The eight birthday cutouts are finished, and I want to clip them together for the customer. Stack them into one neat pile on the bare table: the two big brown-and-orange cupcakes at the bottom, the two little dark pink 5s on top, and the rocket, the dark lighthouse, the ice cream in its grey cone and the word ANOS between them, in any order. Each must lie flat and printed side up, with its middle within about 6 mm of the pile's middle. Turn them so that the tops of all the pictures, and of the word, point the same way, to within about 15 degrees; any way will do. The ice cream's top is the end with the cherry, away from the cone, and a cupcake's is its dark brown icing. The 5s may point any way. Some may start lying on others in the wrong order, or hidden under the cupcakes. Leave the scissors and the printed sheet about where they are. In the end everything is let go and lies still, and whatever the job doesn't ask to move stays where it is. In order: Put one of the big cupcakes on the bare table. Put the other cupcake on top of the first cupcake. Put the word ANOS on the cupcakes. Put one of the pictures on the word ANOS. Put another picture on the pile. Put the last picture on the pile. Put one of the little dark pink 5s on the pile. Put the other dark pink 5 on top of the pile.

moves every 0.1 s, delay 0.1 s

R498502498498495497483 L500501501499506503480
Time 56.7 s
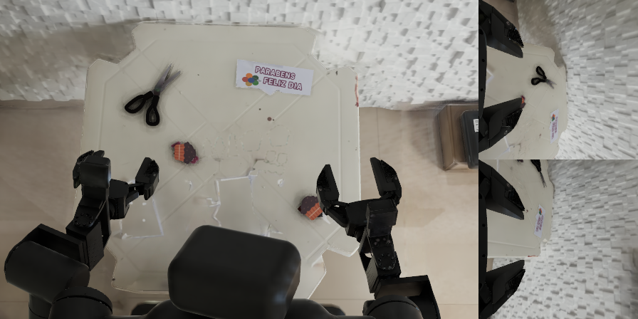C574 R554816347484527595599501516083e573791201 L445814349514557581599498484083e419805230

R496505495495490494483 L501502502499511506480
R495505493494487492486e544490509 L498503504499514509483
R493505491494485492493e547487511 L499505504498516510491e443472516
R493509489494484490500 L498506505498516510500e441465519
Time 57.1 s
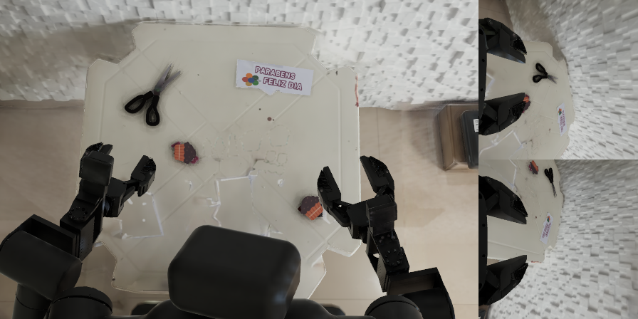C574 R551818345472536589595495532066e583789203 L446816350522560577595506468064e407800233

R492511488494485490500 L498507505498516510500
R492511488495485490500 L500509504497516510500
R492510488495485491500 L499508505498516510500
R493510489494486490500 L499507506498517510500e465460523
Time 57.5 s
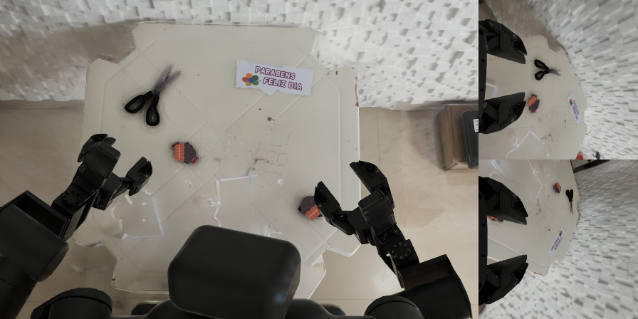C574 R546824338457549576582486556066e599783210 L446819352532566568581518444063e386784243

R493509491495486489500 L499509505498517510500e469460524
R492508492495485489500 L498509505498516510500
R492510491494485490500 L499509504498516510500
R492508492495486489500 L499507504498516510500
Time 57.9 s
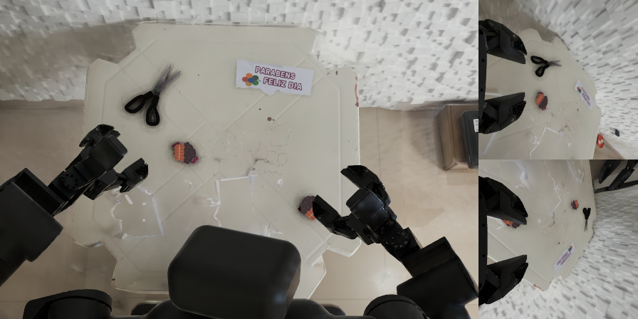C574 R544828335452561563568480571066e609780219 L446822353538572558565525428063e376771251

R493508492495486489500 L499508504498516510500
R492508492495486488500 L499507505498516510500
R494508493494487488500 L498507504498516510500
R492507493494487488500 L499505504499516510500
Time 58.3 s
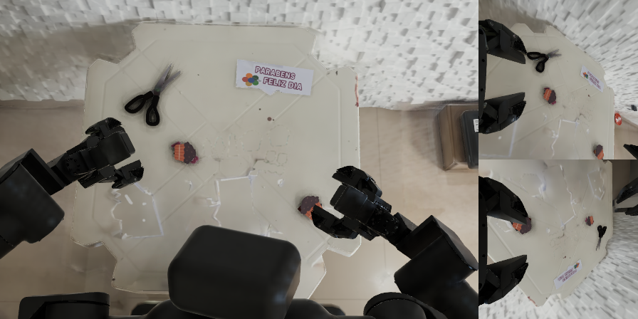C574 R541833330453576546547477586066e619775237 L446826354540580545539529413063e373761261

R493508494494487487500e512489555 L499506504499516509500
R493508493494488486500e505493557 L500505504499516509500
R495508495494489486500 L499505504498516509500
R493508494493489486500 L501504504498517509500
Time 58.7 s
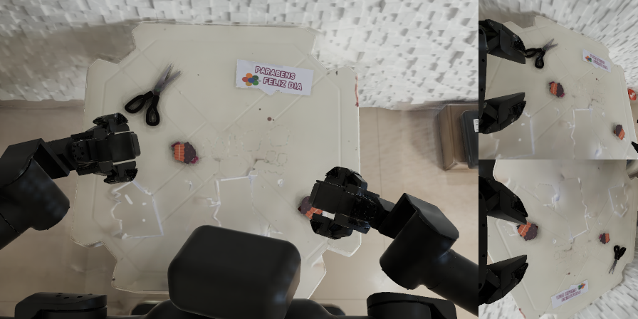C574 R540837328462586532530478593066e622772256 L446828354538586534516531406063e373761266

R495509495492490485500 L500505504499516509500
R494509495492491485500 L500505503499516509500
R496509497492492485500 L500505502498516509500
R498509498490492487500 L500504503498516509500
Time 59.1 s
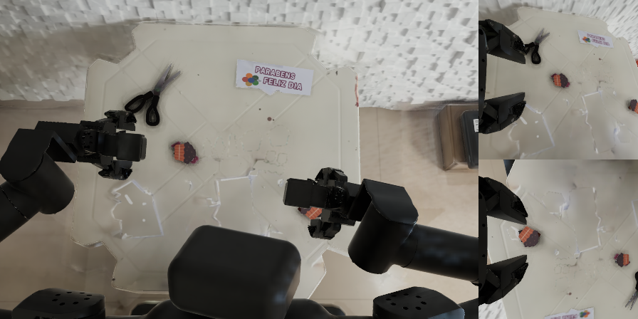C574 R538841325477596517513486598066e616772279 L446830355533592523488528405063e376763272

R501504501495497490500 L500501503499509505500
R502503505497499488500e475448561 L500502503500509506500
R501502505495498486500e466452560 L499504502499514508500
R502501506492497484500e459456558 L501504502498516509500
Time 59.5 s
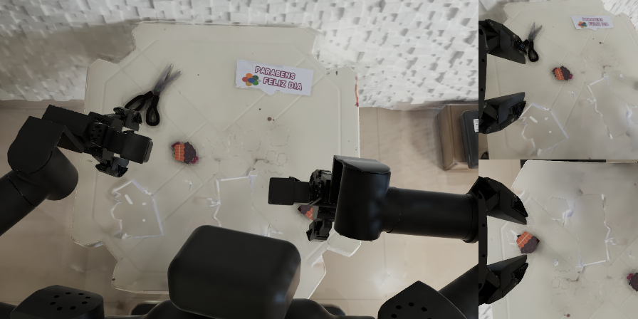C574 R537845321489599504504497600066e609761298 L446832355526596514465523409063e379765278

R505499509496498488500e471465539 L499503503498516509500
R506498513501500495500 L500504503498516509500
R504501502 L499504503499516509500
L500503502499516509500
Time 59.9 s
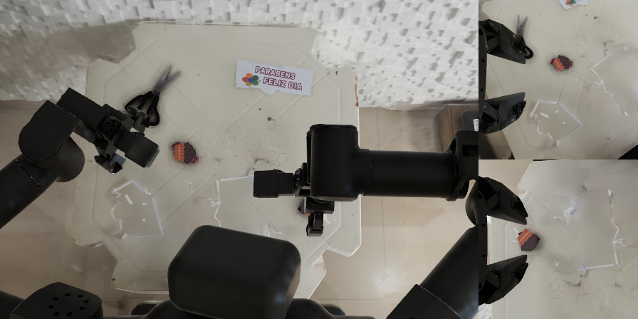C574 R538844324500600500502500600066e601751310 L445834355517598507445515418063e382767283

Re499487503 L499503502498516509500
Re499484505 L500503502498516509500
R502499502 L500502502499514508500
L500502502499513507500
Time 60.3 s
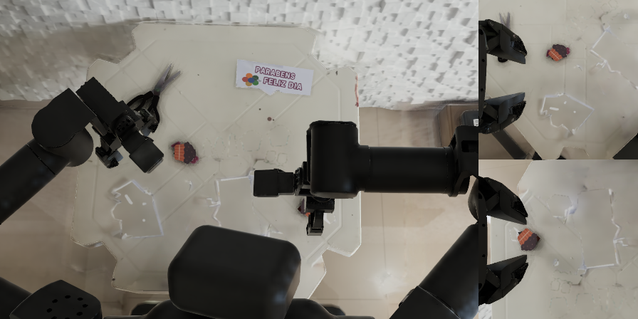C574 R539845324500600500502500600066e601748311 L445835355504600501425504434063e386768290

L499501501499507504500e503493510
Re499487503 Le499493505
Re499488503 L498499501
R502500502
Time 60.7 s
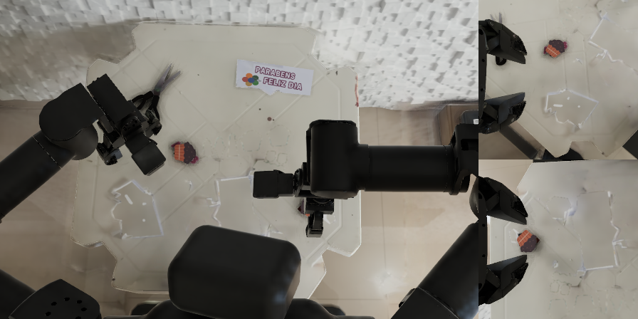C574 R538844324500600500502500600066e600746311 L445836355500600500421500439063e388767293

hold
hold
hold
hold
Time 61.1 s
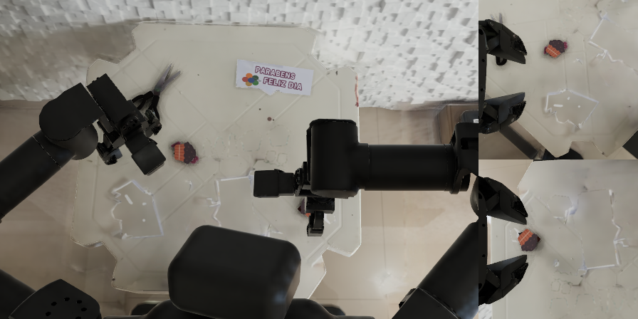C574 R538844324500600500502500600066e600746311 L445836356500600501421500439063e388766293

hold
hold
hold
R501503500
R501506500
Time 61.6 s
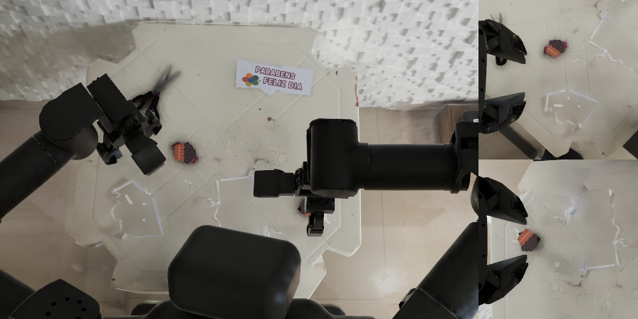C574 R538845324500600500502500600066e600745311 L445836356500600501421500439063e388766293

R502508499500501500500
R502508499e499491502
R502507499e498486503
R504505502
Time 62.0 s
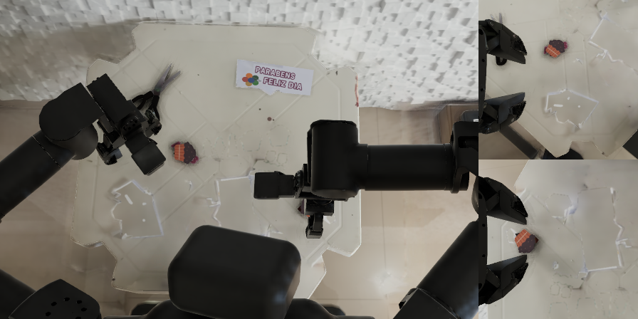C574 R538848324499600500503500600066e600744312 L445836356500600501421500439063e388766293

R503504500
R501504500
R500504500e497492503
R500504499e496490504
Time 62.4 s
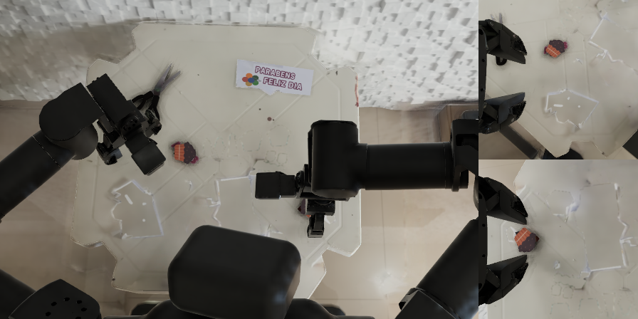C574 R539849323499600499503501600066e599742312 L445836356500600501421500439063e388766293

R502503501
R501504500
R500504500
R500500500
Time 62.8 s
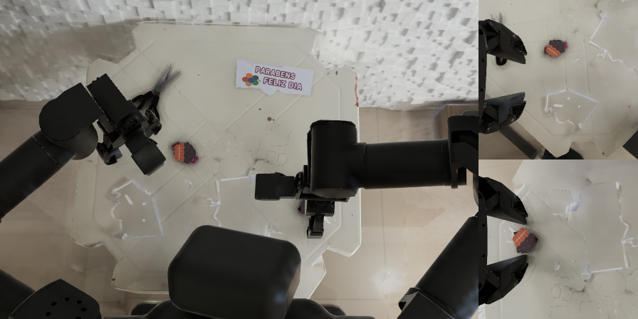C574 R539850324500600500503500600066e598741313 L445836356500600501421500439063e388766293

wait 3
R500495501500500500494
R499489501500500500494
R498491501500500500477
R499496501501500501480
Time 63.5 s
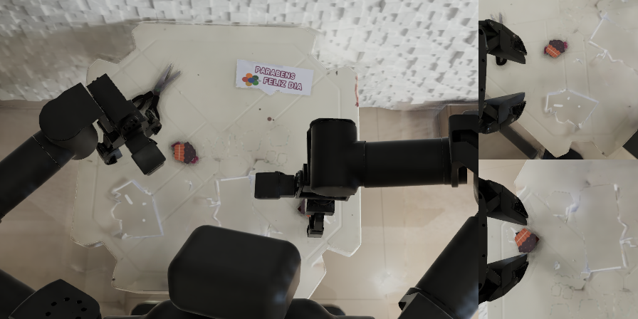C574 R539848324500600499503501600060e598740313 L445836356500600501421500439063e388766293

R500499500500500500485
R500499500500500500491
R499500501500500500491
R499500501500500500491
R500499500
R500499500
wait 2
R495496502500505500490
R491491504500510500490
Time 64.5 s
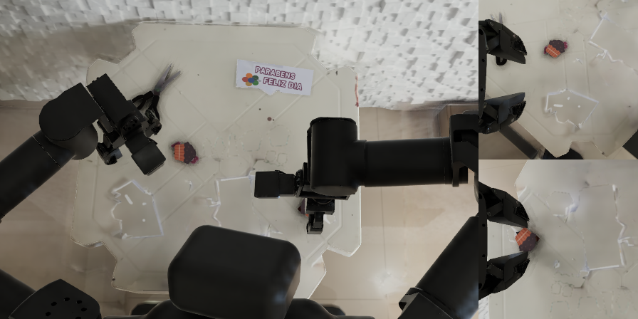C574 R539847324500600499505501600052e598740313 L445836356500600501421500439063e388766293

R487493508501511501490
R486496509501511501490
R486497508500510500490e485490509
R486497509501510500490e484487509
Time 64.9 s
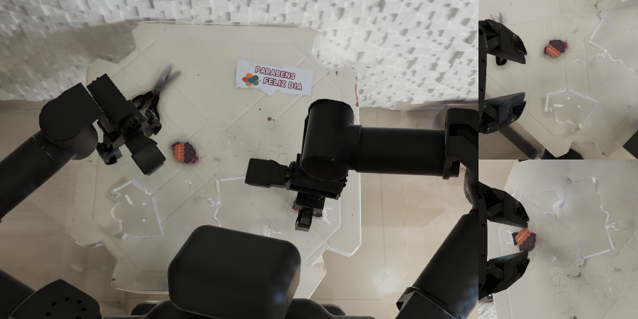C574 R533844325499600499520501598052e595741315 L445836356500600501421500439063e388766293

R486498512501514499490
R481499512500519499490
R478499515501520499490
R480500514501520499490
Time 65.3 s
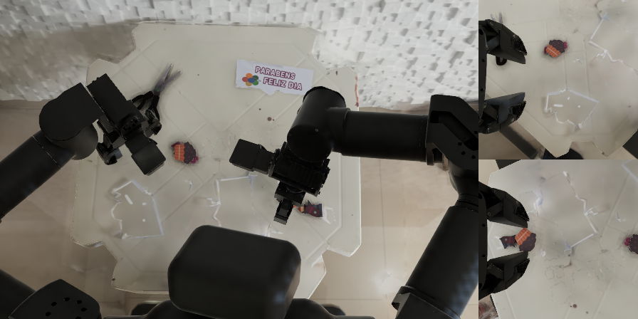C574 R524843329499600500545501590052e587738319 L445836356500600501421500439063e388766293

R481502512500520500490
R482502512500520500490
R482503512501520499490
R481504511501520499490
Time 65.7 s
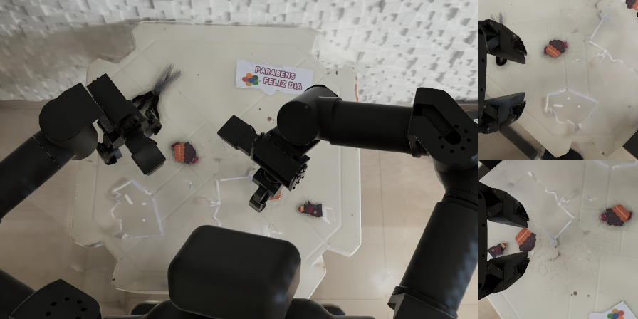C574 R515842334499600500569501573052e581738322 L445836356500600501421500439063e388766293

R482505509500520499490
R482505509500520499490
R483506509500519500490e494515501
R486506507500517500490e496516500
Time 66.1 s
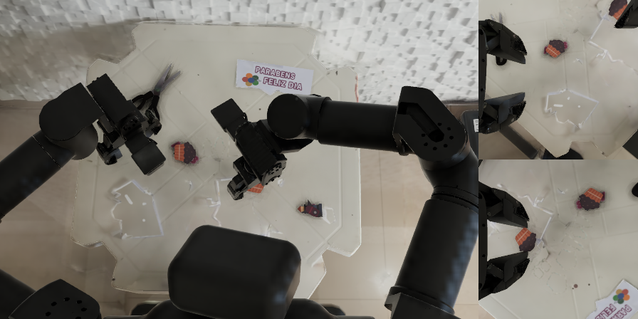C574 R508844338500600501585500553052e578740323 L445836356500600501421500439063e388766293

R489504504499512500490
R491504504500510500490
R492504504500511500490
R493505502500510500490
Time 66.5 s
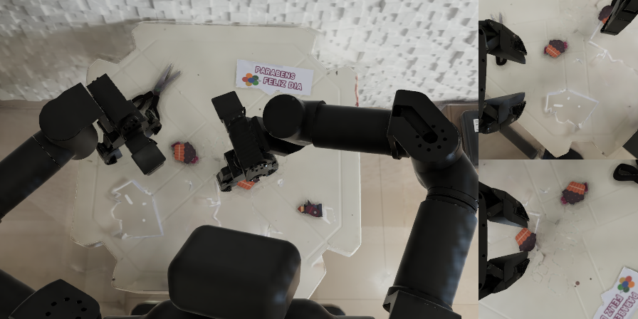C574 R503845340500600500594500534052e576745323 L445836356500600501421500439063e388766293

R493504502500509500490
R495505501500509500490
R495506501500509500490e502516497
R496506499499509500490e502517496
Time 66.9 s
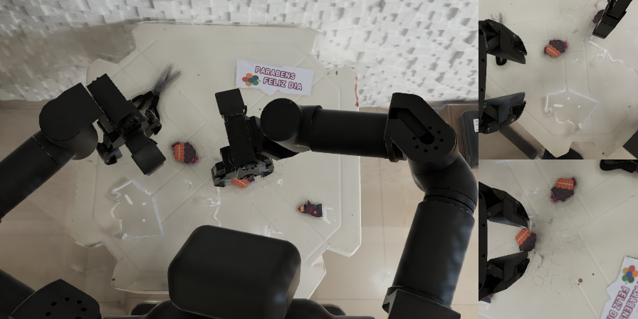C574 R501847341500600501597500523052e576747323 L445836356500600501421500439063e388766293

R498504499499505501514
R500501501500502500511
R501500501500501500508
hold
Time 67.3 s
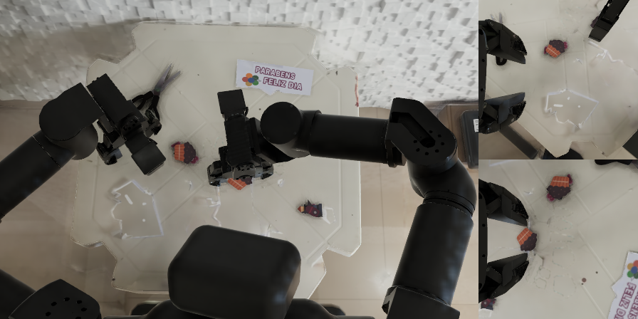C574 R500848341499600501599500517062e577751322 L445836356500600501421500439063e388766293

hold
hold
R507495497500497500500 L508501500500495500500
R513490495500494499500 L515503500500490500500
R523488494500491499500 L524505498500486500500
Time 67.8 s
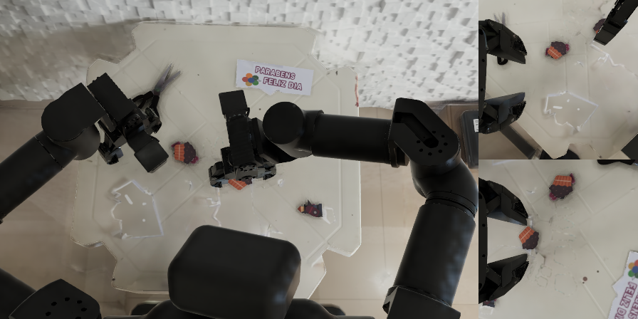C574 R502847340499600500598501519062e578750321 L446836356500600501424500435063e389767293

R530489491500489500500 L525507497500483500500
R522494495501493500500 L518505496500490499500e507500508
R522495493500493500500 L517505496499489500500e508498510
R529494489500489500500 L519504500500483501500
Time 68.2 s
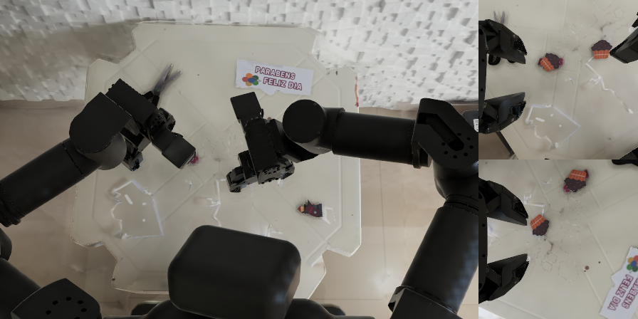C574 R511843337499600500595501531062e586746319 L454838356500600501440501420063e393771296

R522497494500493499500e517500492 L518503498500491500500
R519497493500493499500e515502492 L517504497500490500500
R525495492500490500500 L520506499500483500500e517503514
R530494491500489500500 L527508496499482499500e522502518
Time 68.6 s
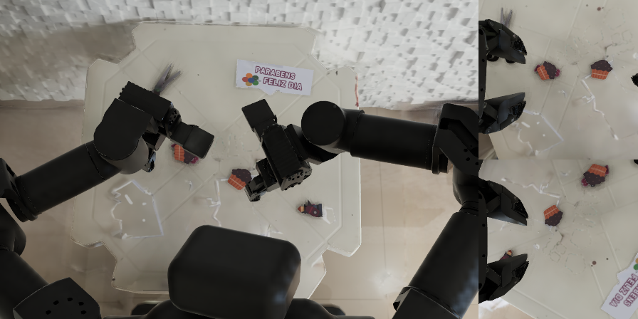C574 R523841333500600500589500545062e594745315 L462840356500600501461500408063e400773301

R528495491500488500500 L523506498500482500500
R528496490500488500470 L521506500500481500500
R529496491500489500470 L520507498500481500500
R528496491500489500476 L516507498500483500500e521497514
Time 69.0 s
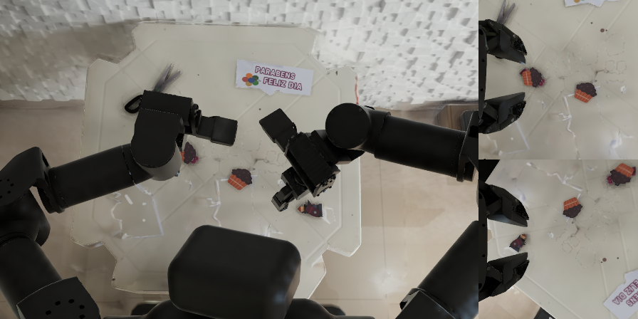C574 R535839330500600500580500560041e602742310 L470842356499600501489501401063e409775307

R527495492500488500490 L513507498500486500500e517494513
R526495492501488500500 L505502501500493501500
R525496492501488500500 L503501500
R523496492500489500500
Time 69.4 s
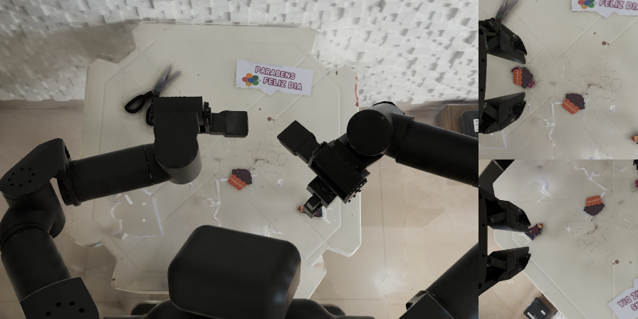C574 R545838326500600500570500571032e608741305 L473844355499600501501501400063e414774310

R520496493500490500500
R514497495500493500500
R511498496500494500500 Le498494503
R510499497500494500500 Le498493504
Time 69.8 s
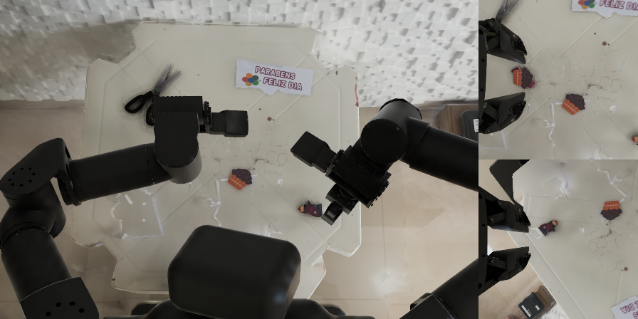C574 R553837324500600500560500580032e613740300 L473844355499600500501500400063e414774310

R509499496500494500500
R507499497500495500500
R504499498
R504499499500497500500
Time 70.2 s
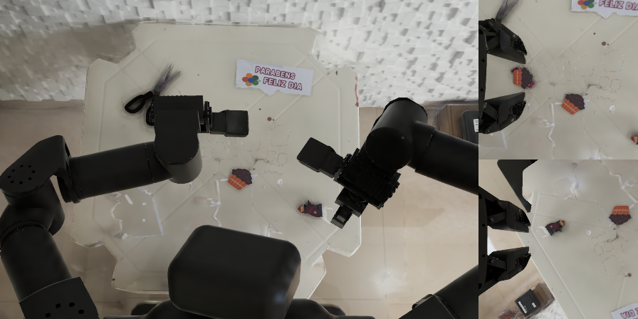C574 R556836322500600500554500584032e615740298 L473844355499600500501500400063e414773311

R506500499500496500500e503491497
R506499498501496500500e504489496
R507499498501496500500
R505500498
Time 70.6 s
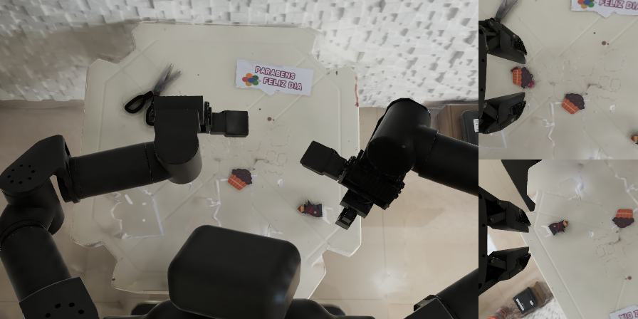C574 R558836322500600500549500587032e616738297 L473844355499600500501500400063e414772311

R502500499
hold
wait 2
Le497487506
Le496474512
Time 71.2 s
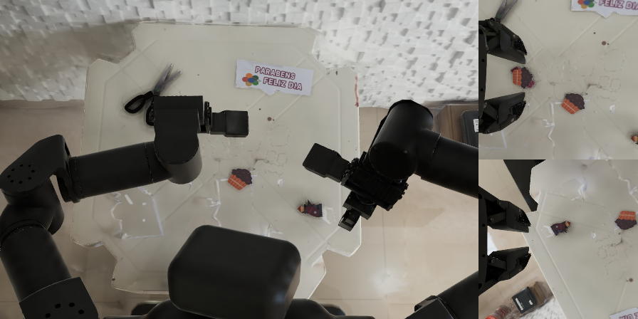C574 R559836321500600500549500587032e617738296 L474844355499600500501500400063e414771312

L499497501e497467515
L498497502e498464514
L496496504e500460514
L494495508503500502500e502456515
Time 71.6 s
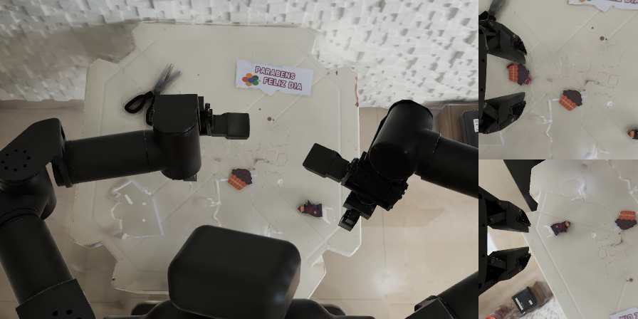C574 R559836321500600500549500587032e617738296 L475845353501600497501497400063e414762316

L494494509504500502500e504452514
L495495510505499501500e506446515
L497497505503499500500e510438515
L498497503e515429516
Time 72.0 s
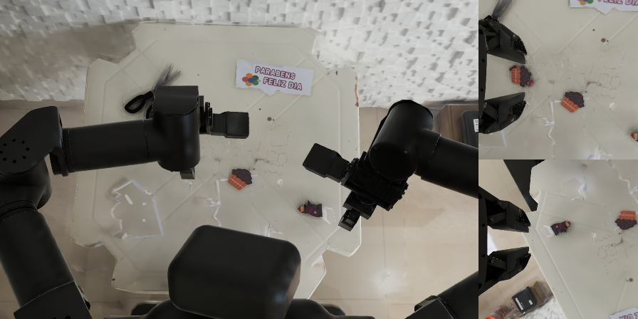C574 R559836321500600500549500587032e617738296 L474845354499600499499499400063e415752319

L497496504e519425515
L495495505502496500500e519432512
L494494507502495500500e515444508
L493493508503494500500e511457505
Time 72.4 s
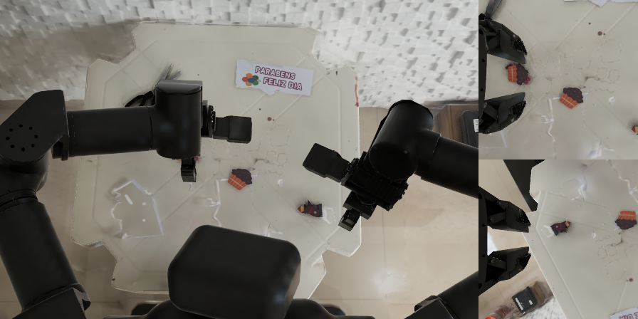C574 R559836321500600500549500587032e617738296 L475846353499600498496498400063e417743322

L492493509503494500500
L493494508503495500500
L496496505502495500500
L498496504502495500500
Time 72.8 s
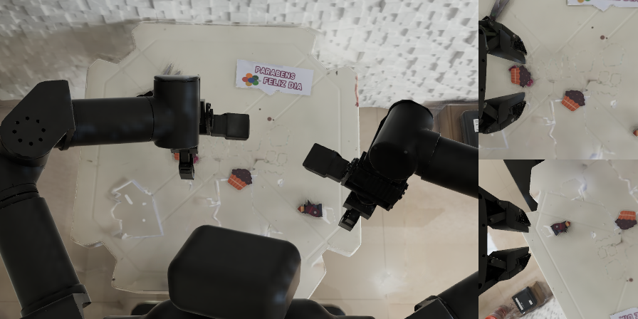C574 R559836321500600500549500587032e617738296 L474845354499600499497499400063e420735323

L498496504502496500500
L498496503502496499500
L499497501501497499500
L500499498
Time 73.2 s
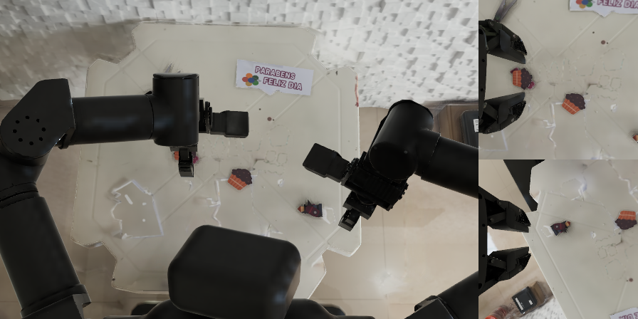C574 R559836321500600500549500587032e617738296 L473844356499600501499501400063e420734323

hold
hold
hold
hold
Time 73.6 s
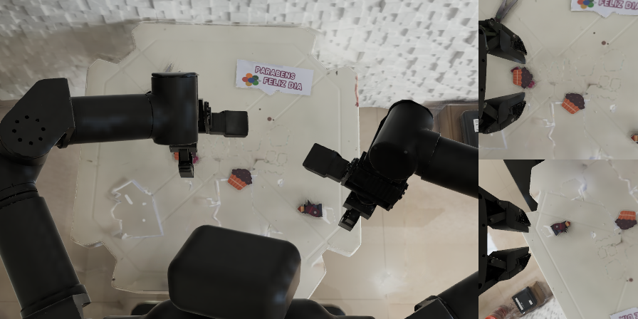C574 R559836321500600500549500587032e617738296 L473844355499600500501500400063e420733323

L499502500
L498505500
L497507500
L497508499
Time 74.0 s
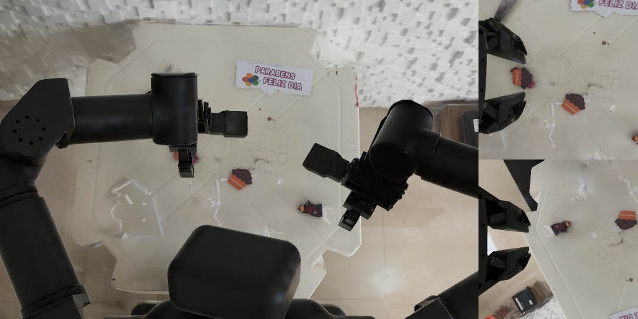C574 R559836321500600500549500587032e617738296 L473845355500600501500501400063e420733323

L497507499500501500500
L497507499
L497506498
L498505498
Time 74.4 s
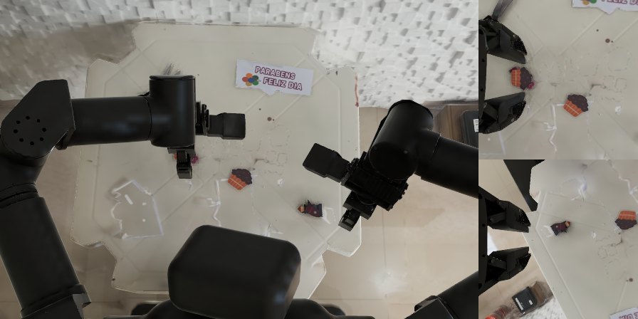C574 R559836321500600500549500587032e617738296 L472847355500600501500501400063e419734323

L499504499
L499503500
L500504500
L500504499
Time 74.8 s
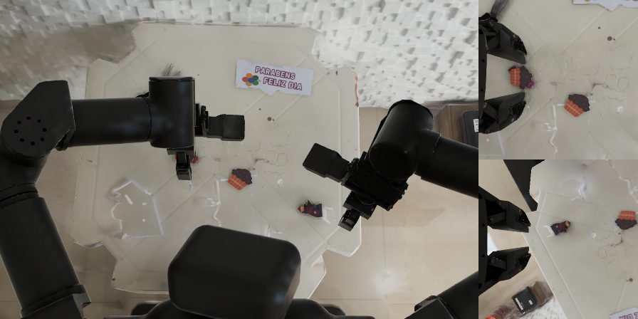C574 R559836321500600500549500587032e617738296 L472849355500600501500501400063e419735323

L500504499
L500504499
L500504499
L500500500
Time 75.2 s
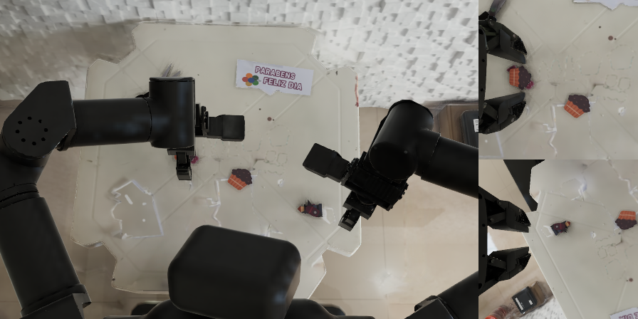C574 R559836321500600500549500587032e617738296 L472849355500600501500501400063e419735323

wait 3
L501496500
L501491500
L501493500500501500480
L501497500500500500480
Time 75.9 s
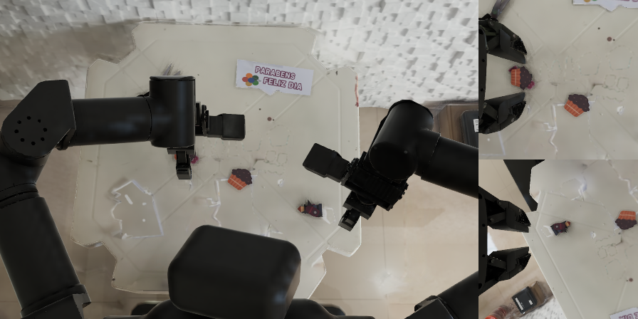C574 R559836321500600500549500587032e617738296 L472848355499600501499501400061e419735323

L500500499500500500484
L500500499500500500493
L500500499500500500493
L500500499500500500493
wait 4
L500497500
L500495500
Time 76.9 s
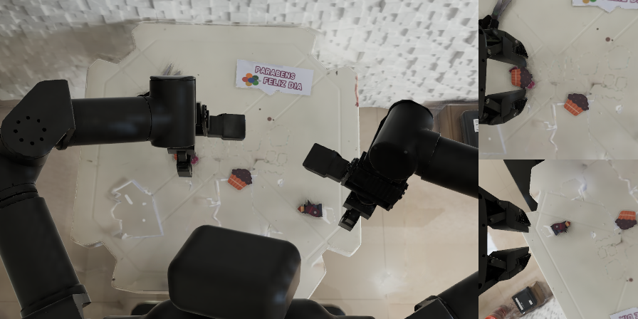C574 R559836321500600500549500587032e617738296 L472847355499600501499501400050e419734323

L506491499500496500490
L510489496499491500490
L519491494500487499490
L523493491500484499490
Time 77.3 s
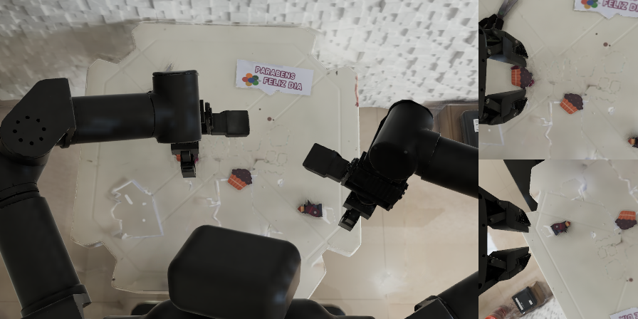C574 R559836321500600500549500587032e617738296 L474844354499600500508500400050e421735323

L526496487499483499490
L526498488499483499490
L526499488499483499490e518506504
L526500488499482499490e518497504
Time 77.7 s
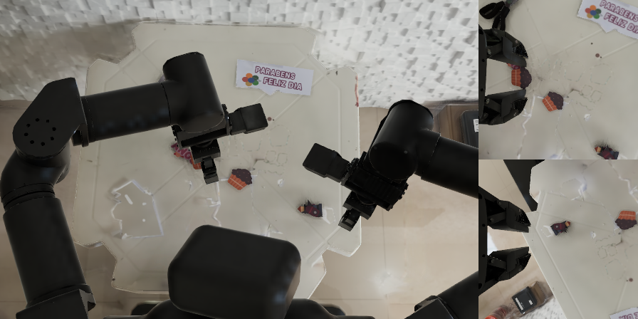C574 R559836321500600500549500587032e617738296 L484842349499600500533500405050e426742325

L521500492500482500490
L519502491500482500490
L518503491500483500490
L516504491499485501490
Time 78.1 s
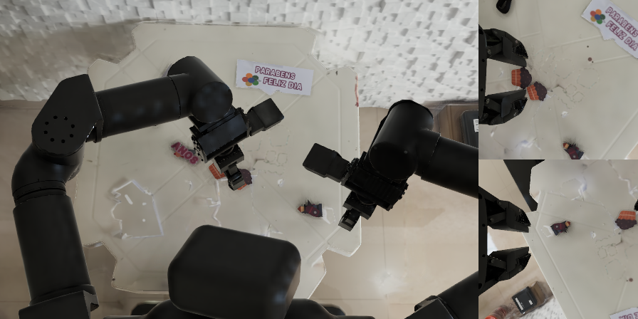C574 R559836321500600500549500587032e617738296 L493842345500600500556500417050e431742326

L510504494499490501490
L508504495500491500490
L508504496500491500490
L507504495499492500490
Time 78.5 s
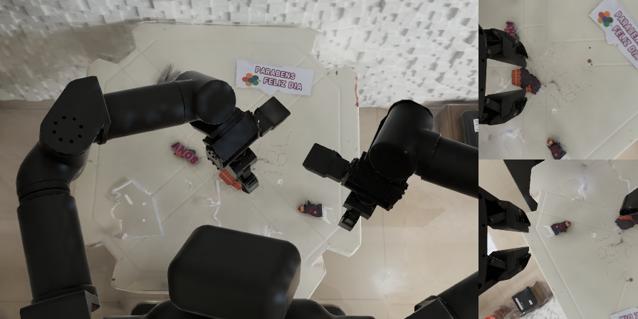C574 R559836321500600500549500587032e617738296 L498843343500600500569500427050e433743326

L506504497500493500490
L503503498500496500490
L502504497500496500490
L503505498500493501490
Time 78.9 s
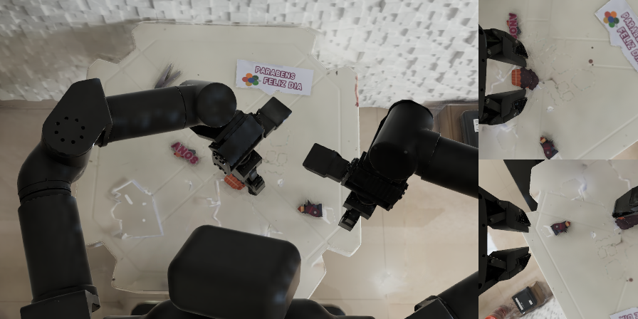C574 R559836321500600500549500587032e617738296 L500844342500600499575500434050e433745326

L504506497500492501490e498512498
L503504498500495500490e497512498
L503502497
hold
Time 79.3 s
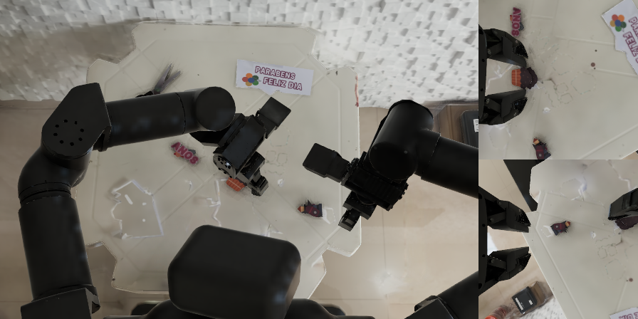C574 R559836321500600500549500587032e617738296 L501846341499600499580500440050e432748325

hold
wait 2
L501502503
L501503505
L502503506
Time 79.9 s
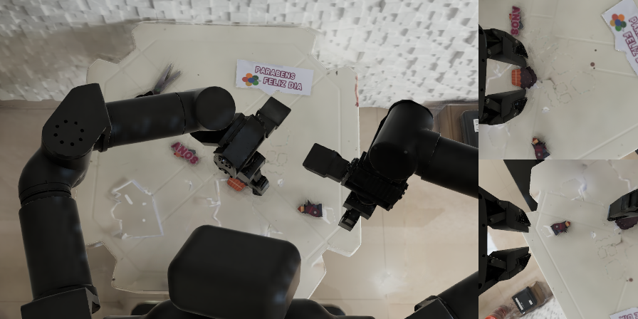C574 R559836321500600500549500587032e617738296 L502846341499600499580500440050e432748325

L501502503
hold
hold
hold
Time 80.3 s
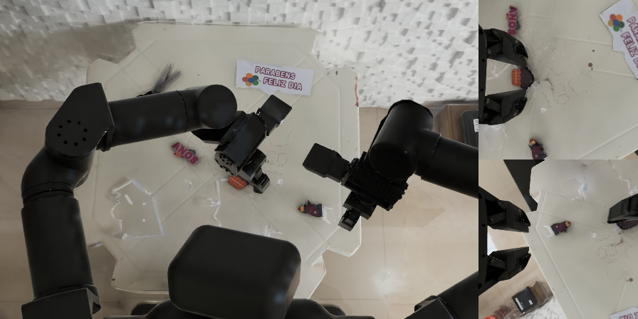C574 R559836321500600500549500587032e617738296 L502847342499600499580500440050e433748325

L500501501500501500514
L500501501500501500511
L500500500500500500508
hold
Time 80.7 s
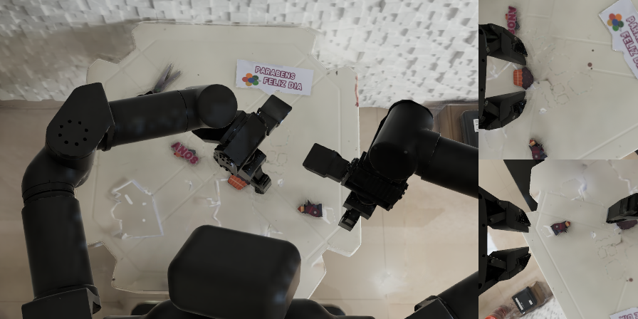C574 R559836321500600500549500587032e617738296 L502847342499600499580500440059e433748325

hold
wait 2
L493496503
L487492506500501500500
L479492511501501500522
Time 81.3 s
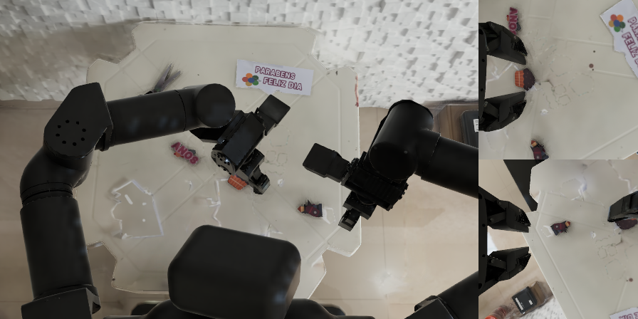C574 R559836321500600500549500587032e617738296 L499846343499600499580500440060e431748325

L476494513501501500522
L473497513501501500517
L474498513501501500508
L474499513
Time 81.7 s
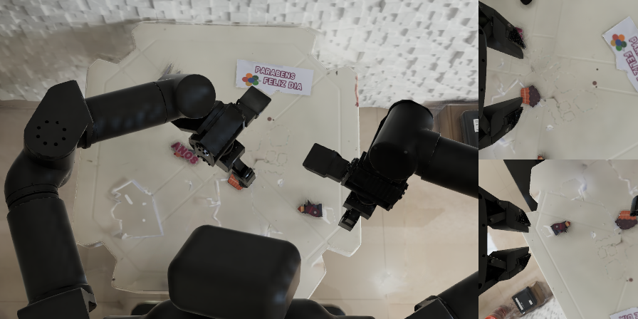C574 R559836321500600500549500587032e617738296 L490845347499600499579500438081e426746324

L475500513500501500500
L476501513
L479501512
L486500508
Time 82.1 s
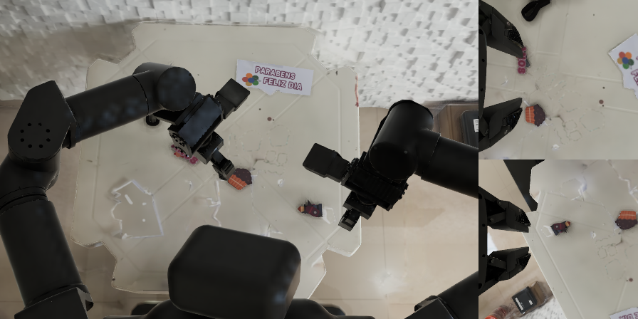C574 R559836321500600500549500587032e617738296 L480845351499600499578500437082e421745323

L489501507501501500500
L490501506
L490501506
L493501504
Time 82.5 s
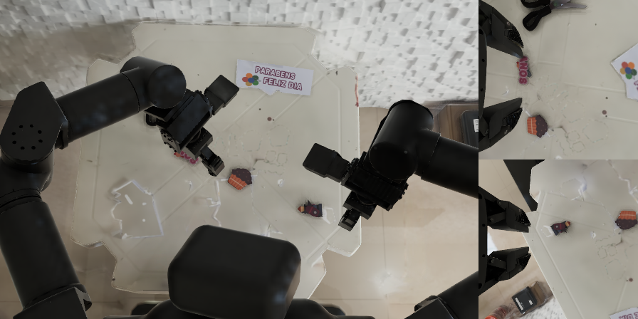C574 R559836321500600500549500587032e617738296 L475846354499600500577501436082e419745322

L496501503
L496501502
L495502503
L494503503500501500500
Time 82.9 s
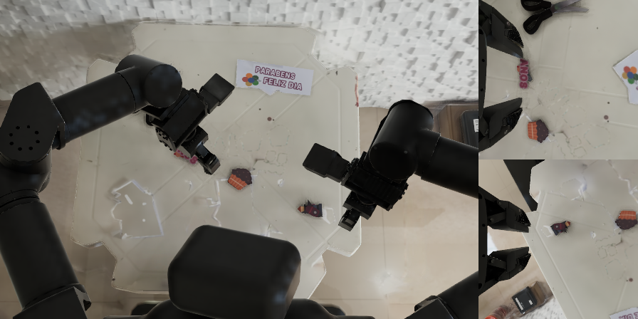C574 R559836321500600500549500587032e617738296 L473847355499600500577501436082e418745322

L495503503
L497501502
hold
hold
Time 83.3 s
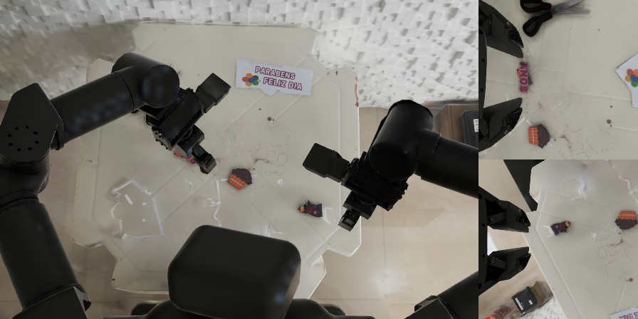C574 R559836321500600500549500587032e617738296 L471848355499600500577501436082e417746321

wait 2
L498501500500498500500
L496503499500496500500
L497503498500496499500
L499504498
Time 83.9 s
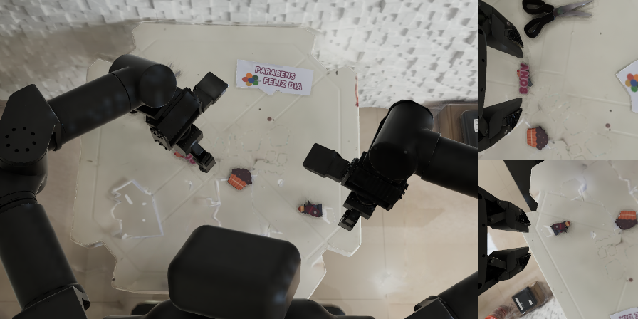C574 R559836321500600500549500587032e617738296 L470848355500600500579500439082e416746321

L500503499
L500502500500500500489
L500501500500500500489
L500500500500500500490
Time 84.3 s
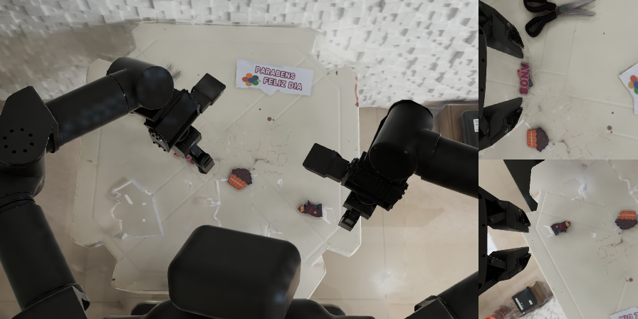C574 R559836321500600500549500587032e617738296 L470849355500600500579500439076e415747321

L501500500500500500495
hold
hold
hold
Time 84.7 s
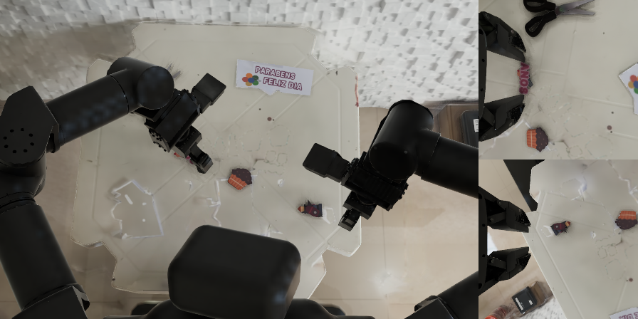C574 R559836321500600500549500587032e617738296 L470849355500600500579500439071e415747321

hold
L500500500500500500488
L500500500500500501488
L499500500500500501490
L499501500500500500492
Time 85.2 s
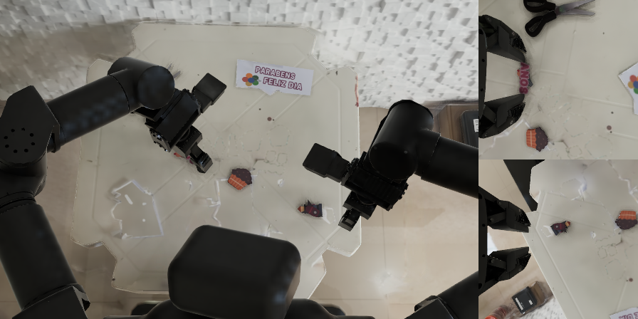C574 R559836321500600500549500587032e617738296 L470849355499600500579500439068e416746321

L499501500500500500492
L499501500500500500492
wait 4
L505495497
L511490494
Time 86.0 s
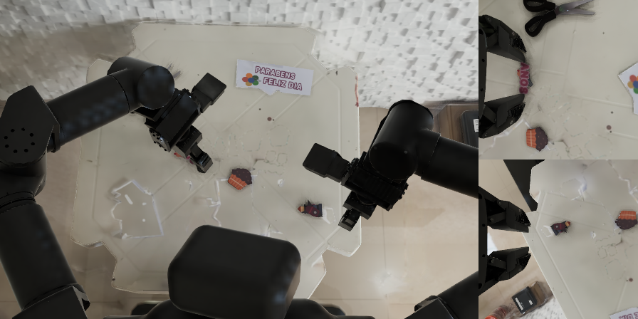C574 R559836321500600500549500587032e617738296 L471849355499600500580500439068e416746321

L522489490500499500490
L528490489
L529494486500499499490
L528496487
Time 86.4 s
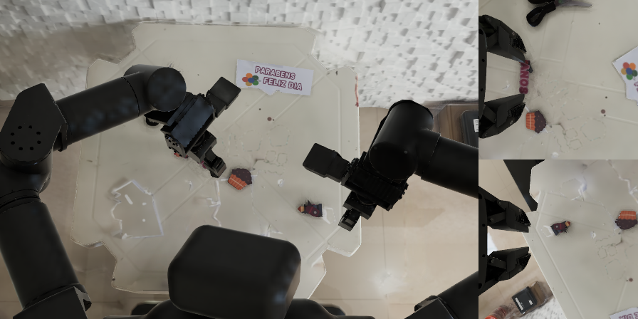C574 R559836321500600500549500587032e617738296 L479845351499600500581501441068e419746322

L528498487500498500490
L529499486
L526501486499499500490
L522502488
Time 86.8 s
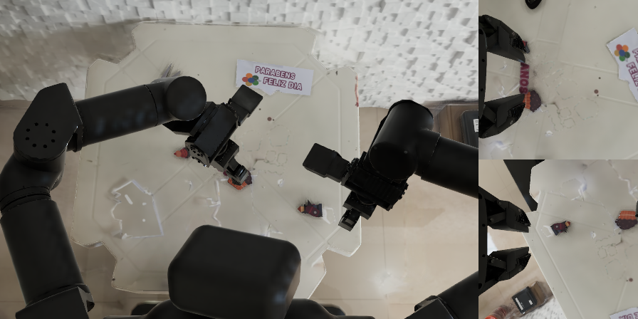C574 R559836321500600500549500587032e617738296 L491845346499600500582501443068e424747323

L515502491
L513502493500499500490
L511502494
L511502493
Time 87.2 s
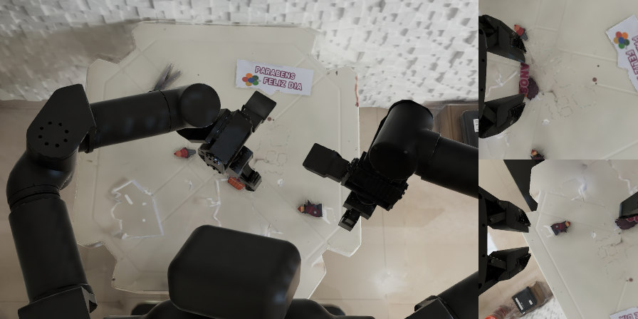C574 R559836321500600500549500587032e617738296 L497846343499600500583501444068e427748324

L509502494499499500490
L506501496
L504502498
L504503498
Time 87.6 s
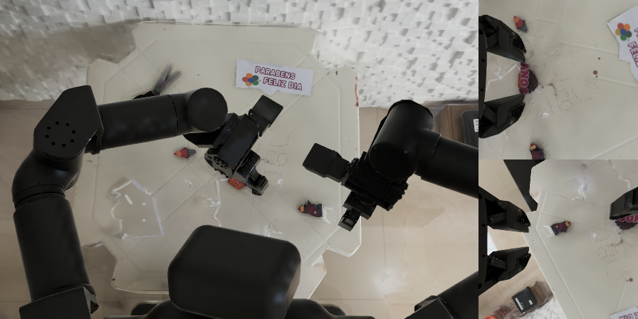C574 R559836321500600500549500587032e617738296 L499847342499600500583501445068e429749324

L505504497
L505504498500499500490
L503503499
hold
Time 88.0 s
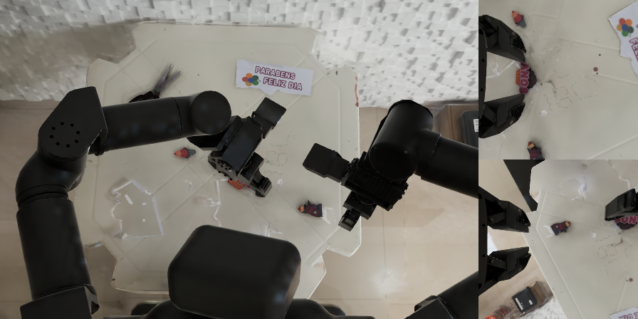C574 R559836321500600500549500587032e617738296 L501848341499600500584500445068e430750324

hold
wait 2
L501500499
L501500498
L500500498500500500514
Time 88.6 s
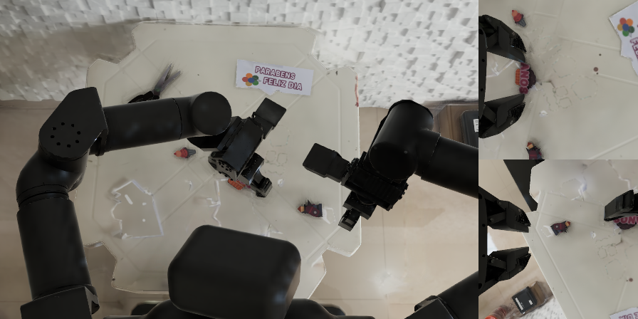C574 R559836321500600500549500587032e617738296 L501848341499600500584501446068e430750324

L500499499500500500511
L500500499500500500508
hold
hold
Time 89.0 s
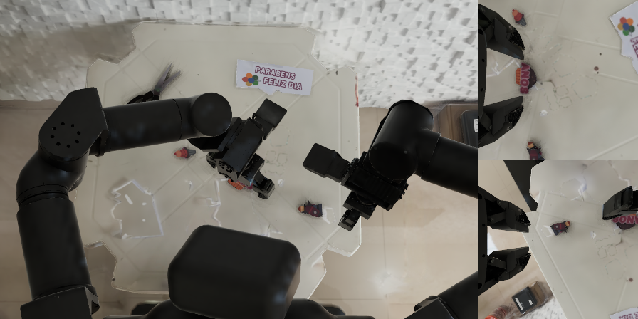C574 R559836321500600500549500587032e617738296 L501848340499600500584501446077e430750324

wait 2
L494494503500505500500
L489488506500509500500
L481486514501513500500
L477488516501516499500
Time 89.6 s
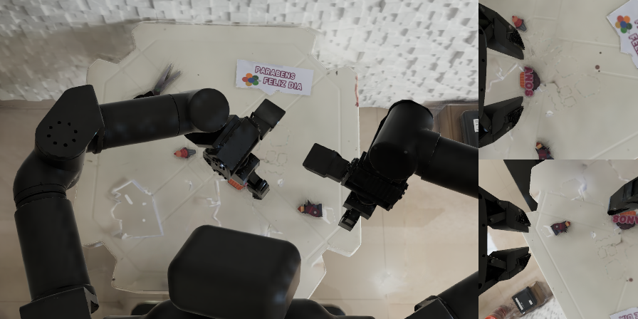C574 R559836321500600500549500587032e617738296 L498846341499600499578500438078e429748325

L474491518501517500500
L475492518501518500500
L481494514501514500462
L486496511501509500462
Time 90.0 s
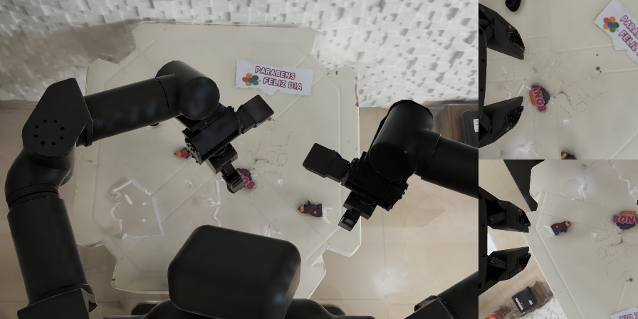C574 R559836321500600500549500587032e617738296 L488843346500600499560500420076e427745324

L489497508500508500467
L489497508500509500483
L489498507501509500495e496487500
L489499507501509500500e496483500
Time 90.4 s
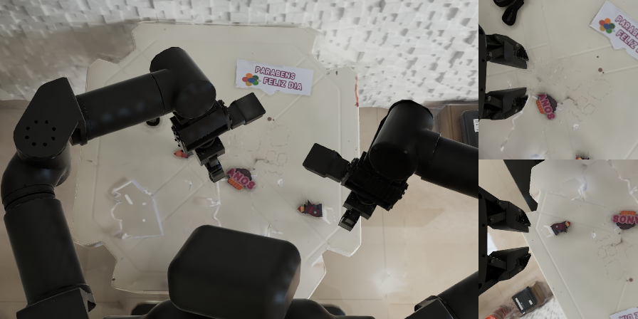C574 R559836321500600500549500587032e617738296 L483842349500600499549500413041e425743324

L486498509501510501500
L486498509501509501500
L488499507500509500500
L489500506500509500500e496485499
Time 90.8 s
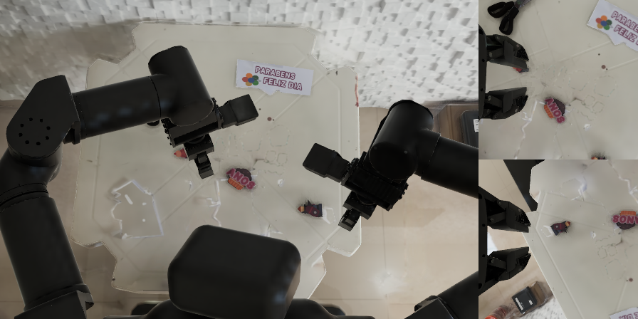C574 R559836321500600500549500587032e617738296 L478842352500600500537500407040e423739324

L490500507501508501500e497483499
L489499506501508501500
L493499504501506500500
L493500504501505501500
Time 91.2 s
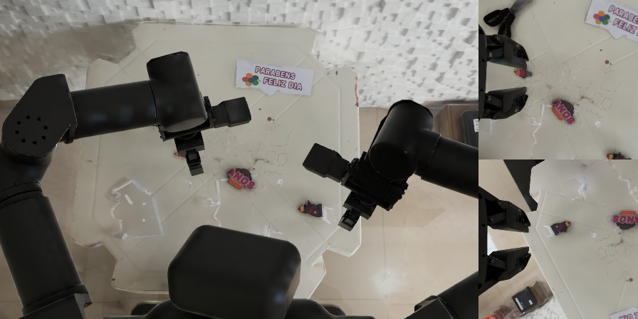C574 R559836321500600500549500587032e617738296 L474843354500600500525500403040e421734323

L494502504500506501500
L495502504500506500500
L495502504501506500500
L496501503501504500500
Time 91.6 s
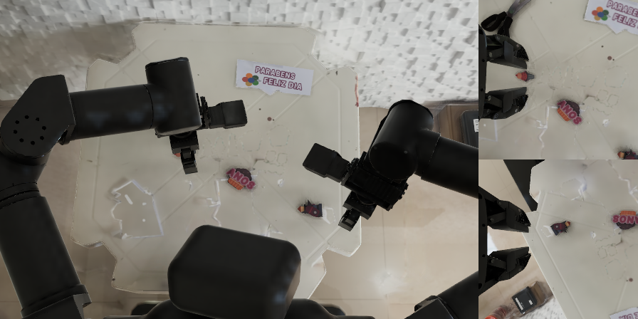C574 R559836321500600500549500587032e617738296 L473844355500600500518500402040e420733323

L498500501
hold
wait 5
L499502500500500500495
L498505501500500500495
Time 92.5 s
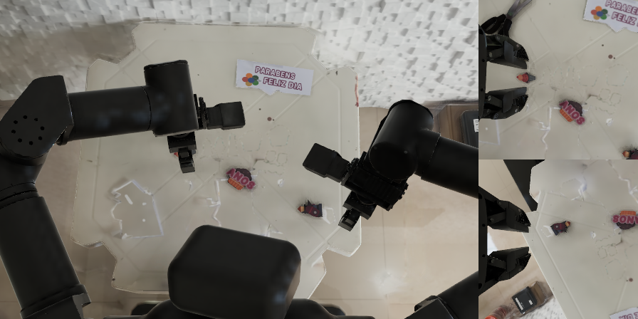C574 R559836321500600500549500587032e617738296 L472844356500600501516501401040e420732323

L498505501
L499505500
L500504500
L500503499
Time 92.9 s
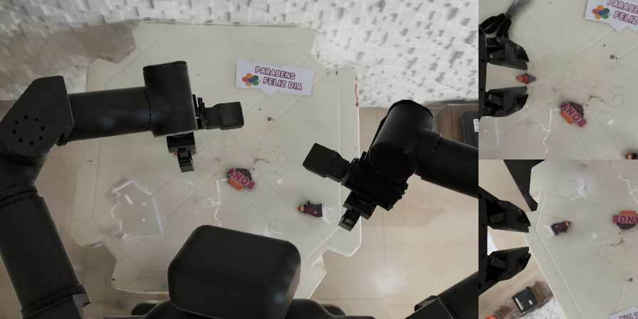C574 R559836321500600500549500587032e617738296 L471845356500600501516501401036e420733323

hold
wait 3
L500501500
L500501500500500500481
L500501500500500500481
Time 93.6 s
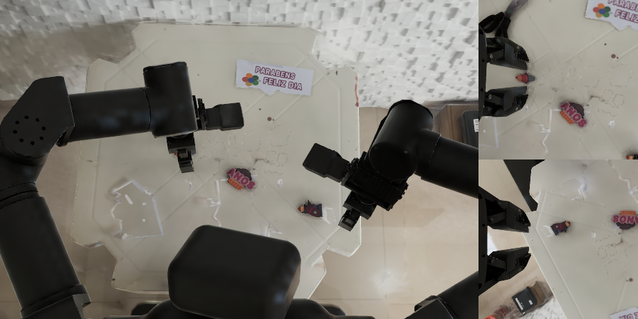C574 R559836321500600500549500587032e617738296 L471846356500600501516501401032e420733323

L500500500500500500486
L500500500500500500493
L500500500500500500493
L500500500500500500493
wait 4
L500497500500503500490
L500493500500506500490
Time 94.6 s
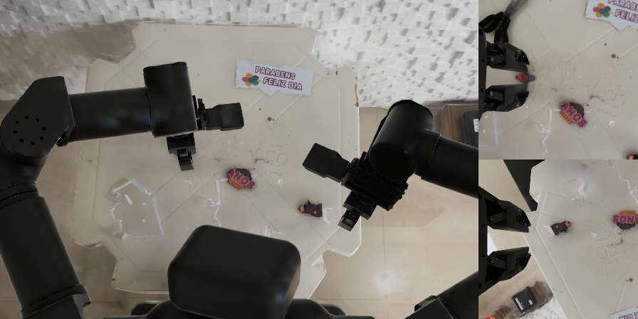C574 R559836321500600500549500587032e617738296 L471846356500600500514500401025e420733323

L500494501500505500490
L500497502
hold
hold
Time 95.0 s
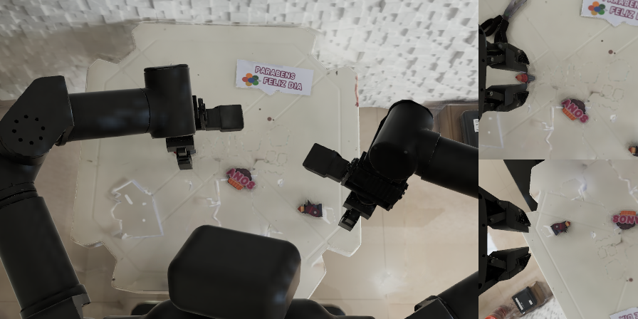C574 R559836321500600500549500587032e617738296 L471844356500600500510500401025e420731323

hold
L501497500500505500490
L502495499500510501490
L505494497500515501490
L507494496500518500490
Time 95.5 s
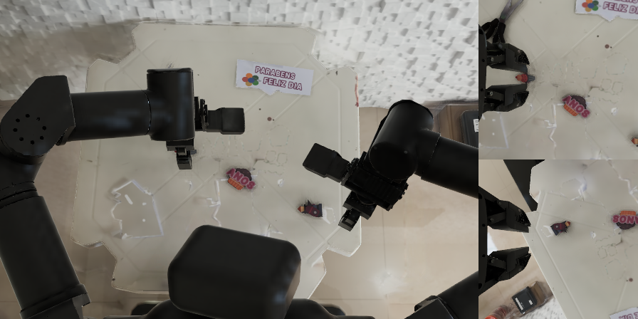C574 R559836321500600500549500587032e617738296 L472843355499600500500500400025e420729323

L509495495501519500490
L510496494501519500490
L513497492500519500490
L512497493500519501490
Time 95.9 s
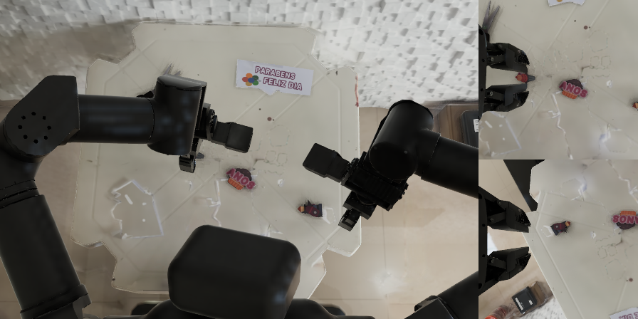C574 R559836321500600500549500587032e617738296 L477841353500600501473501404025e422725323

L513498493500519501490
L512498493500519500490
L512499493500519500490
L511499494500519501490
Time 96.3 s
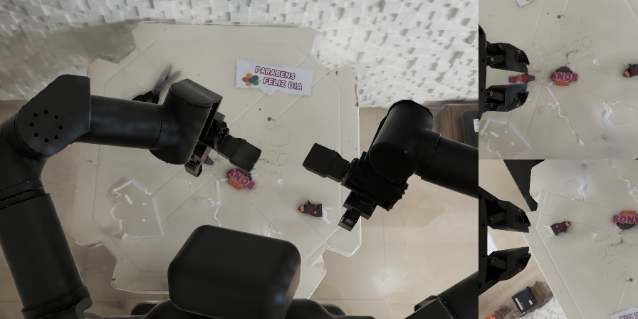C574 R559836321500600500549500587032e617738296 L482841350500600501447501415025e425721323

L511499494500519501490
L510500494500519500490e501502501
L509500494500519500490e499504501
L511501493500518499490
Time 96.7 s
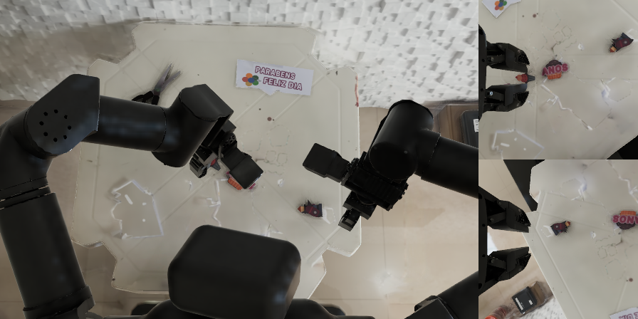C574 R559836321500600500549500587032e617738296 L487840348500600501423500436025e428720323

L511501494500519500490
L508501495500519501490
L508500497500519500490e501505501
L507500497500518500490e498508501
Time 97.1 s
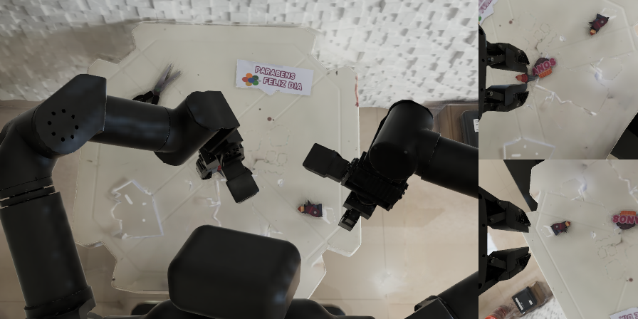C574 R559836321500600500549500587032e617738296 L491840345500600501408500460025e430720324

L508501497500518499490
L509501496500519500490
L508502497500519500490
L507502497500519500490e502509502
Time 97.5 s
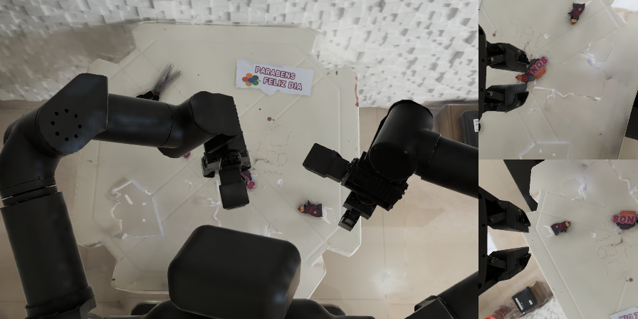C574 R559836321500600500549500587032e617738296 L495841344500600500401500487025e431722324

L506502497500518500490e500512502
L509502495500518499490
L509501497500518500490
L509501497500519500490
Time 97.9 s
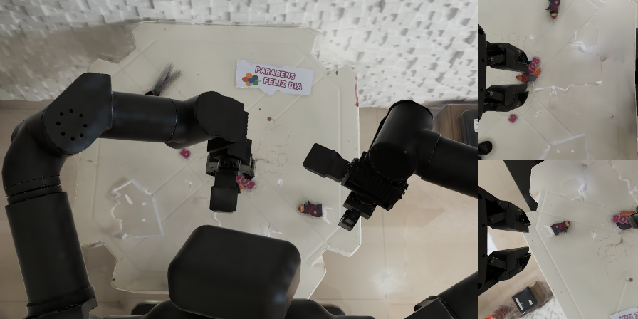C574 R559836321500600500549500587032e617738296 L496842343500600501401500511025e432725325

L508502498500518500490e503513502
L507502497500517500490e500516502
L506502497499510499490
L506502498499512499490
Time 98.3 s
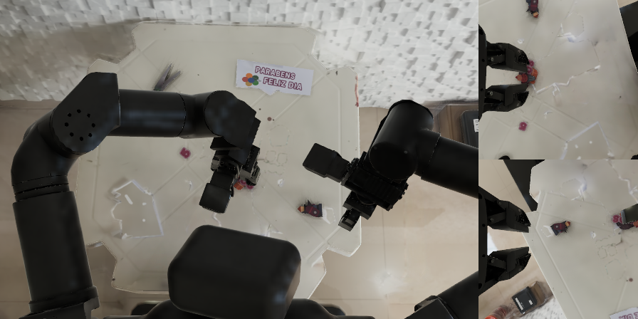C574 R559836321500600500549500587032e617738296 L499842341500600500407500537025e435728326

L506503498500517499490
L505503498500516500490e504513501
L504503499500514500490e500516501
L504502499499507499490
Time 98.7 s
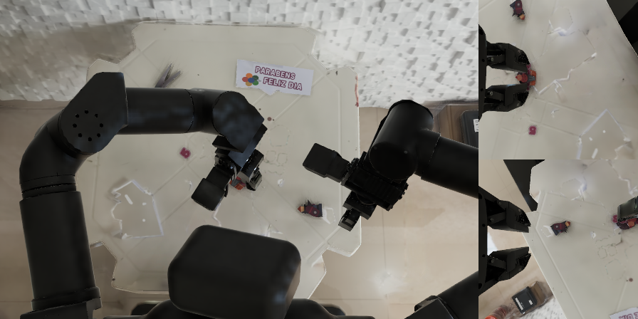C574 R559836321500600500549500587032e617738296 L500844341500600501418499557025e438730326

L503500499
L502500499
L502500499
L502500499
hold
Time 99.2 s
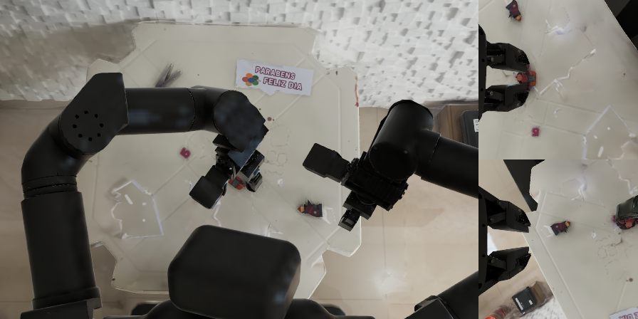C574 R559836321500600500549500587032e617738296 L500844341500600500419500558025e438732326

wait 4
L501500500
R493502500 L501500500500500500514
R486504500e489494514 L501500500500500500511e493511500
R480506500e484494518 L493495503501500500508e485510499
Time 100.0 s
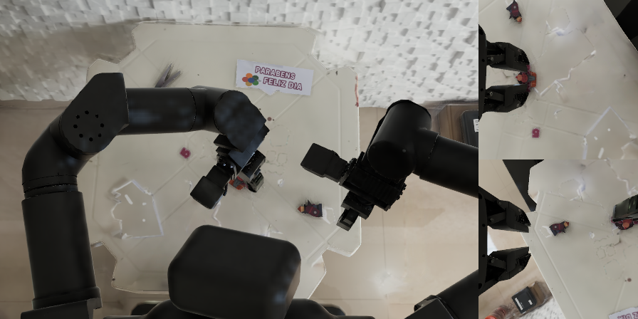C574 R556837321499600500549500587032e615738298 L501844341500600500419500558029e437733326

R480507501 L486491504
R480508500 L475490508500499500500
R480508499 L468491511
R482508499 L465493513
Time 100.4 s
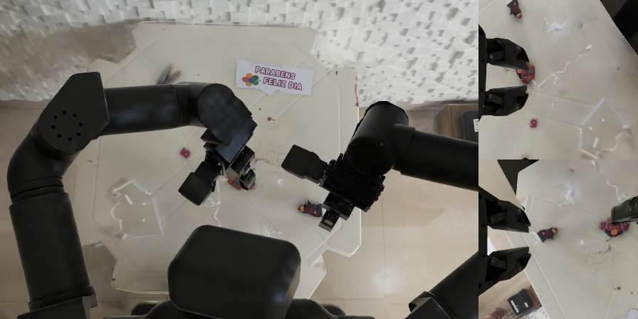C574 R548839322499600501549500587032e609737304 L494841343501600499418501558034e430733325

R483508500 L467495511
R487508500 L468496510
R490508500 L468497510501499500500
R496505499 L468497511
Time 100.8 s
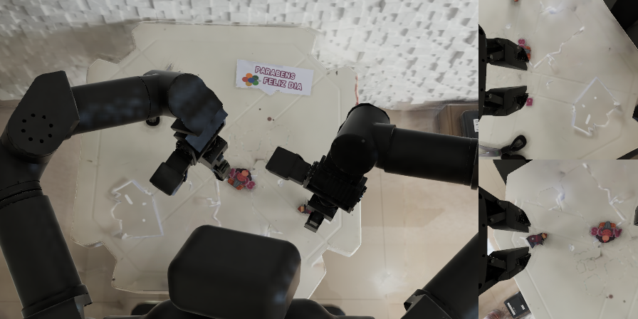C574 R541842322499600501549500587032e605739309 L480839347502600500418502557034e420731323

R499502499 L467497510
L468497510501499501500
L469498511
L471498510
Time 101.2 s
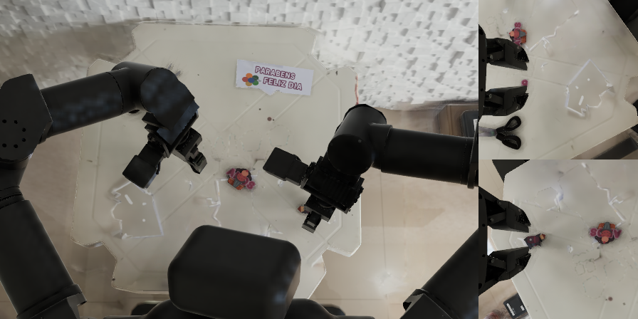C574 R541843322499600501549500587032e604739309 L469838350502600500417502556034e413730320

L473498510
L481498507
L484499506501499501500
L486499505
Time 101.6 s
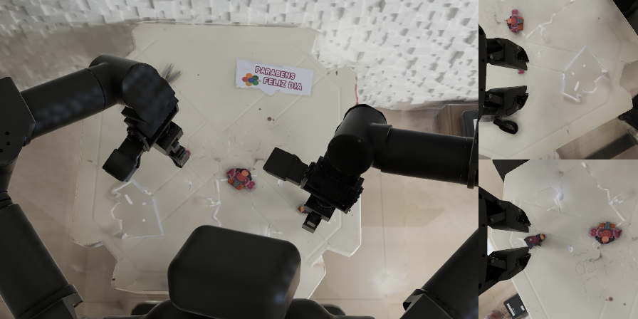C574 R541843322499600500549500587032e604739309 L461837353502600500417501556034e409730318

L486499506
L488499505
L491499504
L492499504
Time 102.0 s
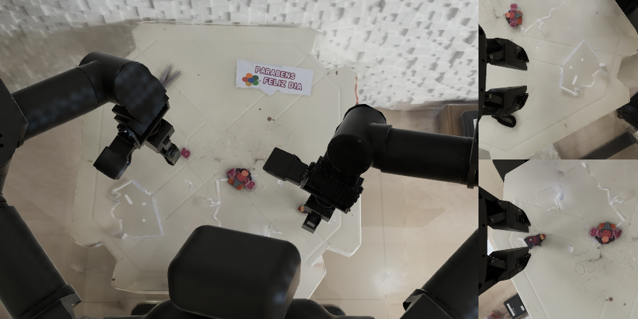C574 R541843322500600500549500587032e604739309 L457837354502600500417501555034e407730317

L492499504
L491499504500499501500
L491499504
L493499504
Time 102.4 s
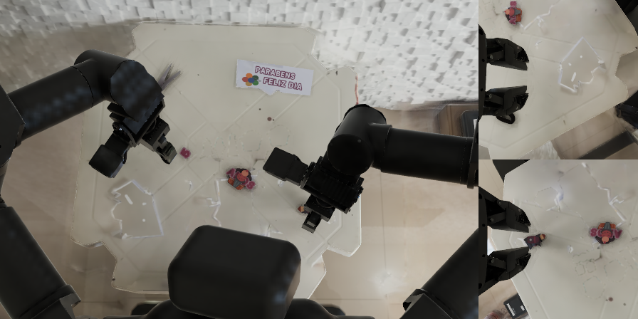C574 R541843322500600500549500587032e604739309 L455837355502600499416502555034e406730317

L495500503
L496500502
L497500502
L497500501
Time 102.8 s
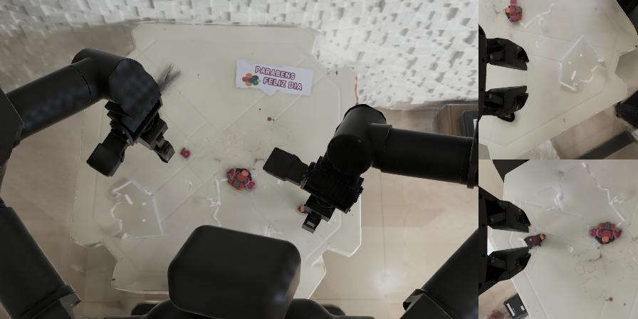C574 R541843322500600500549500587032e604739309 L454837355502600499416502555034e406730316

L497500501
L498500501
hold
hold
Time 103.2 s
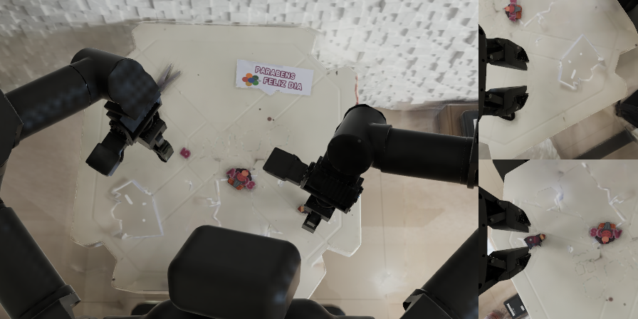C574 R541843322500600500549500587032e604739309 L453837355501600500416501555034e406730316

R499503500500499500495
R499506501500499500495
R499507501
R499505501
R499503500
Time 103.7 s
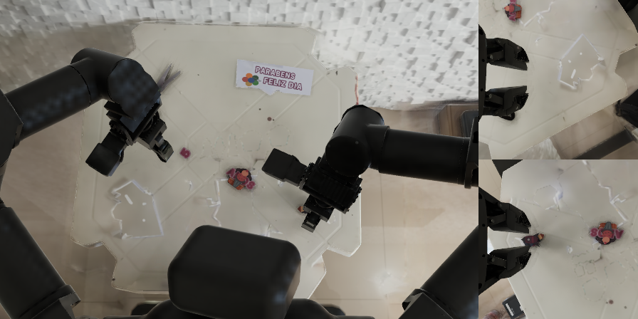C574 R541845322500600500548500588027e603740310 L453837355501600500416501555034e406730316

hold
hold
hold
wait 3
R500500500500499500482
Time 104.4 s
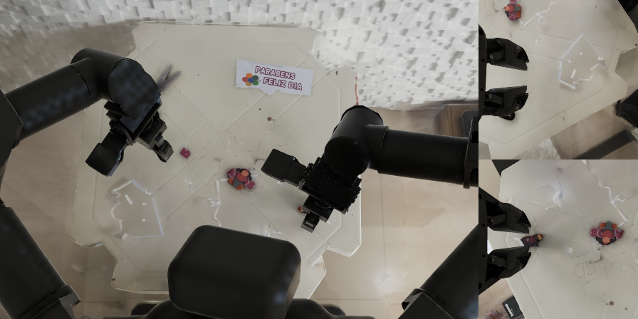C574 R540846322500600500548500588027e603741310 L453837355501600500416501555034e406730316

R500499500500499500482
R500499500500500500486
R500499500500500500493
R500499501500500500493
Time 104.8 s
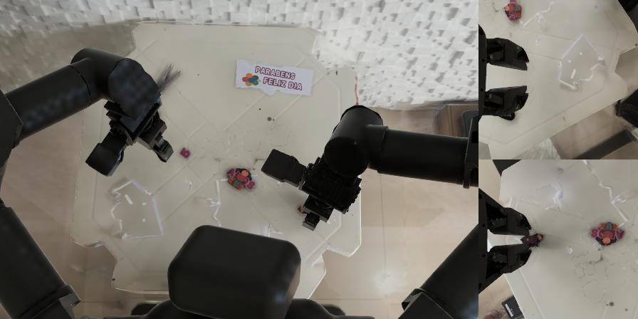C574 R540846322500600500548500588017e602741310 L453837355501600500416501555034e406730316

R500500501500500500493
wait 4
R496495502500495500490
R492491503500490500490
R484490509500486500490
R478491511500482500490
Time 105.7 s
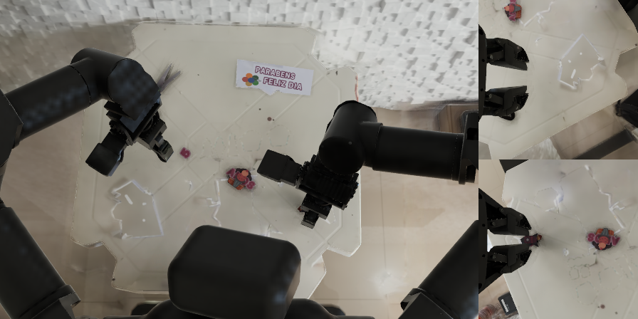C574 R538843323500600499536501593017e598739313 L453837355501600500416501555034e406730316

R475493513501481500490
R476494512500482500490
R477496510500482500490e475484513
R478497510500481500490e476479511
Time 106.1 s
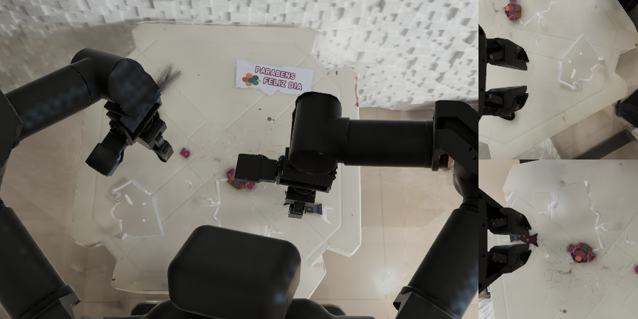C574 R529841328500600500512500599017e590738318 L453837355501600500416501555034e406730316

R482498509500480499490
R483499507500481500490
R483500506500481500490
R484501506499481499490
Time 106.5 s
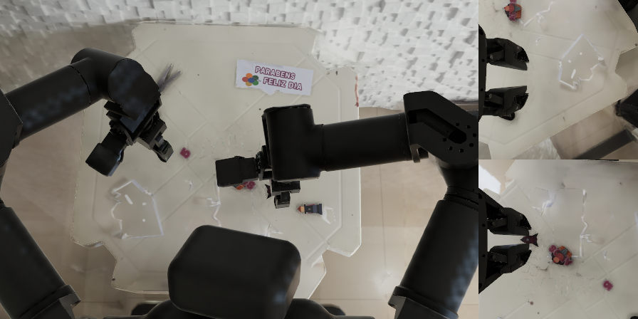C574 R520840333499600500484500599017e581731322 L453837355501600500416501555034e406730316

R485501506499481499490
R486502508500482499490
R486502509500482499490
R485502509500482499490
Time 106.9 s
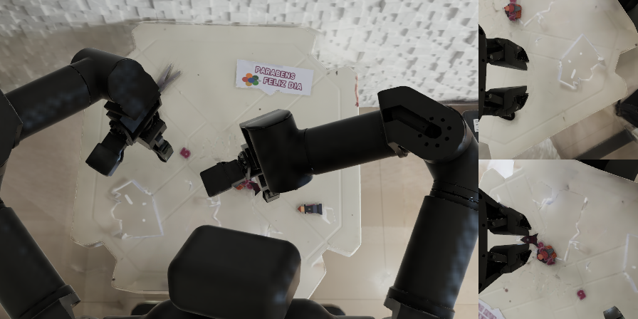C574 R511840336500600499454500589017e573725323 L453837355501600500416501555034e406730316

R487503509500483500490
R489504507500484500490e495503501
R495503505500489499490e499507501
R494504501499491500490
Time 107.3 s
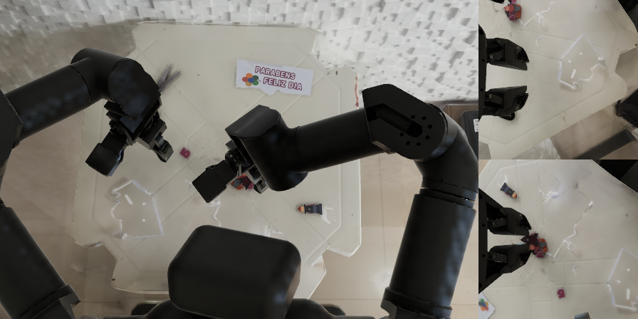C574 R507841339500600500436500577017e569723324 L453837355501600500416501555034e406730316

R492503503500491500490
R495503503500491499490
R497503503500492500490
R498504503500492500490e504509501
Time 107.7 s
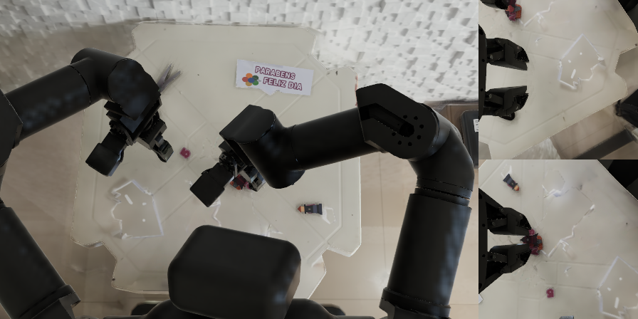C574 R503842340500600500426500567017e567725324 L453837355501600500416501555034e406730316

R498505502500491499490e504512501
R496505500499492500490
R498503500499496501490
R501502500
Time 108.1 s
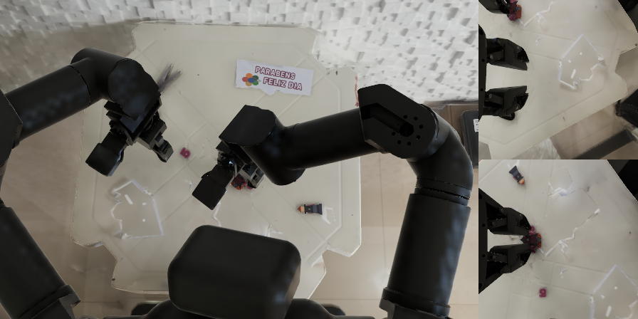C574 R502843341500600500419500558017e568727325 L453837355501600500416501555034e406730316

R502502500
R502501500
R502501500
hold
hold
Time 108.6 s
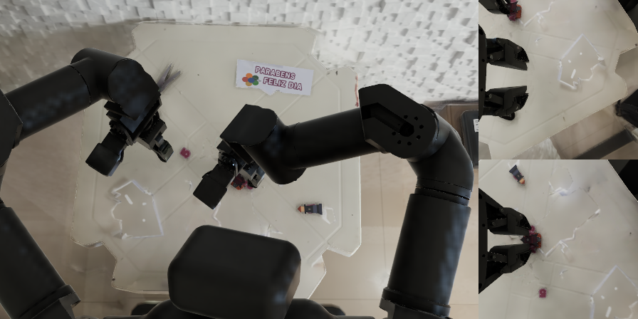C574 R502843341500600500419500558017e568727325 L453837355501600500416501555034e406730316

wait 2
R502500500
R501500500500500500514
R501500500500500500511
R500500500500500500508
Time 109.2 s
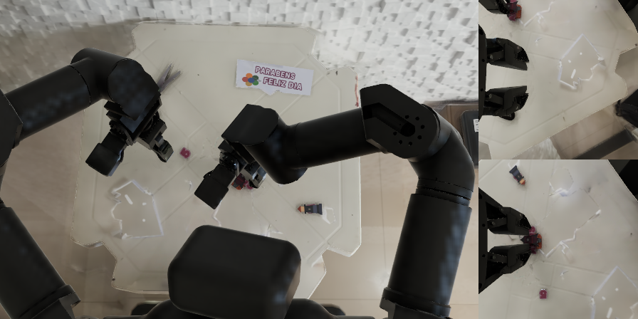C574 R503844341500600500419500559021e568727324 L453837355501600500416501555034e406730316

hold
hold
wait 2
R506495497500504500500
R512491495500508500500
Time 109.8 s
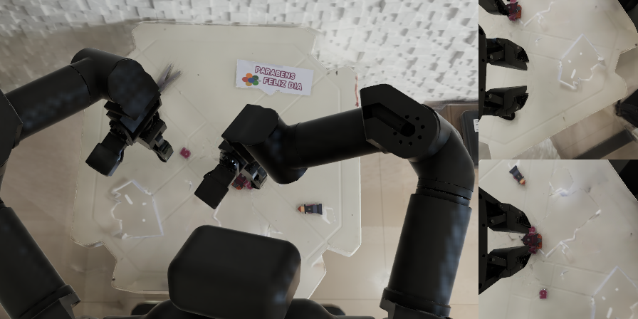C574 R504843341500600499420500561026e570727324 L453837355501600500416501555034e406730316

R519490491500511500511e524503495
R525492488500514500511e529506494
R526496484499515500509
R524497485500514500500
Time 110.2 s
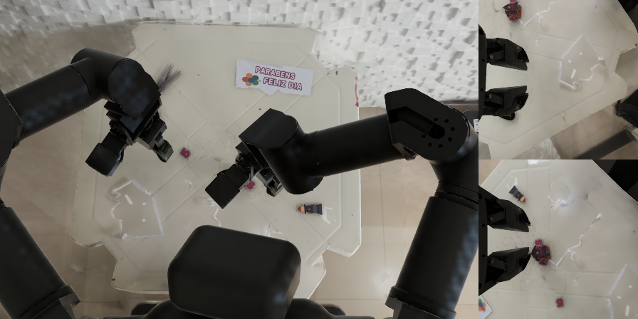C574 R513841338501600500432501573035e578728322 L453837355501600500416501555034e406730316

R523498487500514501500
R524498487500515501500
R524499487500515500500
R522500487500515500500
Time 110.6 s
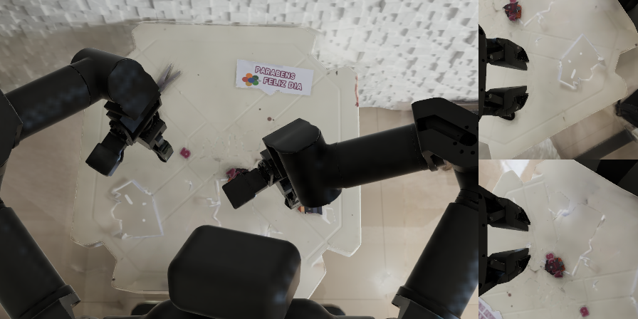C574 R524840333501600500450500587037e588730319 L453837355501600500416501555034e406730316

R522501488500515501500
R522501488500515501500
R521501488500514500500
R517502490500512501500
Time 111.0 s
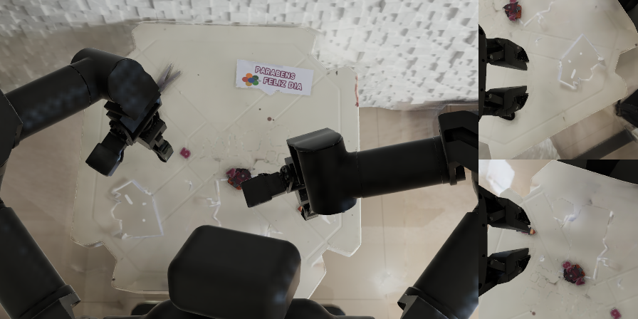C574 R534841328501600500471500596037e596735314 L453837355501600500416501555034e406730316

R510501494500509501500
R509502495499508500500
R507502496500508500500
R508502497500508500500
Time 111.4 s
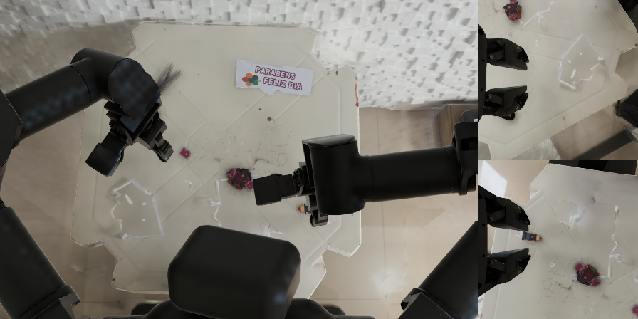C574 R539842325501600500484500599037e601740311 L453837355501600500416501555034e406730316

R506501498500506501500e505500496
R504501499500504501500e502494499
R504502501500505500500
R505503500500506500500
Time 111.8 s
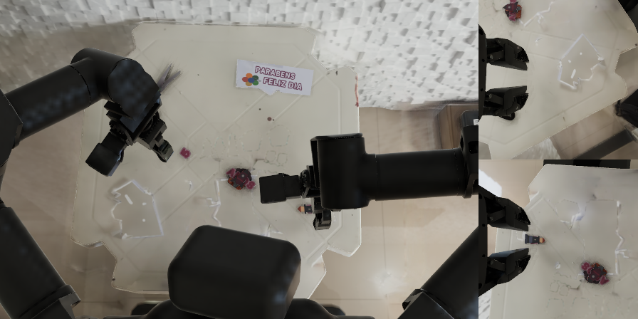C574 R541843324500600499493501600037e603741309 L453837355501600500416501555034e406730316

R505504499500507500500
R504503499500505500500e500496500
Re499492502
R502500503
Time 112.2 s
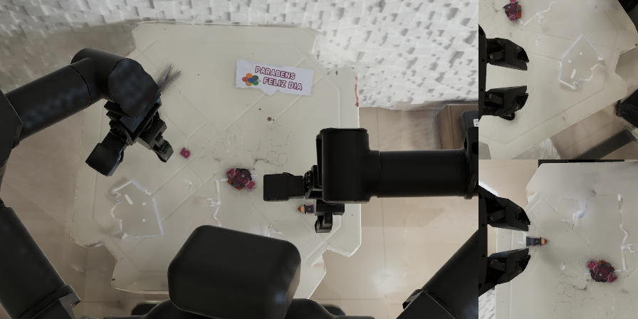C574 R543844323500600499499501600037e604742309 L453837355501600500416501555034e406730316

hold
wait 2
R500502502
R502505502500498500500
R502505500
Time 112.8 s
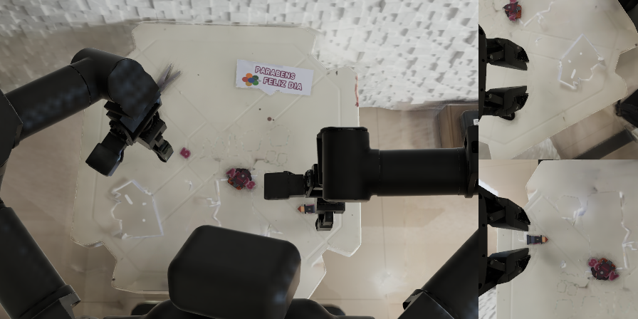C574 R543845324500600500498500600037e604741309 L453837355501600500416501555034e406730316

R501504498500499500495
R500503499500500500495e497491503
R500503498500500500492e496489504
R502502501500500499495
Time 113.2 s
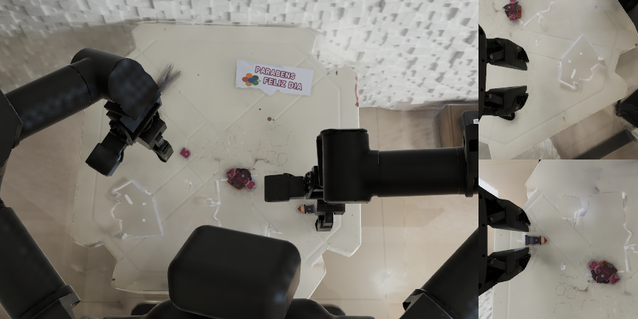C574 R543846324499600500498500600034e604740309 L453837355501600500416501555034e406730316

R502501500500500500483
R500500500500500500485
R501500499499500500488
R500500498499500500492
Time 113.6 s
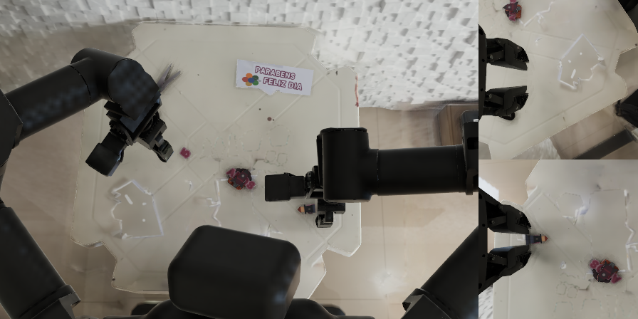C574 R543847324500600500497500600023e603738310 L453837355501600500416501555034e406730316

R500500500500500500492
R500500500500500500492
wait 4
R499497501500505500490
R497494501500510500490
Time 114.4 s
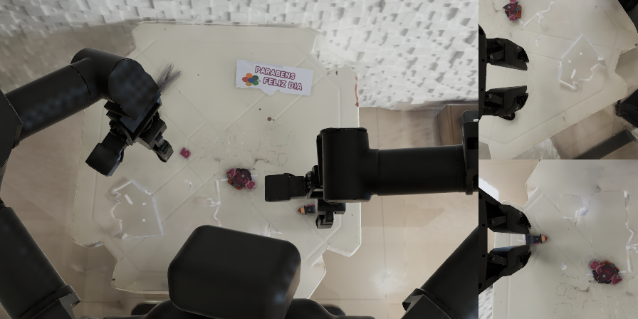C574 R544846323500600499500501600023e603739310 L453837355501600500416501555034e406730316

R494494504501511500490
R493495505501510500490
R492495504500509501490e492492506
R493496504500509501490e492487506
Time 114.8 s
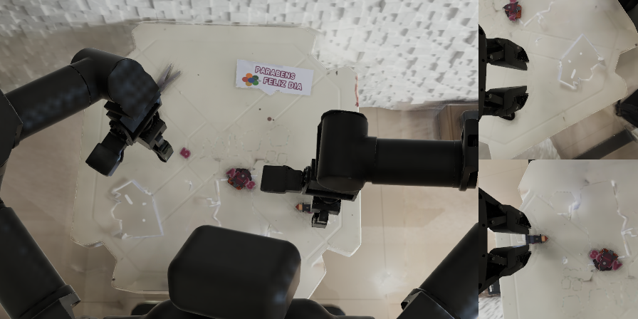C574 R541844323499600499515501599023e601740311 L453837355501600500416501555034e406730316

R490495508501514499490
R484494507501518499490
R479494510501519500490
R480496510501519500490
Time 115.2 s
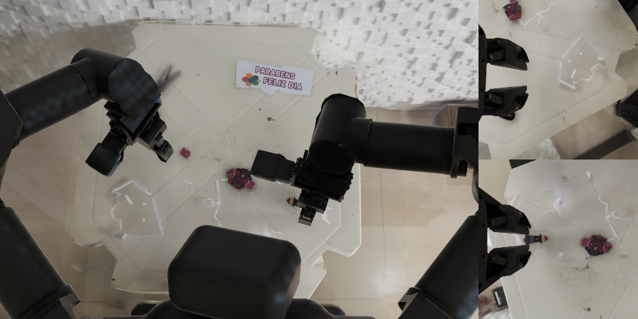C574 R535842325500600499535501594023e597738314 L453837355501600500416501555034e406730316

R481498510501519499490
R482498508500519499490
R483499508501519500490
R483499508501519500490
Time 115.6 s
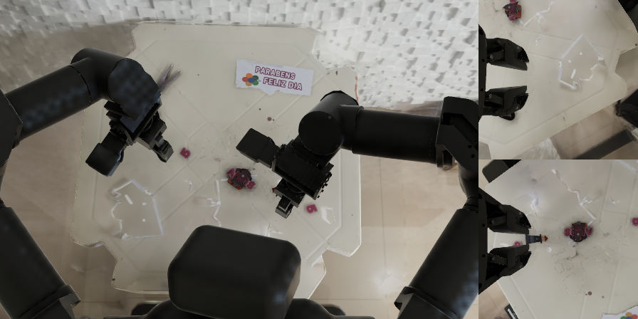C574 R526840329499600500562500578023e591737317 L453837355501600500416501555034e406730316

R484500506500518499490
R484500507500518499490
R485500506500519500490
R486501504500519500490
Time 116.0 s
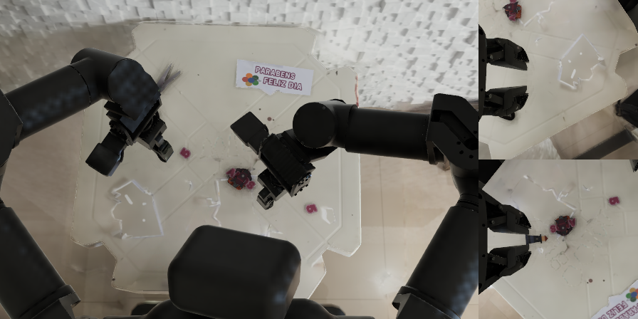C574 R519840331499600500579501561023e589738319 L453837355501600500416501555034e406730316

R487501503500519499490
R486501501500518499490
R486501502500518500490e500514499
R486501502500518500490e501516498
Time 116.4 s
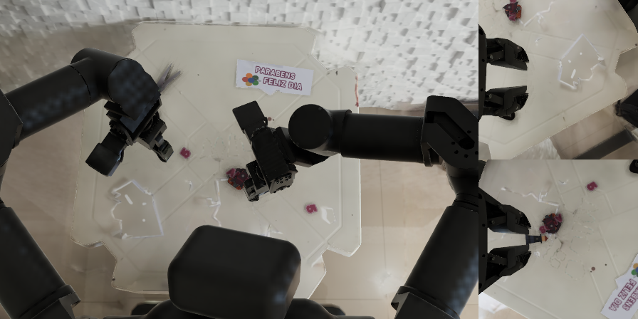C574 R513840333501600501594499533023e588741319 L453837355501600500416501555034e406730316

R486501501500519501490
R487500501500519501490
R488500500500518500490
R488500501500518500490
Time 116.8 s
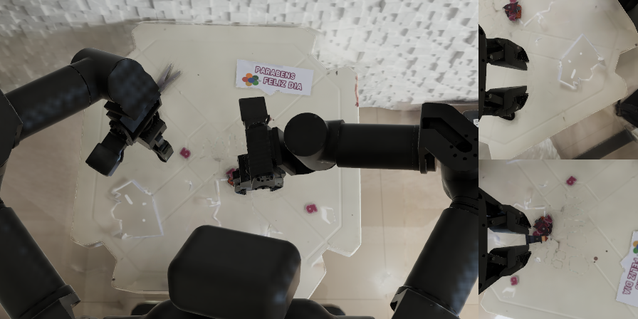C574 R509841335500600501600500505023e587746319 L453837355501600500416501555034e406730316

R487501500499518500490
R488501500499518500490
R488501500500519501490e495518499
R488501500500519501490e494520498
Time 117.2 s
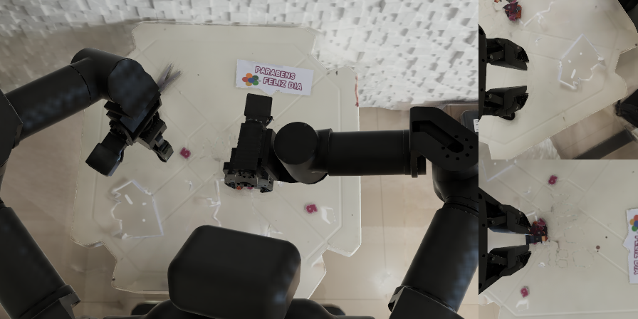C574 R505841337500600501597500478023e585750319 L453837355501600500416501555034e406730316

R488502499499518500490
R489502500500515500490
R492501499500510500490
R494501499500511500490
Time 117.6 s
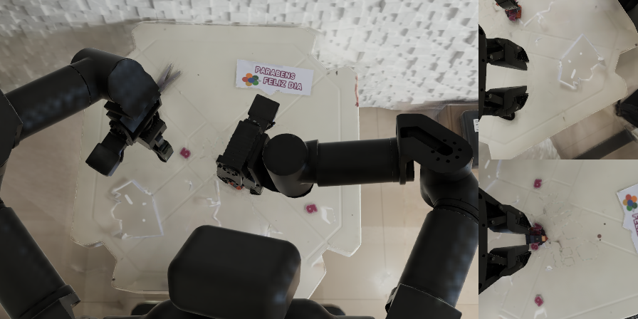C574 R501842337501600501591500458023e582755319 L453837355501600500416501555034e406730316

R493502500500515500490
R494502498499511500490
R495502498499510501490e495512498
R497503500500512501490e495513497
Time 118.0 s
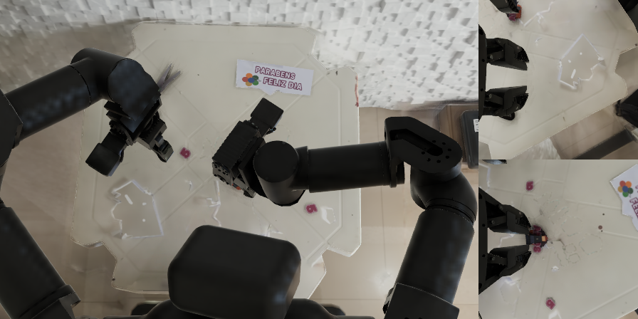C574 R499843338500600501581500441023e579759319 L453837355501600500416501555034e406730316

R497503498499507500490
R498500497
hold
hold
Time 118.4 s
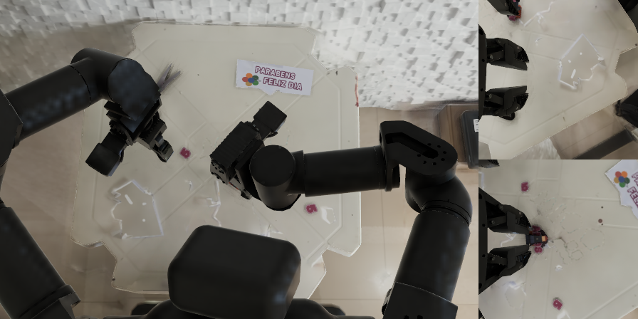C574 R499843337500600500577500436023e578761319 L453837355501600500416501555034e406730316

hold
R499500499
R499499498
R499499498500500500514
R499500499500500500511
R499500500500500500508
hold
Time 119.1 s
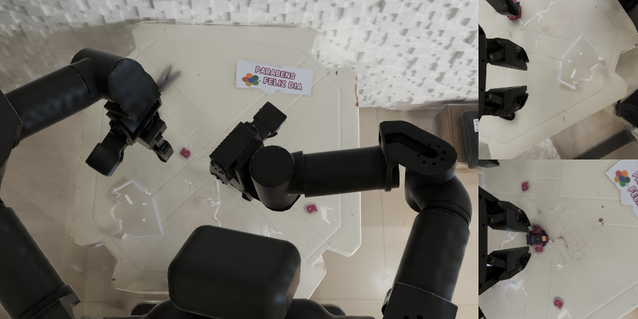C574 R498843337500600500577500436032e578761319 L453837355501600500416501555034e406730316

hold
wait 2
R506496498500496500500
R513491496500492500500
R523492494500488500505
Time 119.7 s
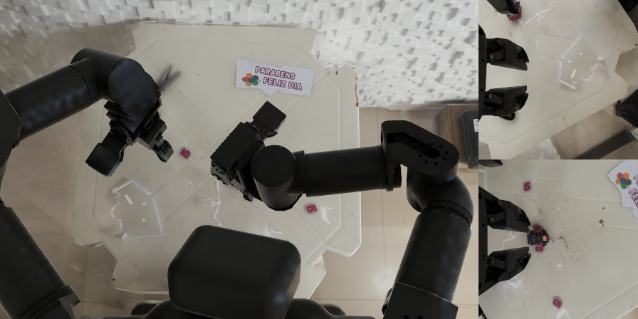C574 R499842337500600500579500439033e580760318 L453837355501600500416501555034e406730316

R528494491500484500505
R530497491500483500500
R528498492501483500500
R528500492501484500500
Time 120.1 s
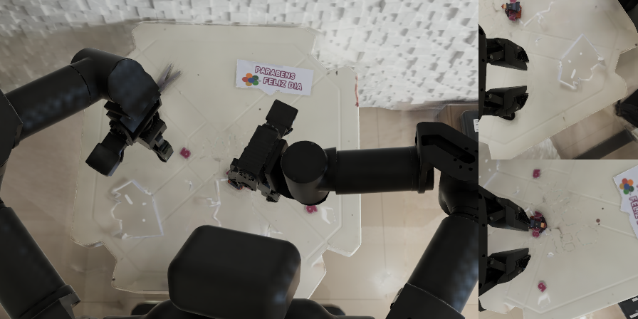C574 R510840334500600500591500458037e591755315 L453837355501600500416501555034e406730316

R528500491500484500500
R528501491500483500500
R527502492500483500500
R527503492500484499500
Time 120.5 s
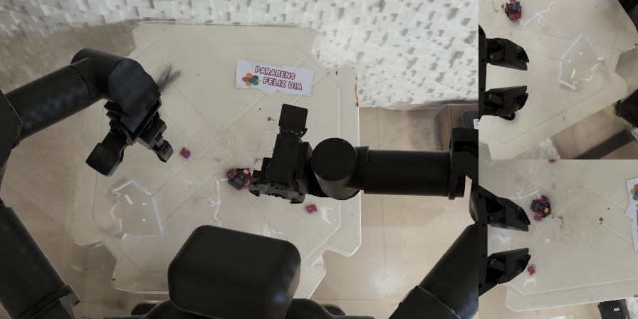C574 R522840330499600500599501485037e602750309 L453837355501600500416501555034e406730316

R527503493500484499500
R525504493499484500500
R522504495500487500500
R516503497500491499500
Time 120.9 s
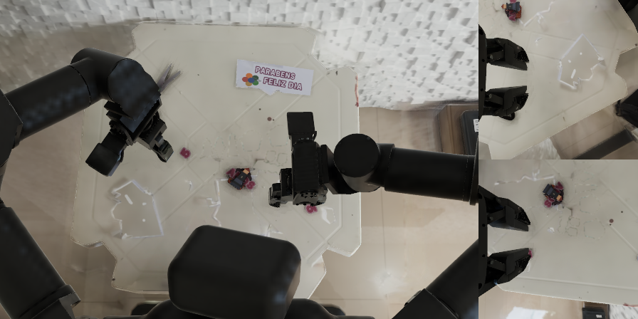C574 R530841327499600500600501506037e607747305 L453837355501600500416501555034e406730316

R512504496500492499500
R511505497500491500500
R511505497499492500500
R510503498500494500500
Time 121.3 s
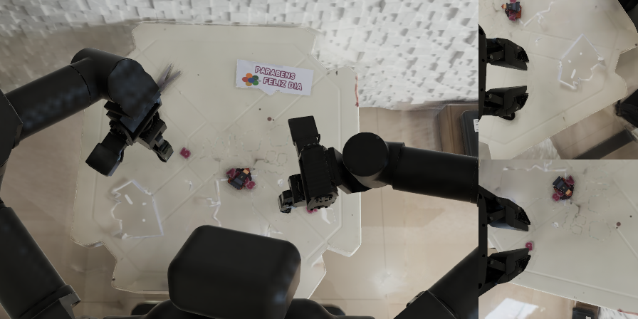C574 R535842325500600500598500519037e609746304 L453837355501600500416501555034e406730316

R507502499500497500500
R505504498500496500500
R505505498500494500500
R506506498499493499500
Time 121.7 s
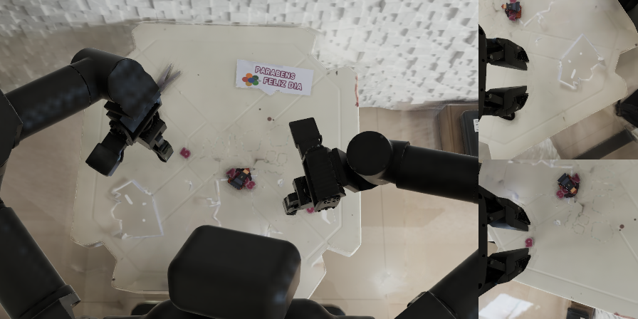C574 R537844325499600501596500527037e610745303 L453837355501600500416501555034e406730316

R505505499500495499500
R502503499
R501501498
R501501498
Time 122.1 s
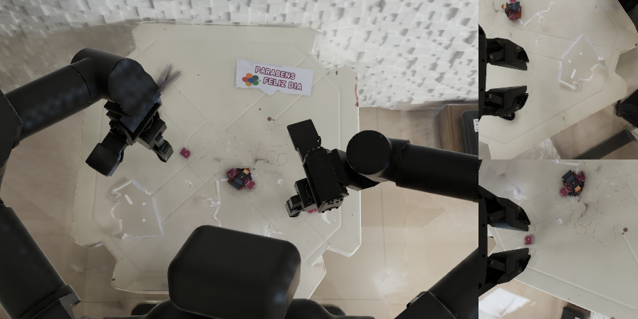C574 R538845325500600501595499531037e610745303 L453837355501600500416501555034e406730316

R501501498
R501501498
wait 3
R501503499499498500500
R502507499499497500500
R502507501500499500495
R500504500
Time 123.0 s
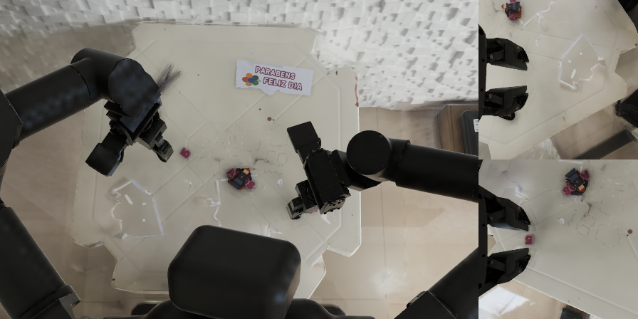C574 R539846324500600500594500534037e610745303 L453837355501600500416501555034e406730316

R500503501500500500491
R500503501500500500493
R500502501500500500484
R499501500500500500487
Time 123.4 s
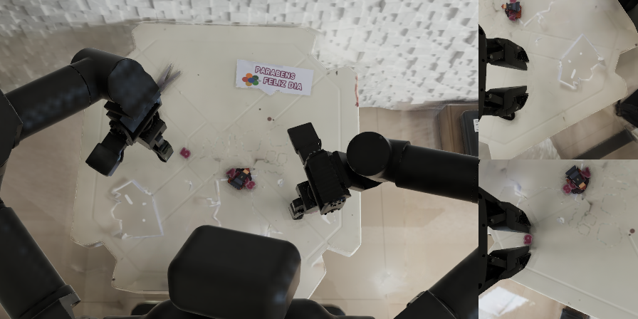C574 R539847324500600500594500534028e610746303 L453837355501600500416501555034e406730316

R499500501500500500489
R499500500500500500493
R495493502500500500493
R491487503500500500493
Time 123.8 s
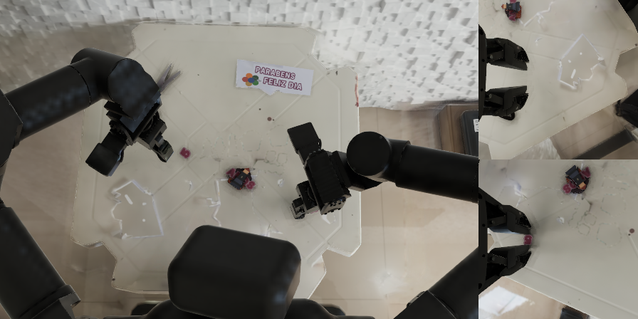C574 R539847324500600500594500534023e609746304 L453837355501600500416501555034e406730316

R481485509
R474486513
R472489515
R474492516
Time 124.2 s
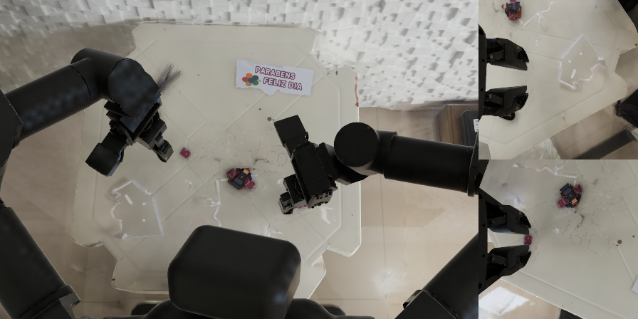C574 R531842327500600499594500534023e604744308 L453837355501600500416501555034e406730316

R474494515
R474495515
R474496514e479505512
R474497514e478505512
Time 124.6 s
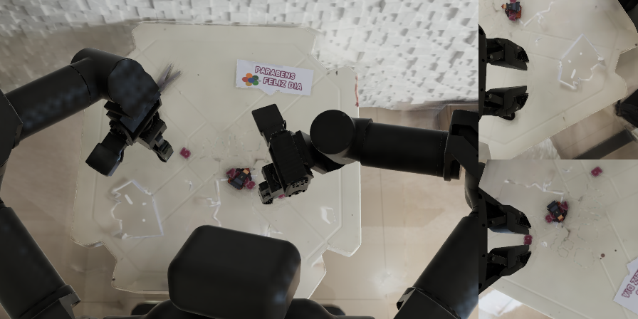C574 R521840332500600500594500534023e595745315 L453837355501600500416501555034e406730316

R474499512
R475499513
R477500512
R480501511
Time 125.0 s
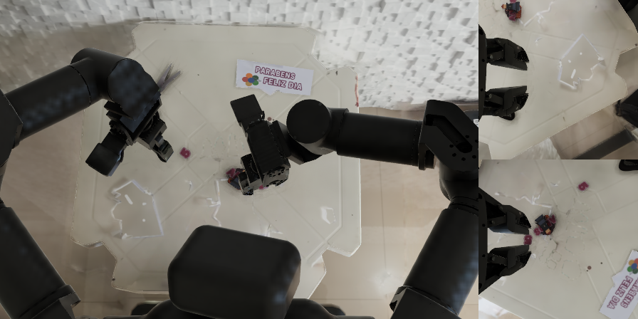C574 R511840336500600500594500534023e587746319 L453837355501600500416501555034e406730316

R486501508
R488501506
R488501505
R489501504
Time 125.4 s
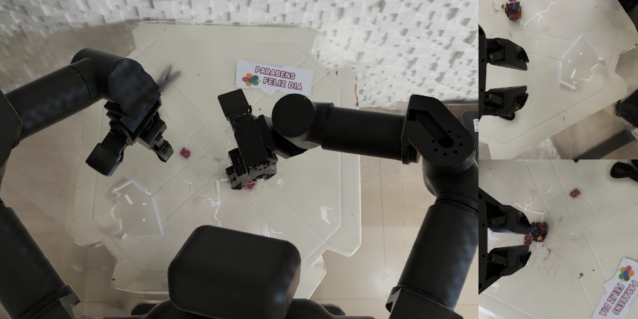C574 R505841339500600500594499534023e580747321 L453837355501600500416501555034e406730316

R491500504
R493500503
R494501503
R493503503
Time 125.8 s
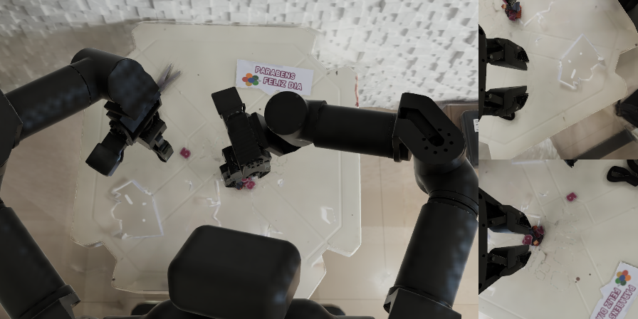C574 R503841340500600500594500534023e578747322 L453837355501600500416501555034e406730316

R493504503
R495503502
R497501501
R498500501
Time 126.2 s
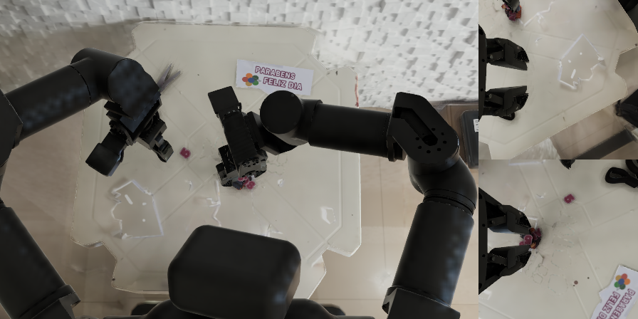C574 R501843341500600500594500534023e576748322 L453837355501600500416501555034e406730316

hold
hold
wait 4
R500499500500500500514 L507502500
R500499500500500500511 L515504500
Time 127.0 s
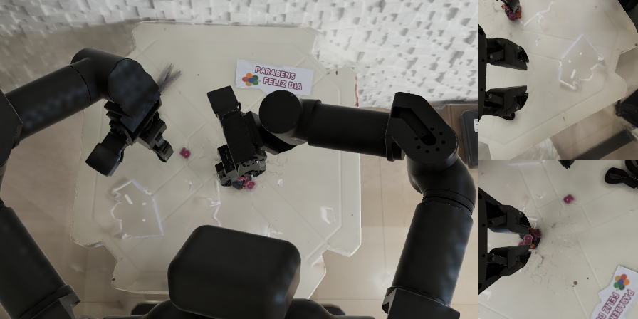C574 R501843341500600500594500534024e576748323 L454837355501600500416501555034e406730317

R507494500500500500508 L521506499
R514489500 L522508500
R525487501 L522508500
R532488500 L521508499
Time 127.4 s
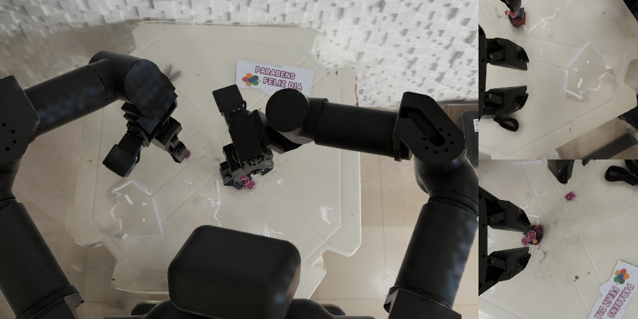C574 R505840341500600500594500534032e579746322 L462840356501600500416501555034e411731319

R534490500 L520508499
R532491500 L518508499
R531493499 L514508500
R532494500 L511508500
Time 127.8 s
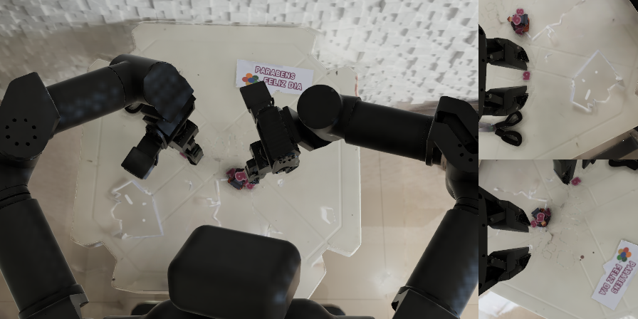C574 R518836341500600500594500534032e590743317 L469843355501600500416501555034e417733322

R532494499500500500481 L506504500
R532494499500500500481 L502501500
R531495499500500500486
R530495500500500500494
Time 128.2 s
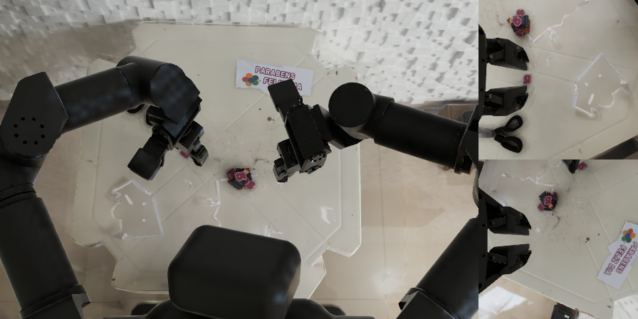C574 R531834341500600500594500534017e600741312 L471844355501600500416501555034e418734323

R529496500
R525496500e516502486
R517497499e512504490
R513498499
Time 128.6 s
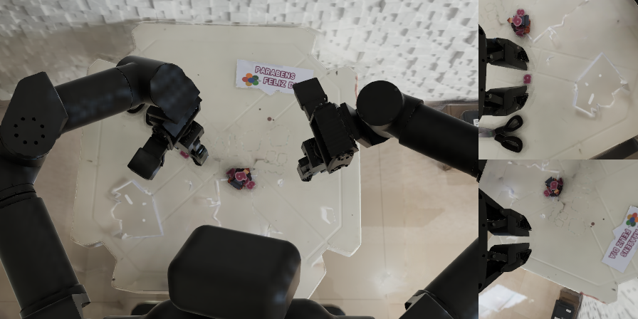C574 R541832341500600500594500534014e607740307 L471844355501600500416501555034e418734323

R513498500
R512498500
R509498501
R506499501
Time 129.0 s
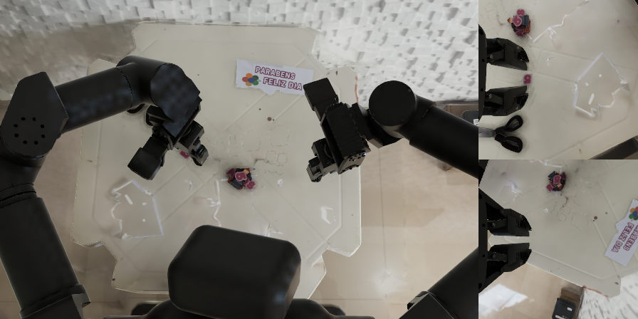C574 R546832340500600500594500534014e609740304 L471844355501600500416501555034e419734323

R506499501
R507498501
R508498501
R508498502
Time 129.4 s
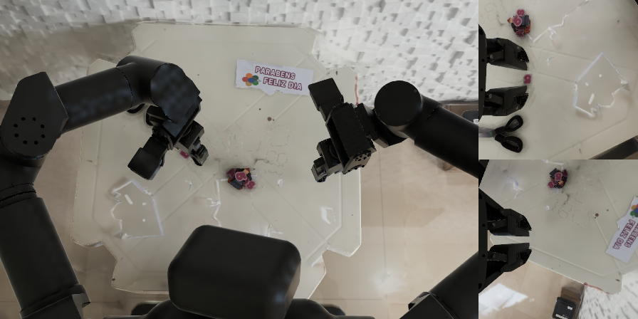C574 R548831340500600499594500534014e610740303 L471844355501600500416501555034e419734323

R506499501
R503499502
hold
hold
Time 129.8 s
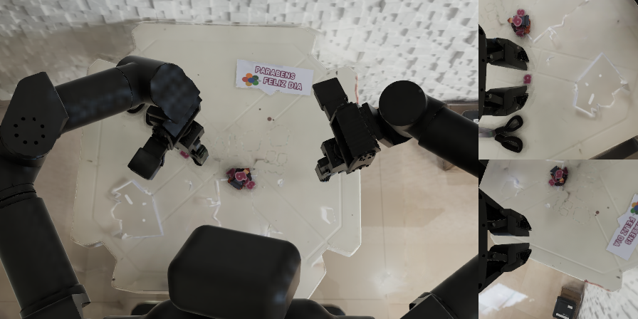C574 R550831340500600500594500534014e611740302 L471844355501600500416501555034e419735323

hold
L499504500
L498507501500502500500
L499507501
L499505500
L500503500501500500493
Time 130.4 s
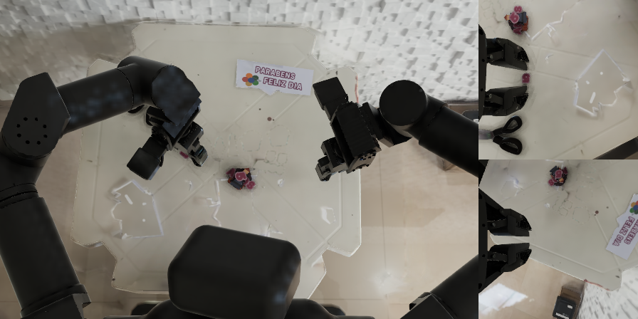C574 R550831341500600500594500534014e611740302 L471846356501600500417501556034e419735323

L500503500501500500493
L500502500500500500483
L499501500500500500486
L499500500500500500489
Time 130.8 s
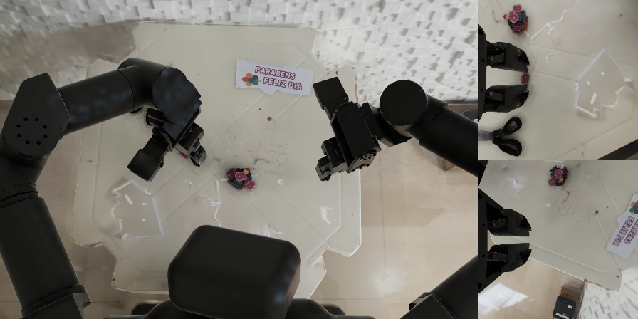C574 R550831341500600500594500534014e611740302 L471847356501600501417500556024e419736323

L499500499500500500493
L502493498500500500493
L506486496500500500493
L514484495
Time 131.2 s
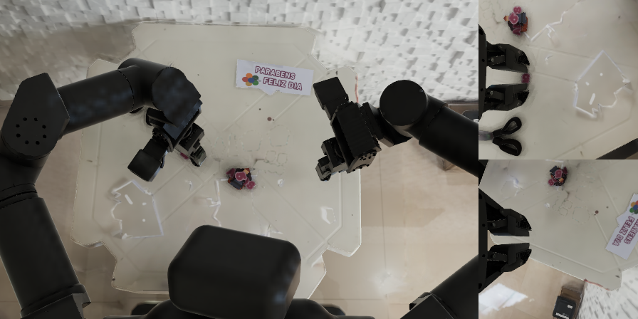C574 R550831341500600500594500534014e611740302 L471845355501600500417500556023e419735323

L520485492
L525488490
L525490490
L525493490
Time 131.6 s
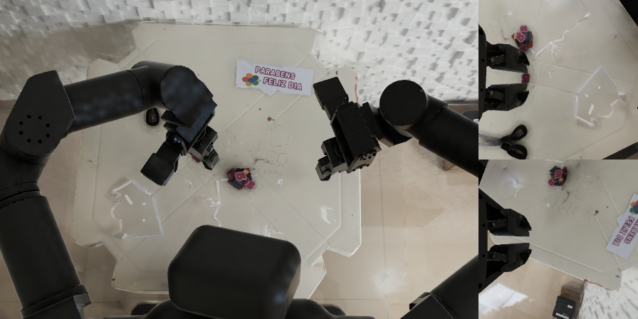C574 R550831341500600500594500534014e611740302 L480840351501600500417500556023e422733324

L525495490
L525497489
L525498489
L523499489
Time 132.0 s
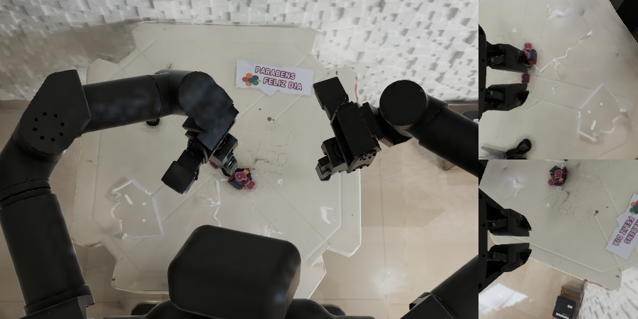C574 R550831341500600500594500534014e611740302 L489839347501600501417500556023e426732325

L520500490
L514501493
L512502494
L510502495
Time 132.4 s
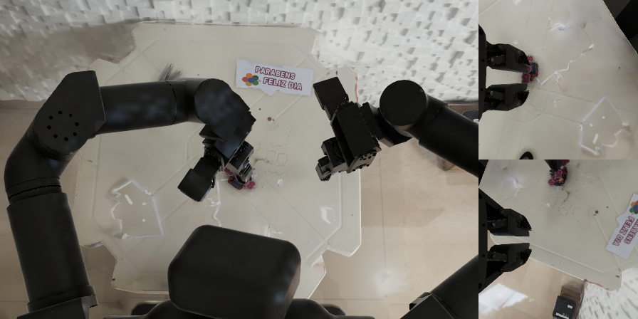C574 R550831341500600500594500534014e611740302 L496839344501600501417500556023e431733326

L510501495
L508501496e502511501
L506501497e500512500
L505502498
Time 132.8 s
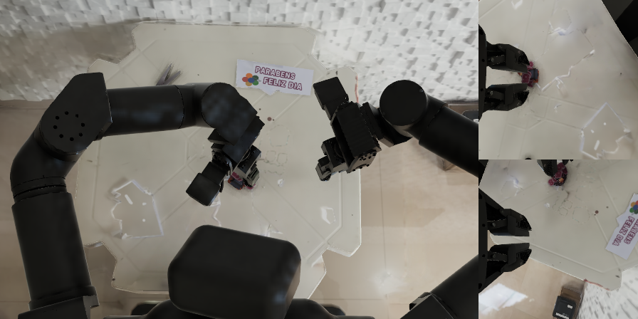C574 R550831341500600500594500534014e611740302 L499840342501600501417500556023e433735326

L504503500
L505504499
L505503499
L503501500e500508500
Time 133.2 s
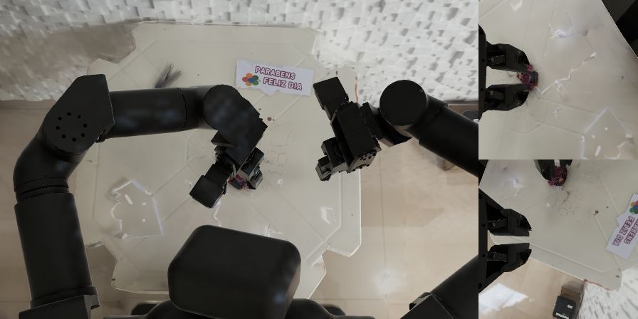C574 R550831341500600500594500534014e611740302 L501841341501600500417501556023e433737326

Le499507500
hold
hold
hold
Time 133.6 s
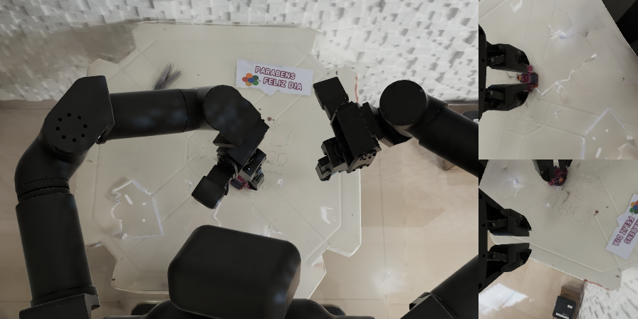C574 R550831341500600500594500534014e611740302 L501841341501600501417500556023e433739326

hold
L499500501
L499500502
L499500501500500500514
L500500500500500500511
L501500500500500500508
hold
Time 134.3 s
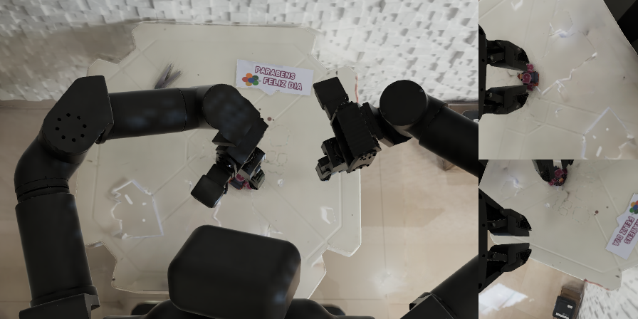C574 R550831341500600500594500534014e611740302 L501841342501600501417500556031e433739326

hold
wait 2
L498492500
L495484501
L488475505500501500527
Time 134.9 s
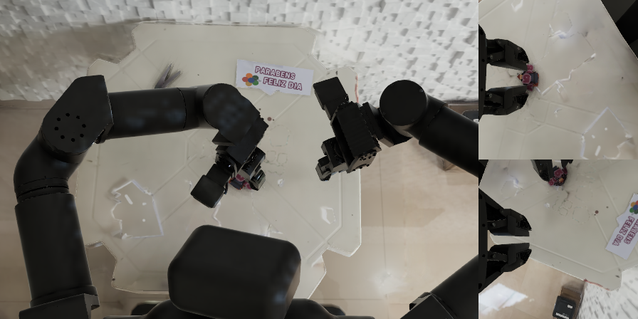C574 R550831341500600500594500534014e611740302 L501840341501600500417500556032e432738326

L483471507500501500527e482487497
L479470510501500500521e479486495
L477471510500499500509
L475473510
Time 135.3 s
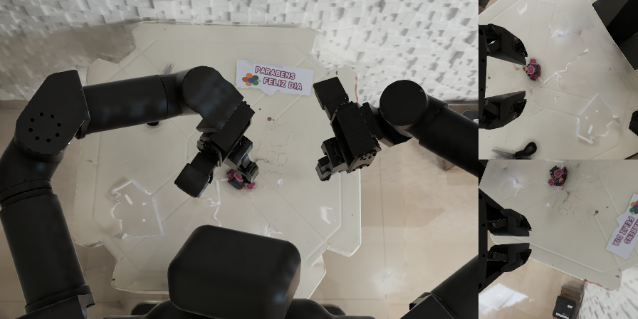C574 R550831341500600500594500534014e611740302 L492827344500600499417501556059e425732324

L476475511
L486486506
L496495503
hold
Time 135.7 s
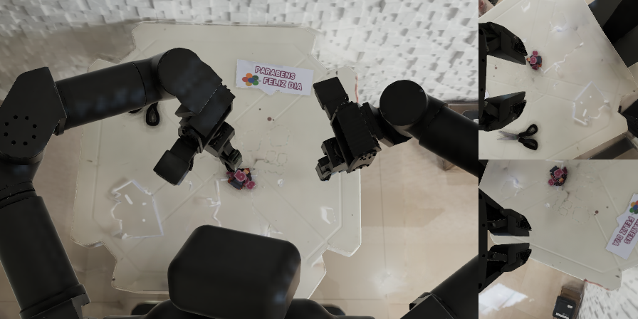C574 R550831341500600500594500534014e611740302 L486821347500600500417500556059e420728323

hold
hold
hold
hold
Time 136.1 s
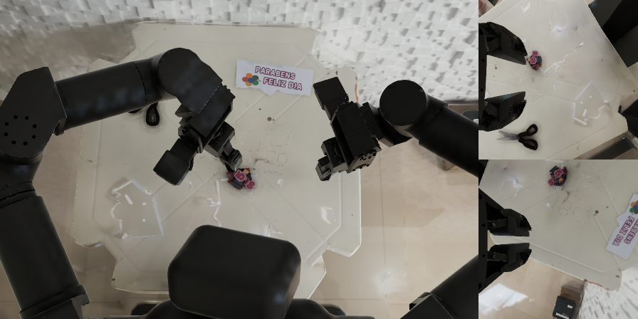C574 R550831341500600500594500534014e611740302 L486821347500600500417500556059e420728323

hold
hold
hold
hold
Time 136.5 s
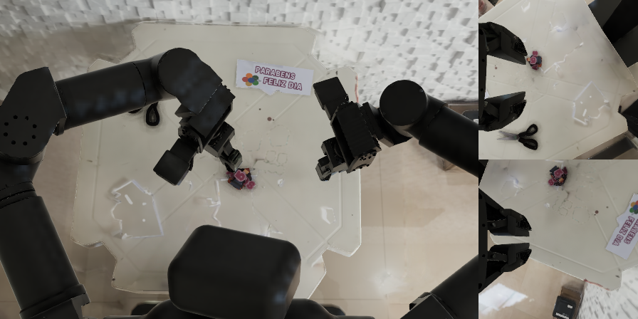C574 R550831341500600500594500534014e611740302 L486821347500600500417500556059e420728323

hold
hold
hold
hold
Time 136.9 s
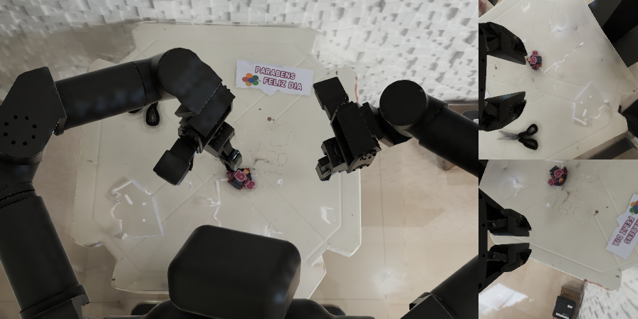C574 R550831341500600500594500534014e611740302 L486821347500600500417500556059e420728323

done
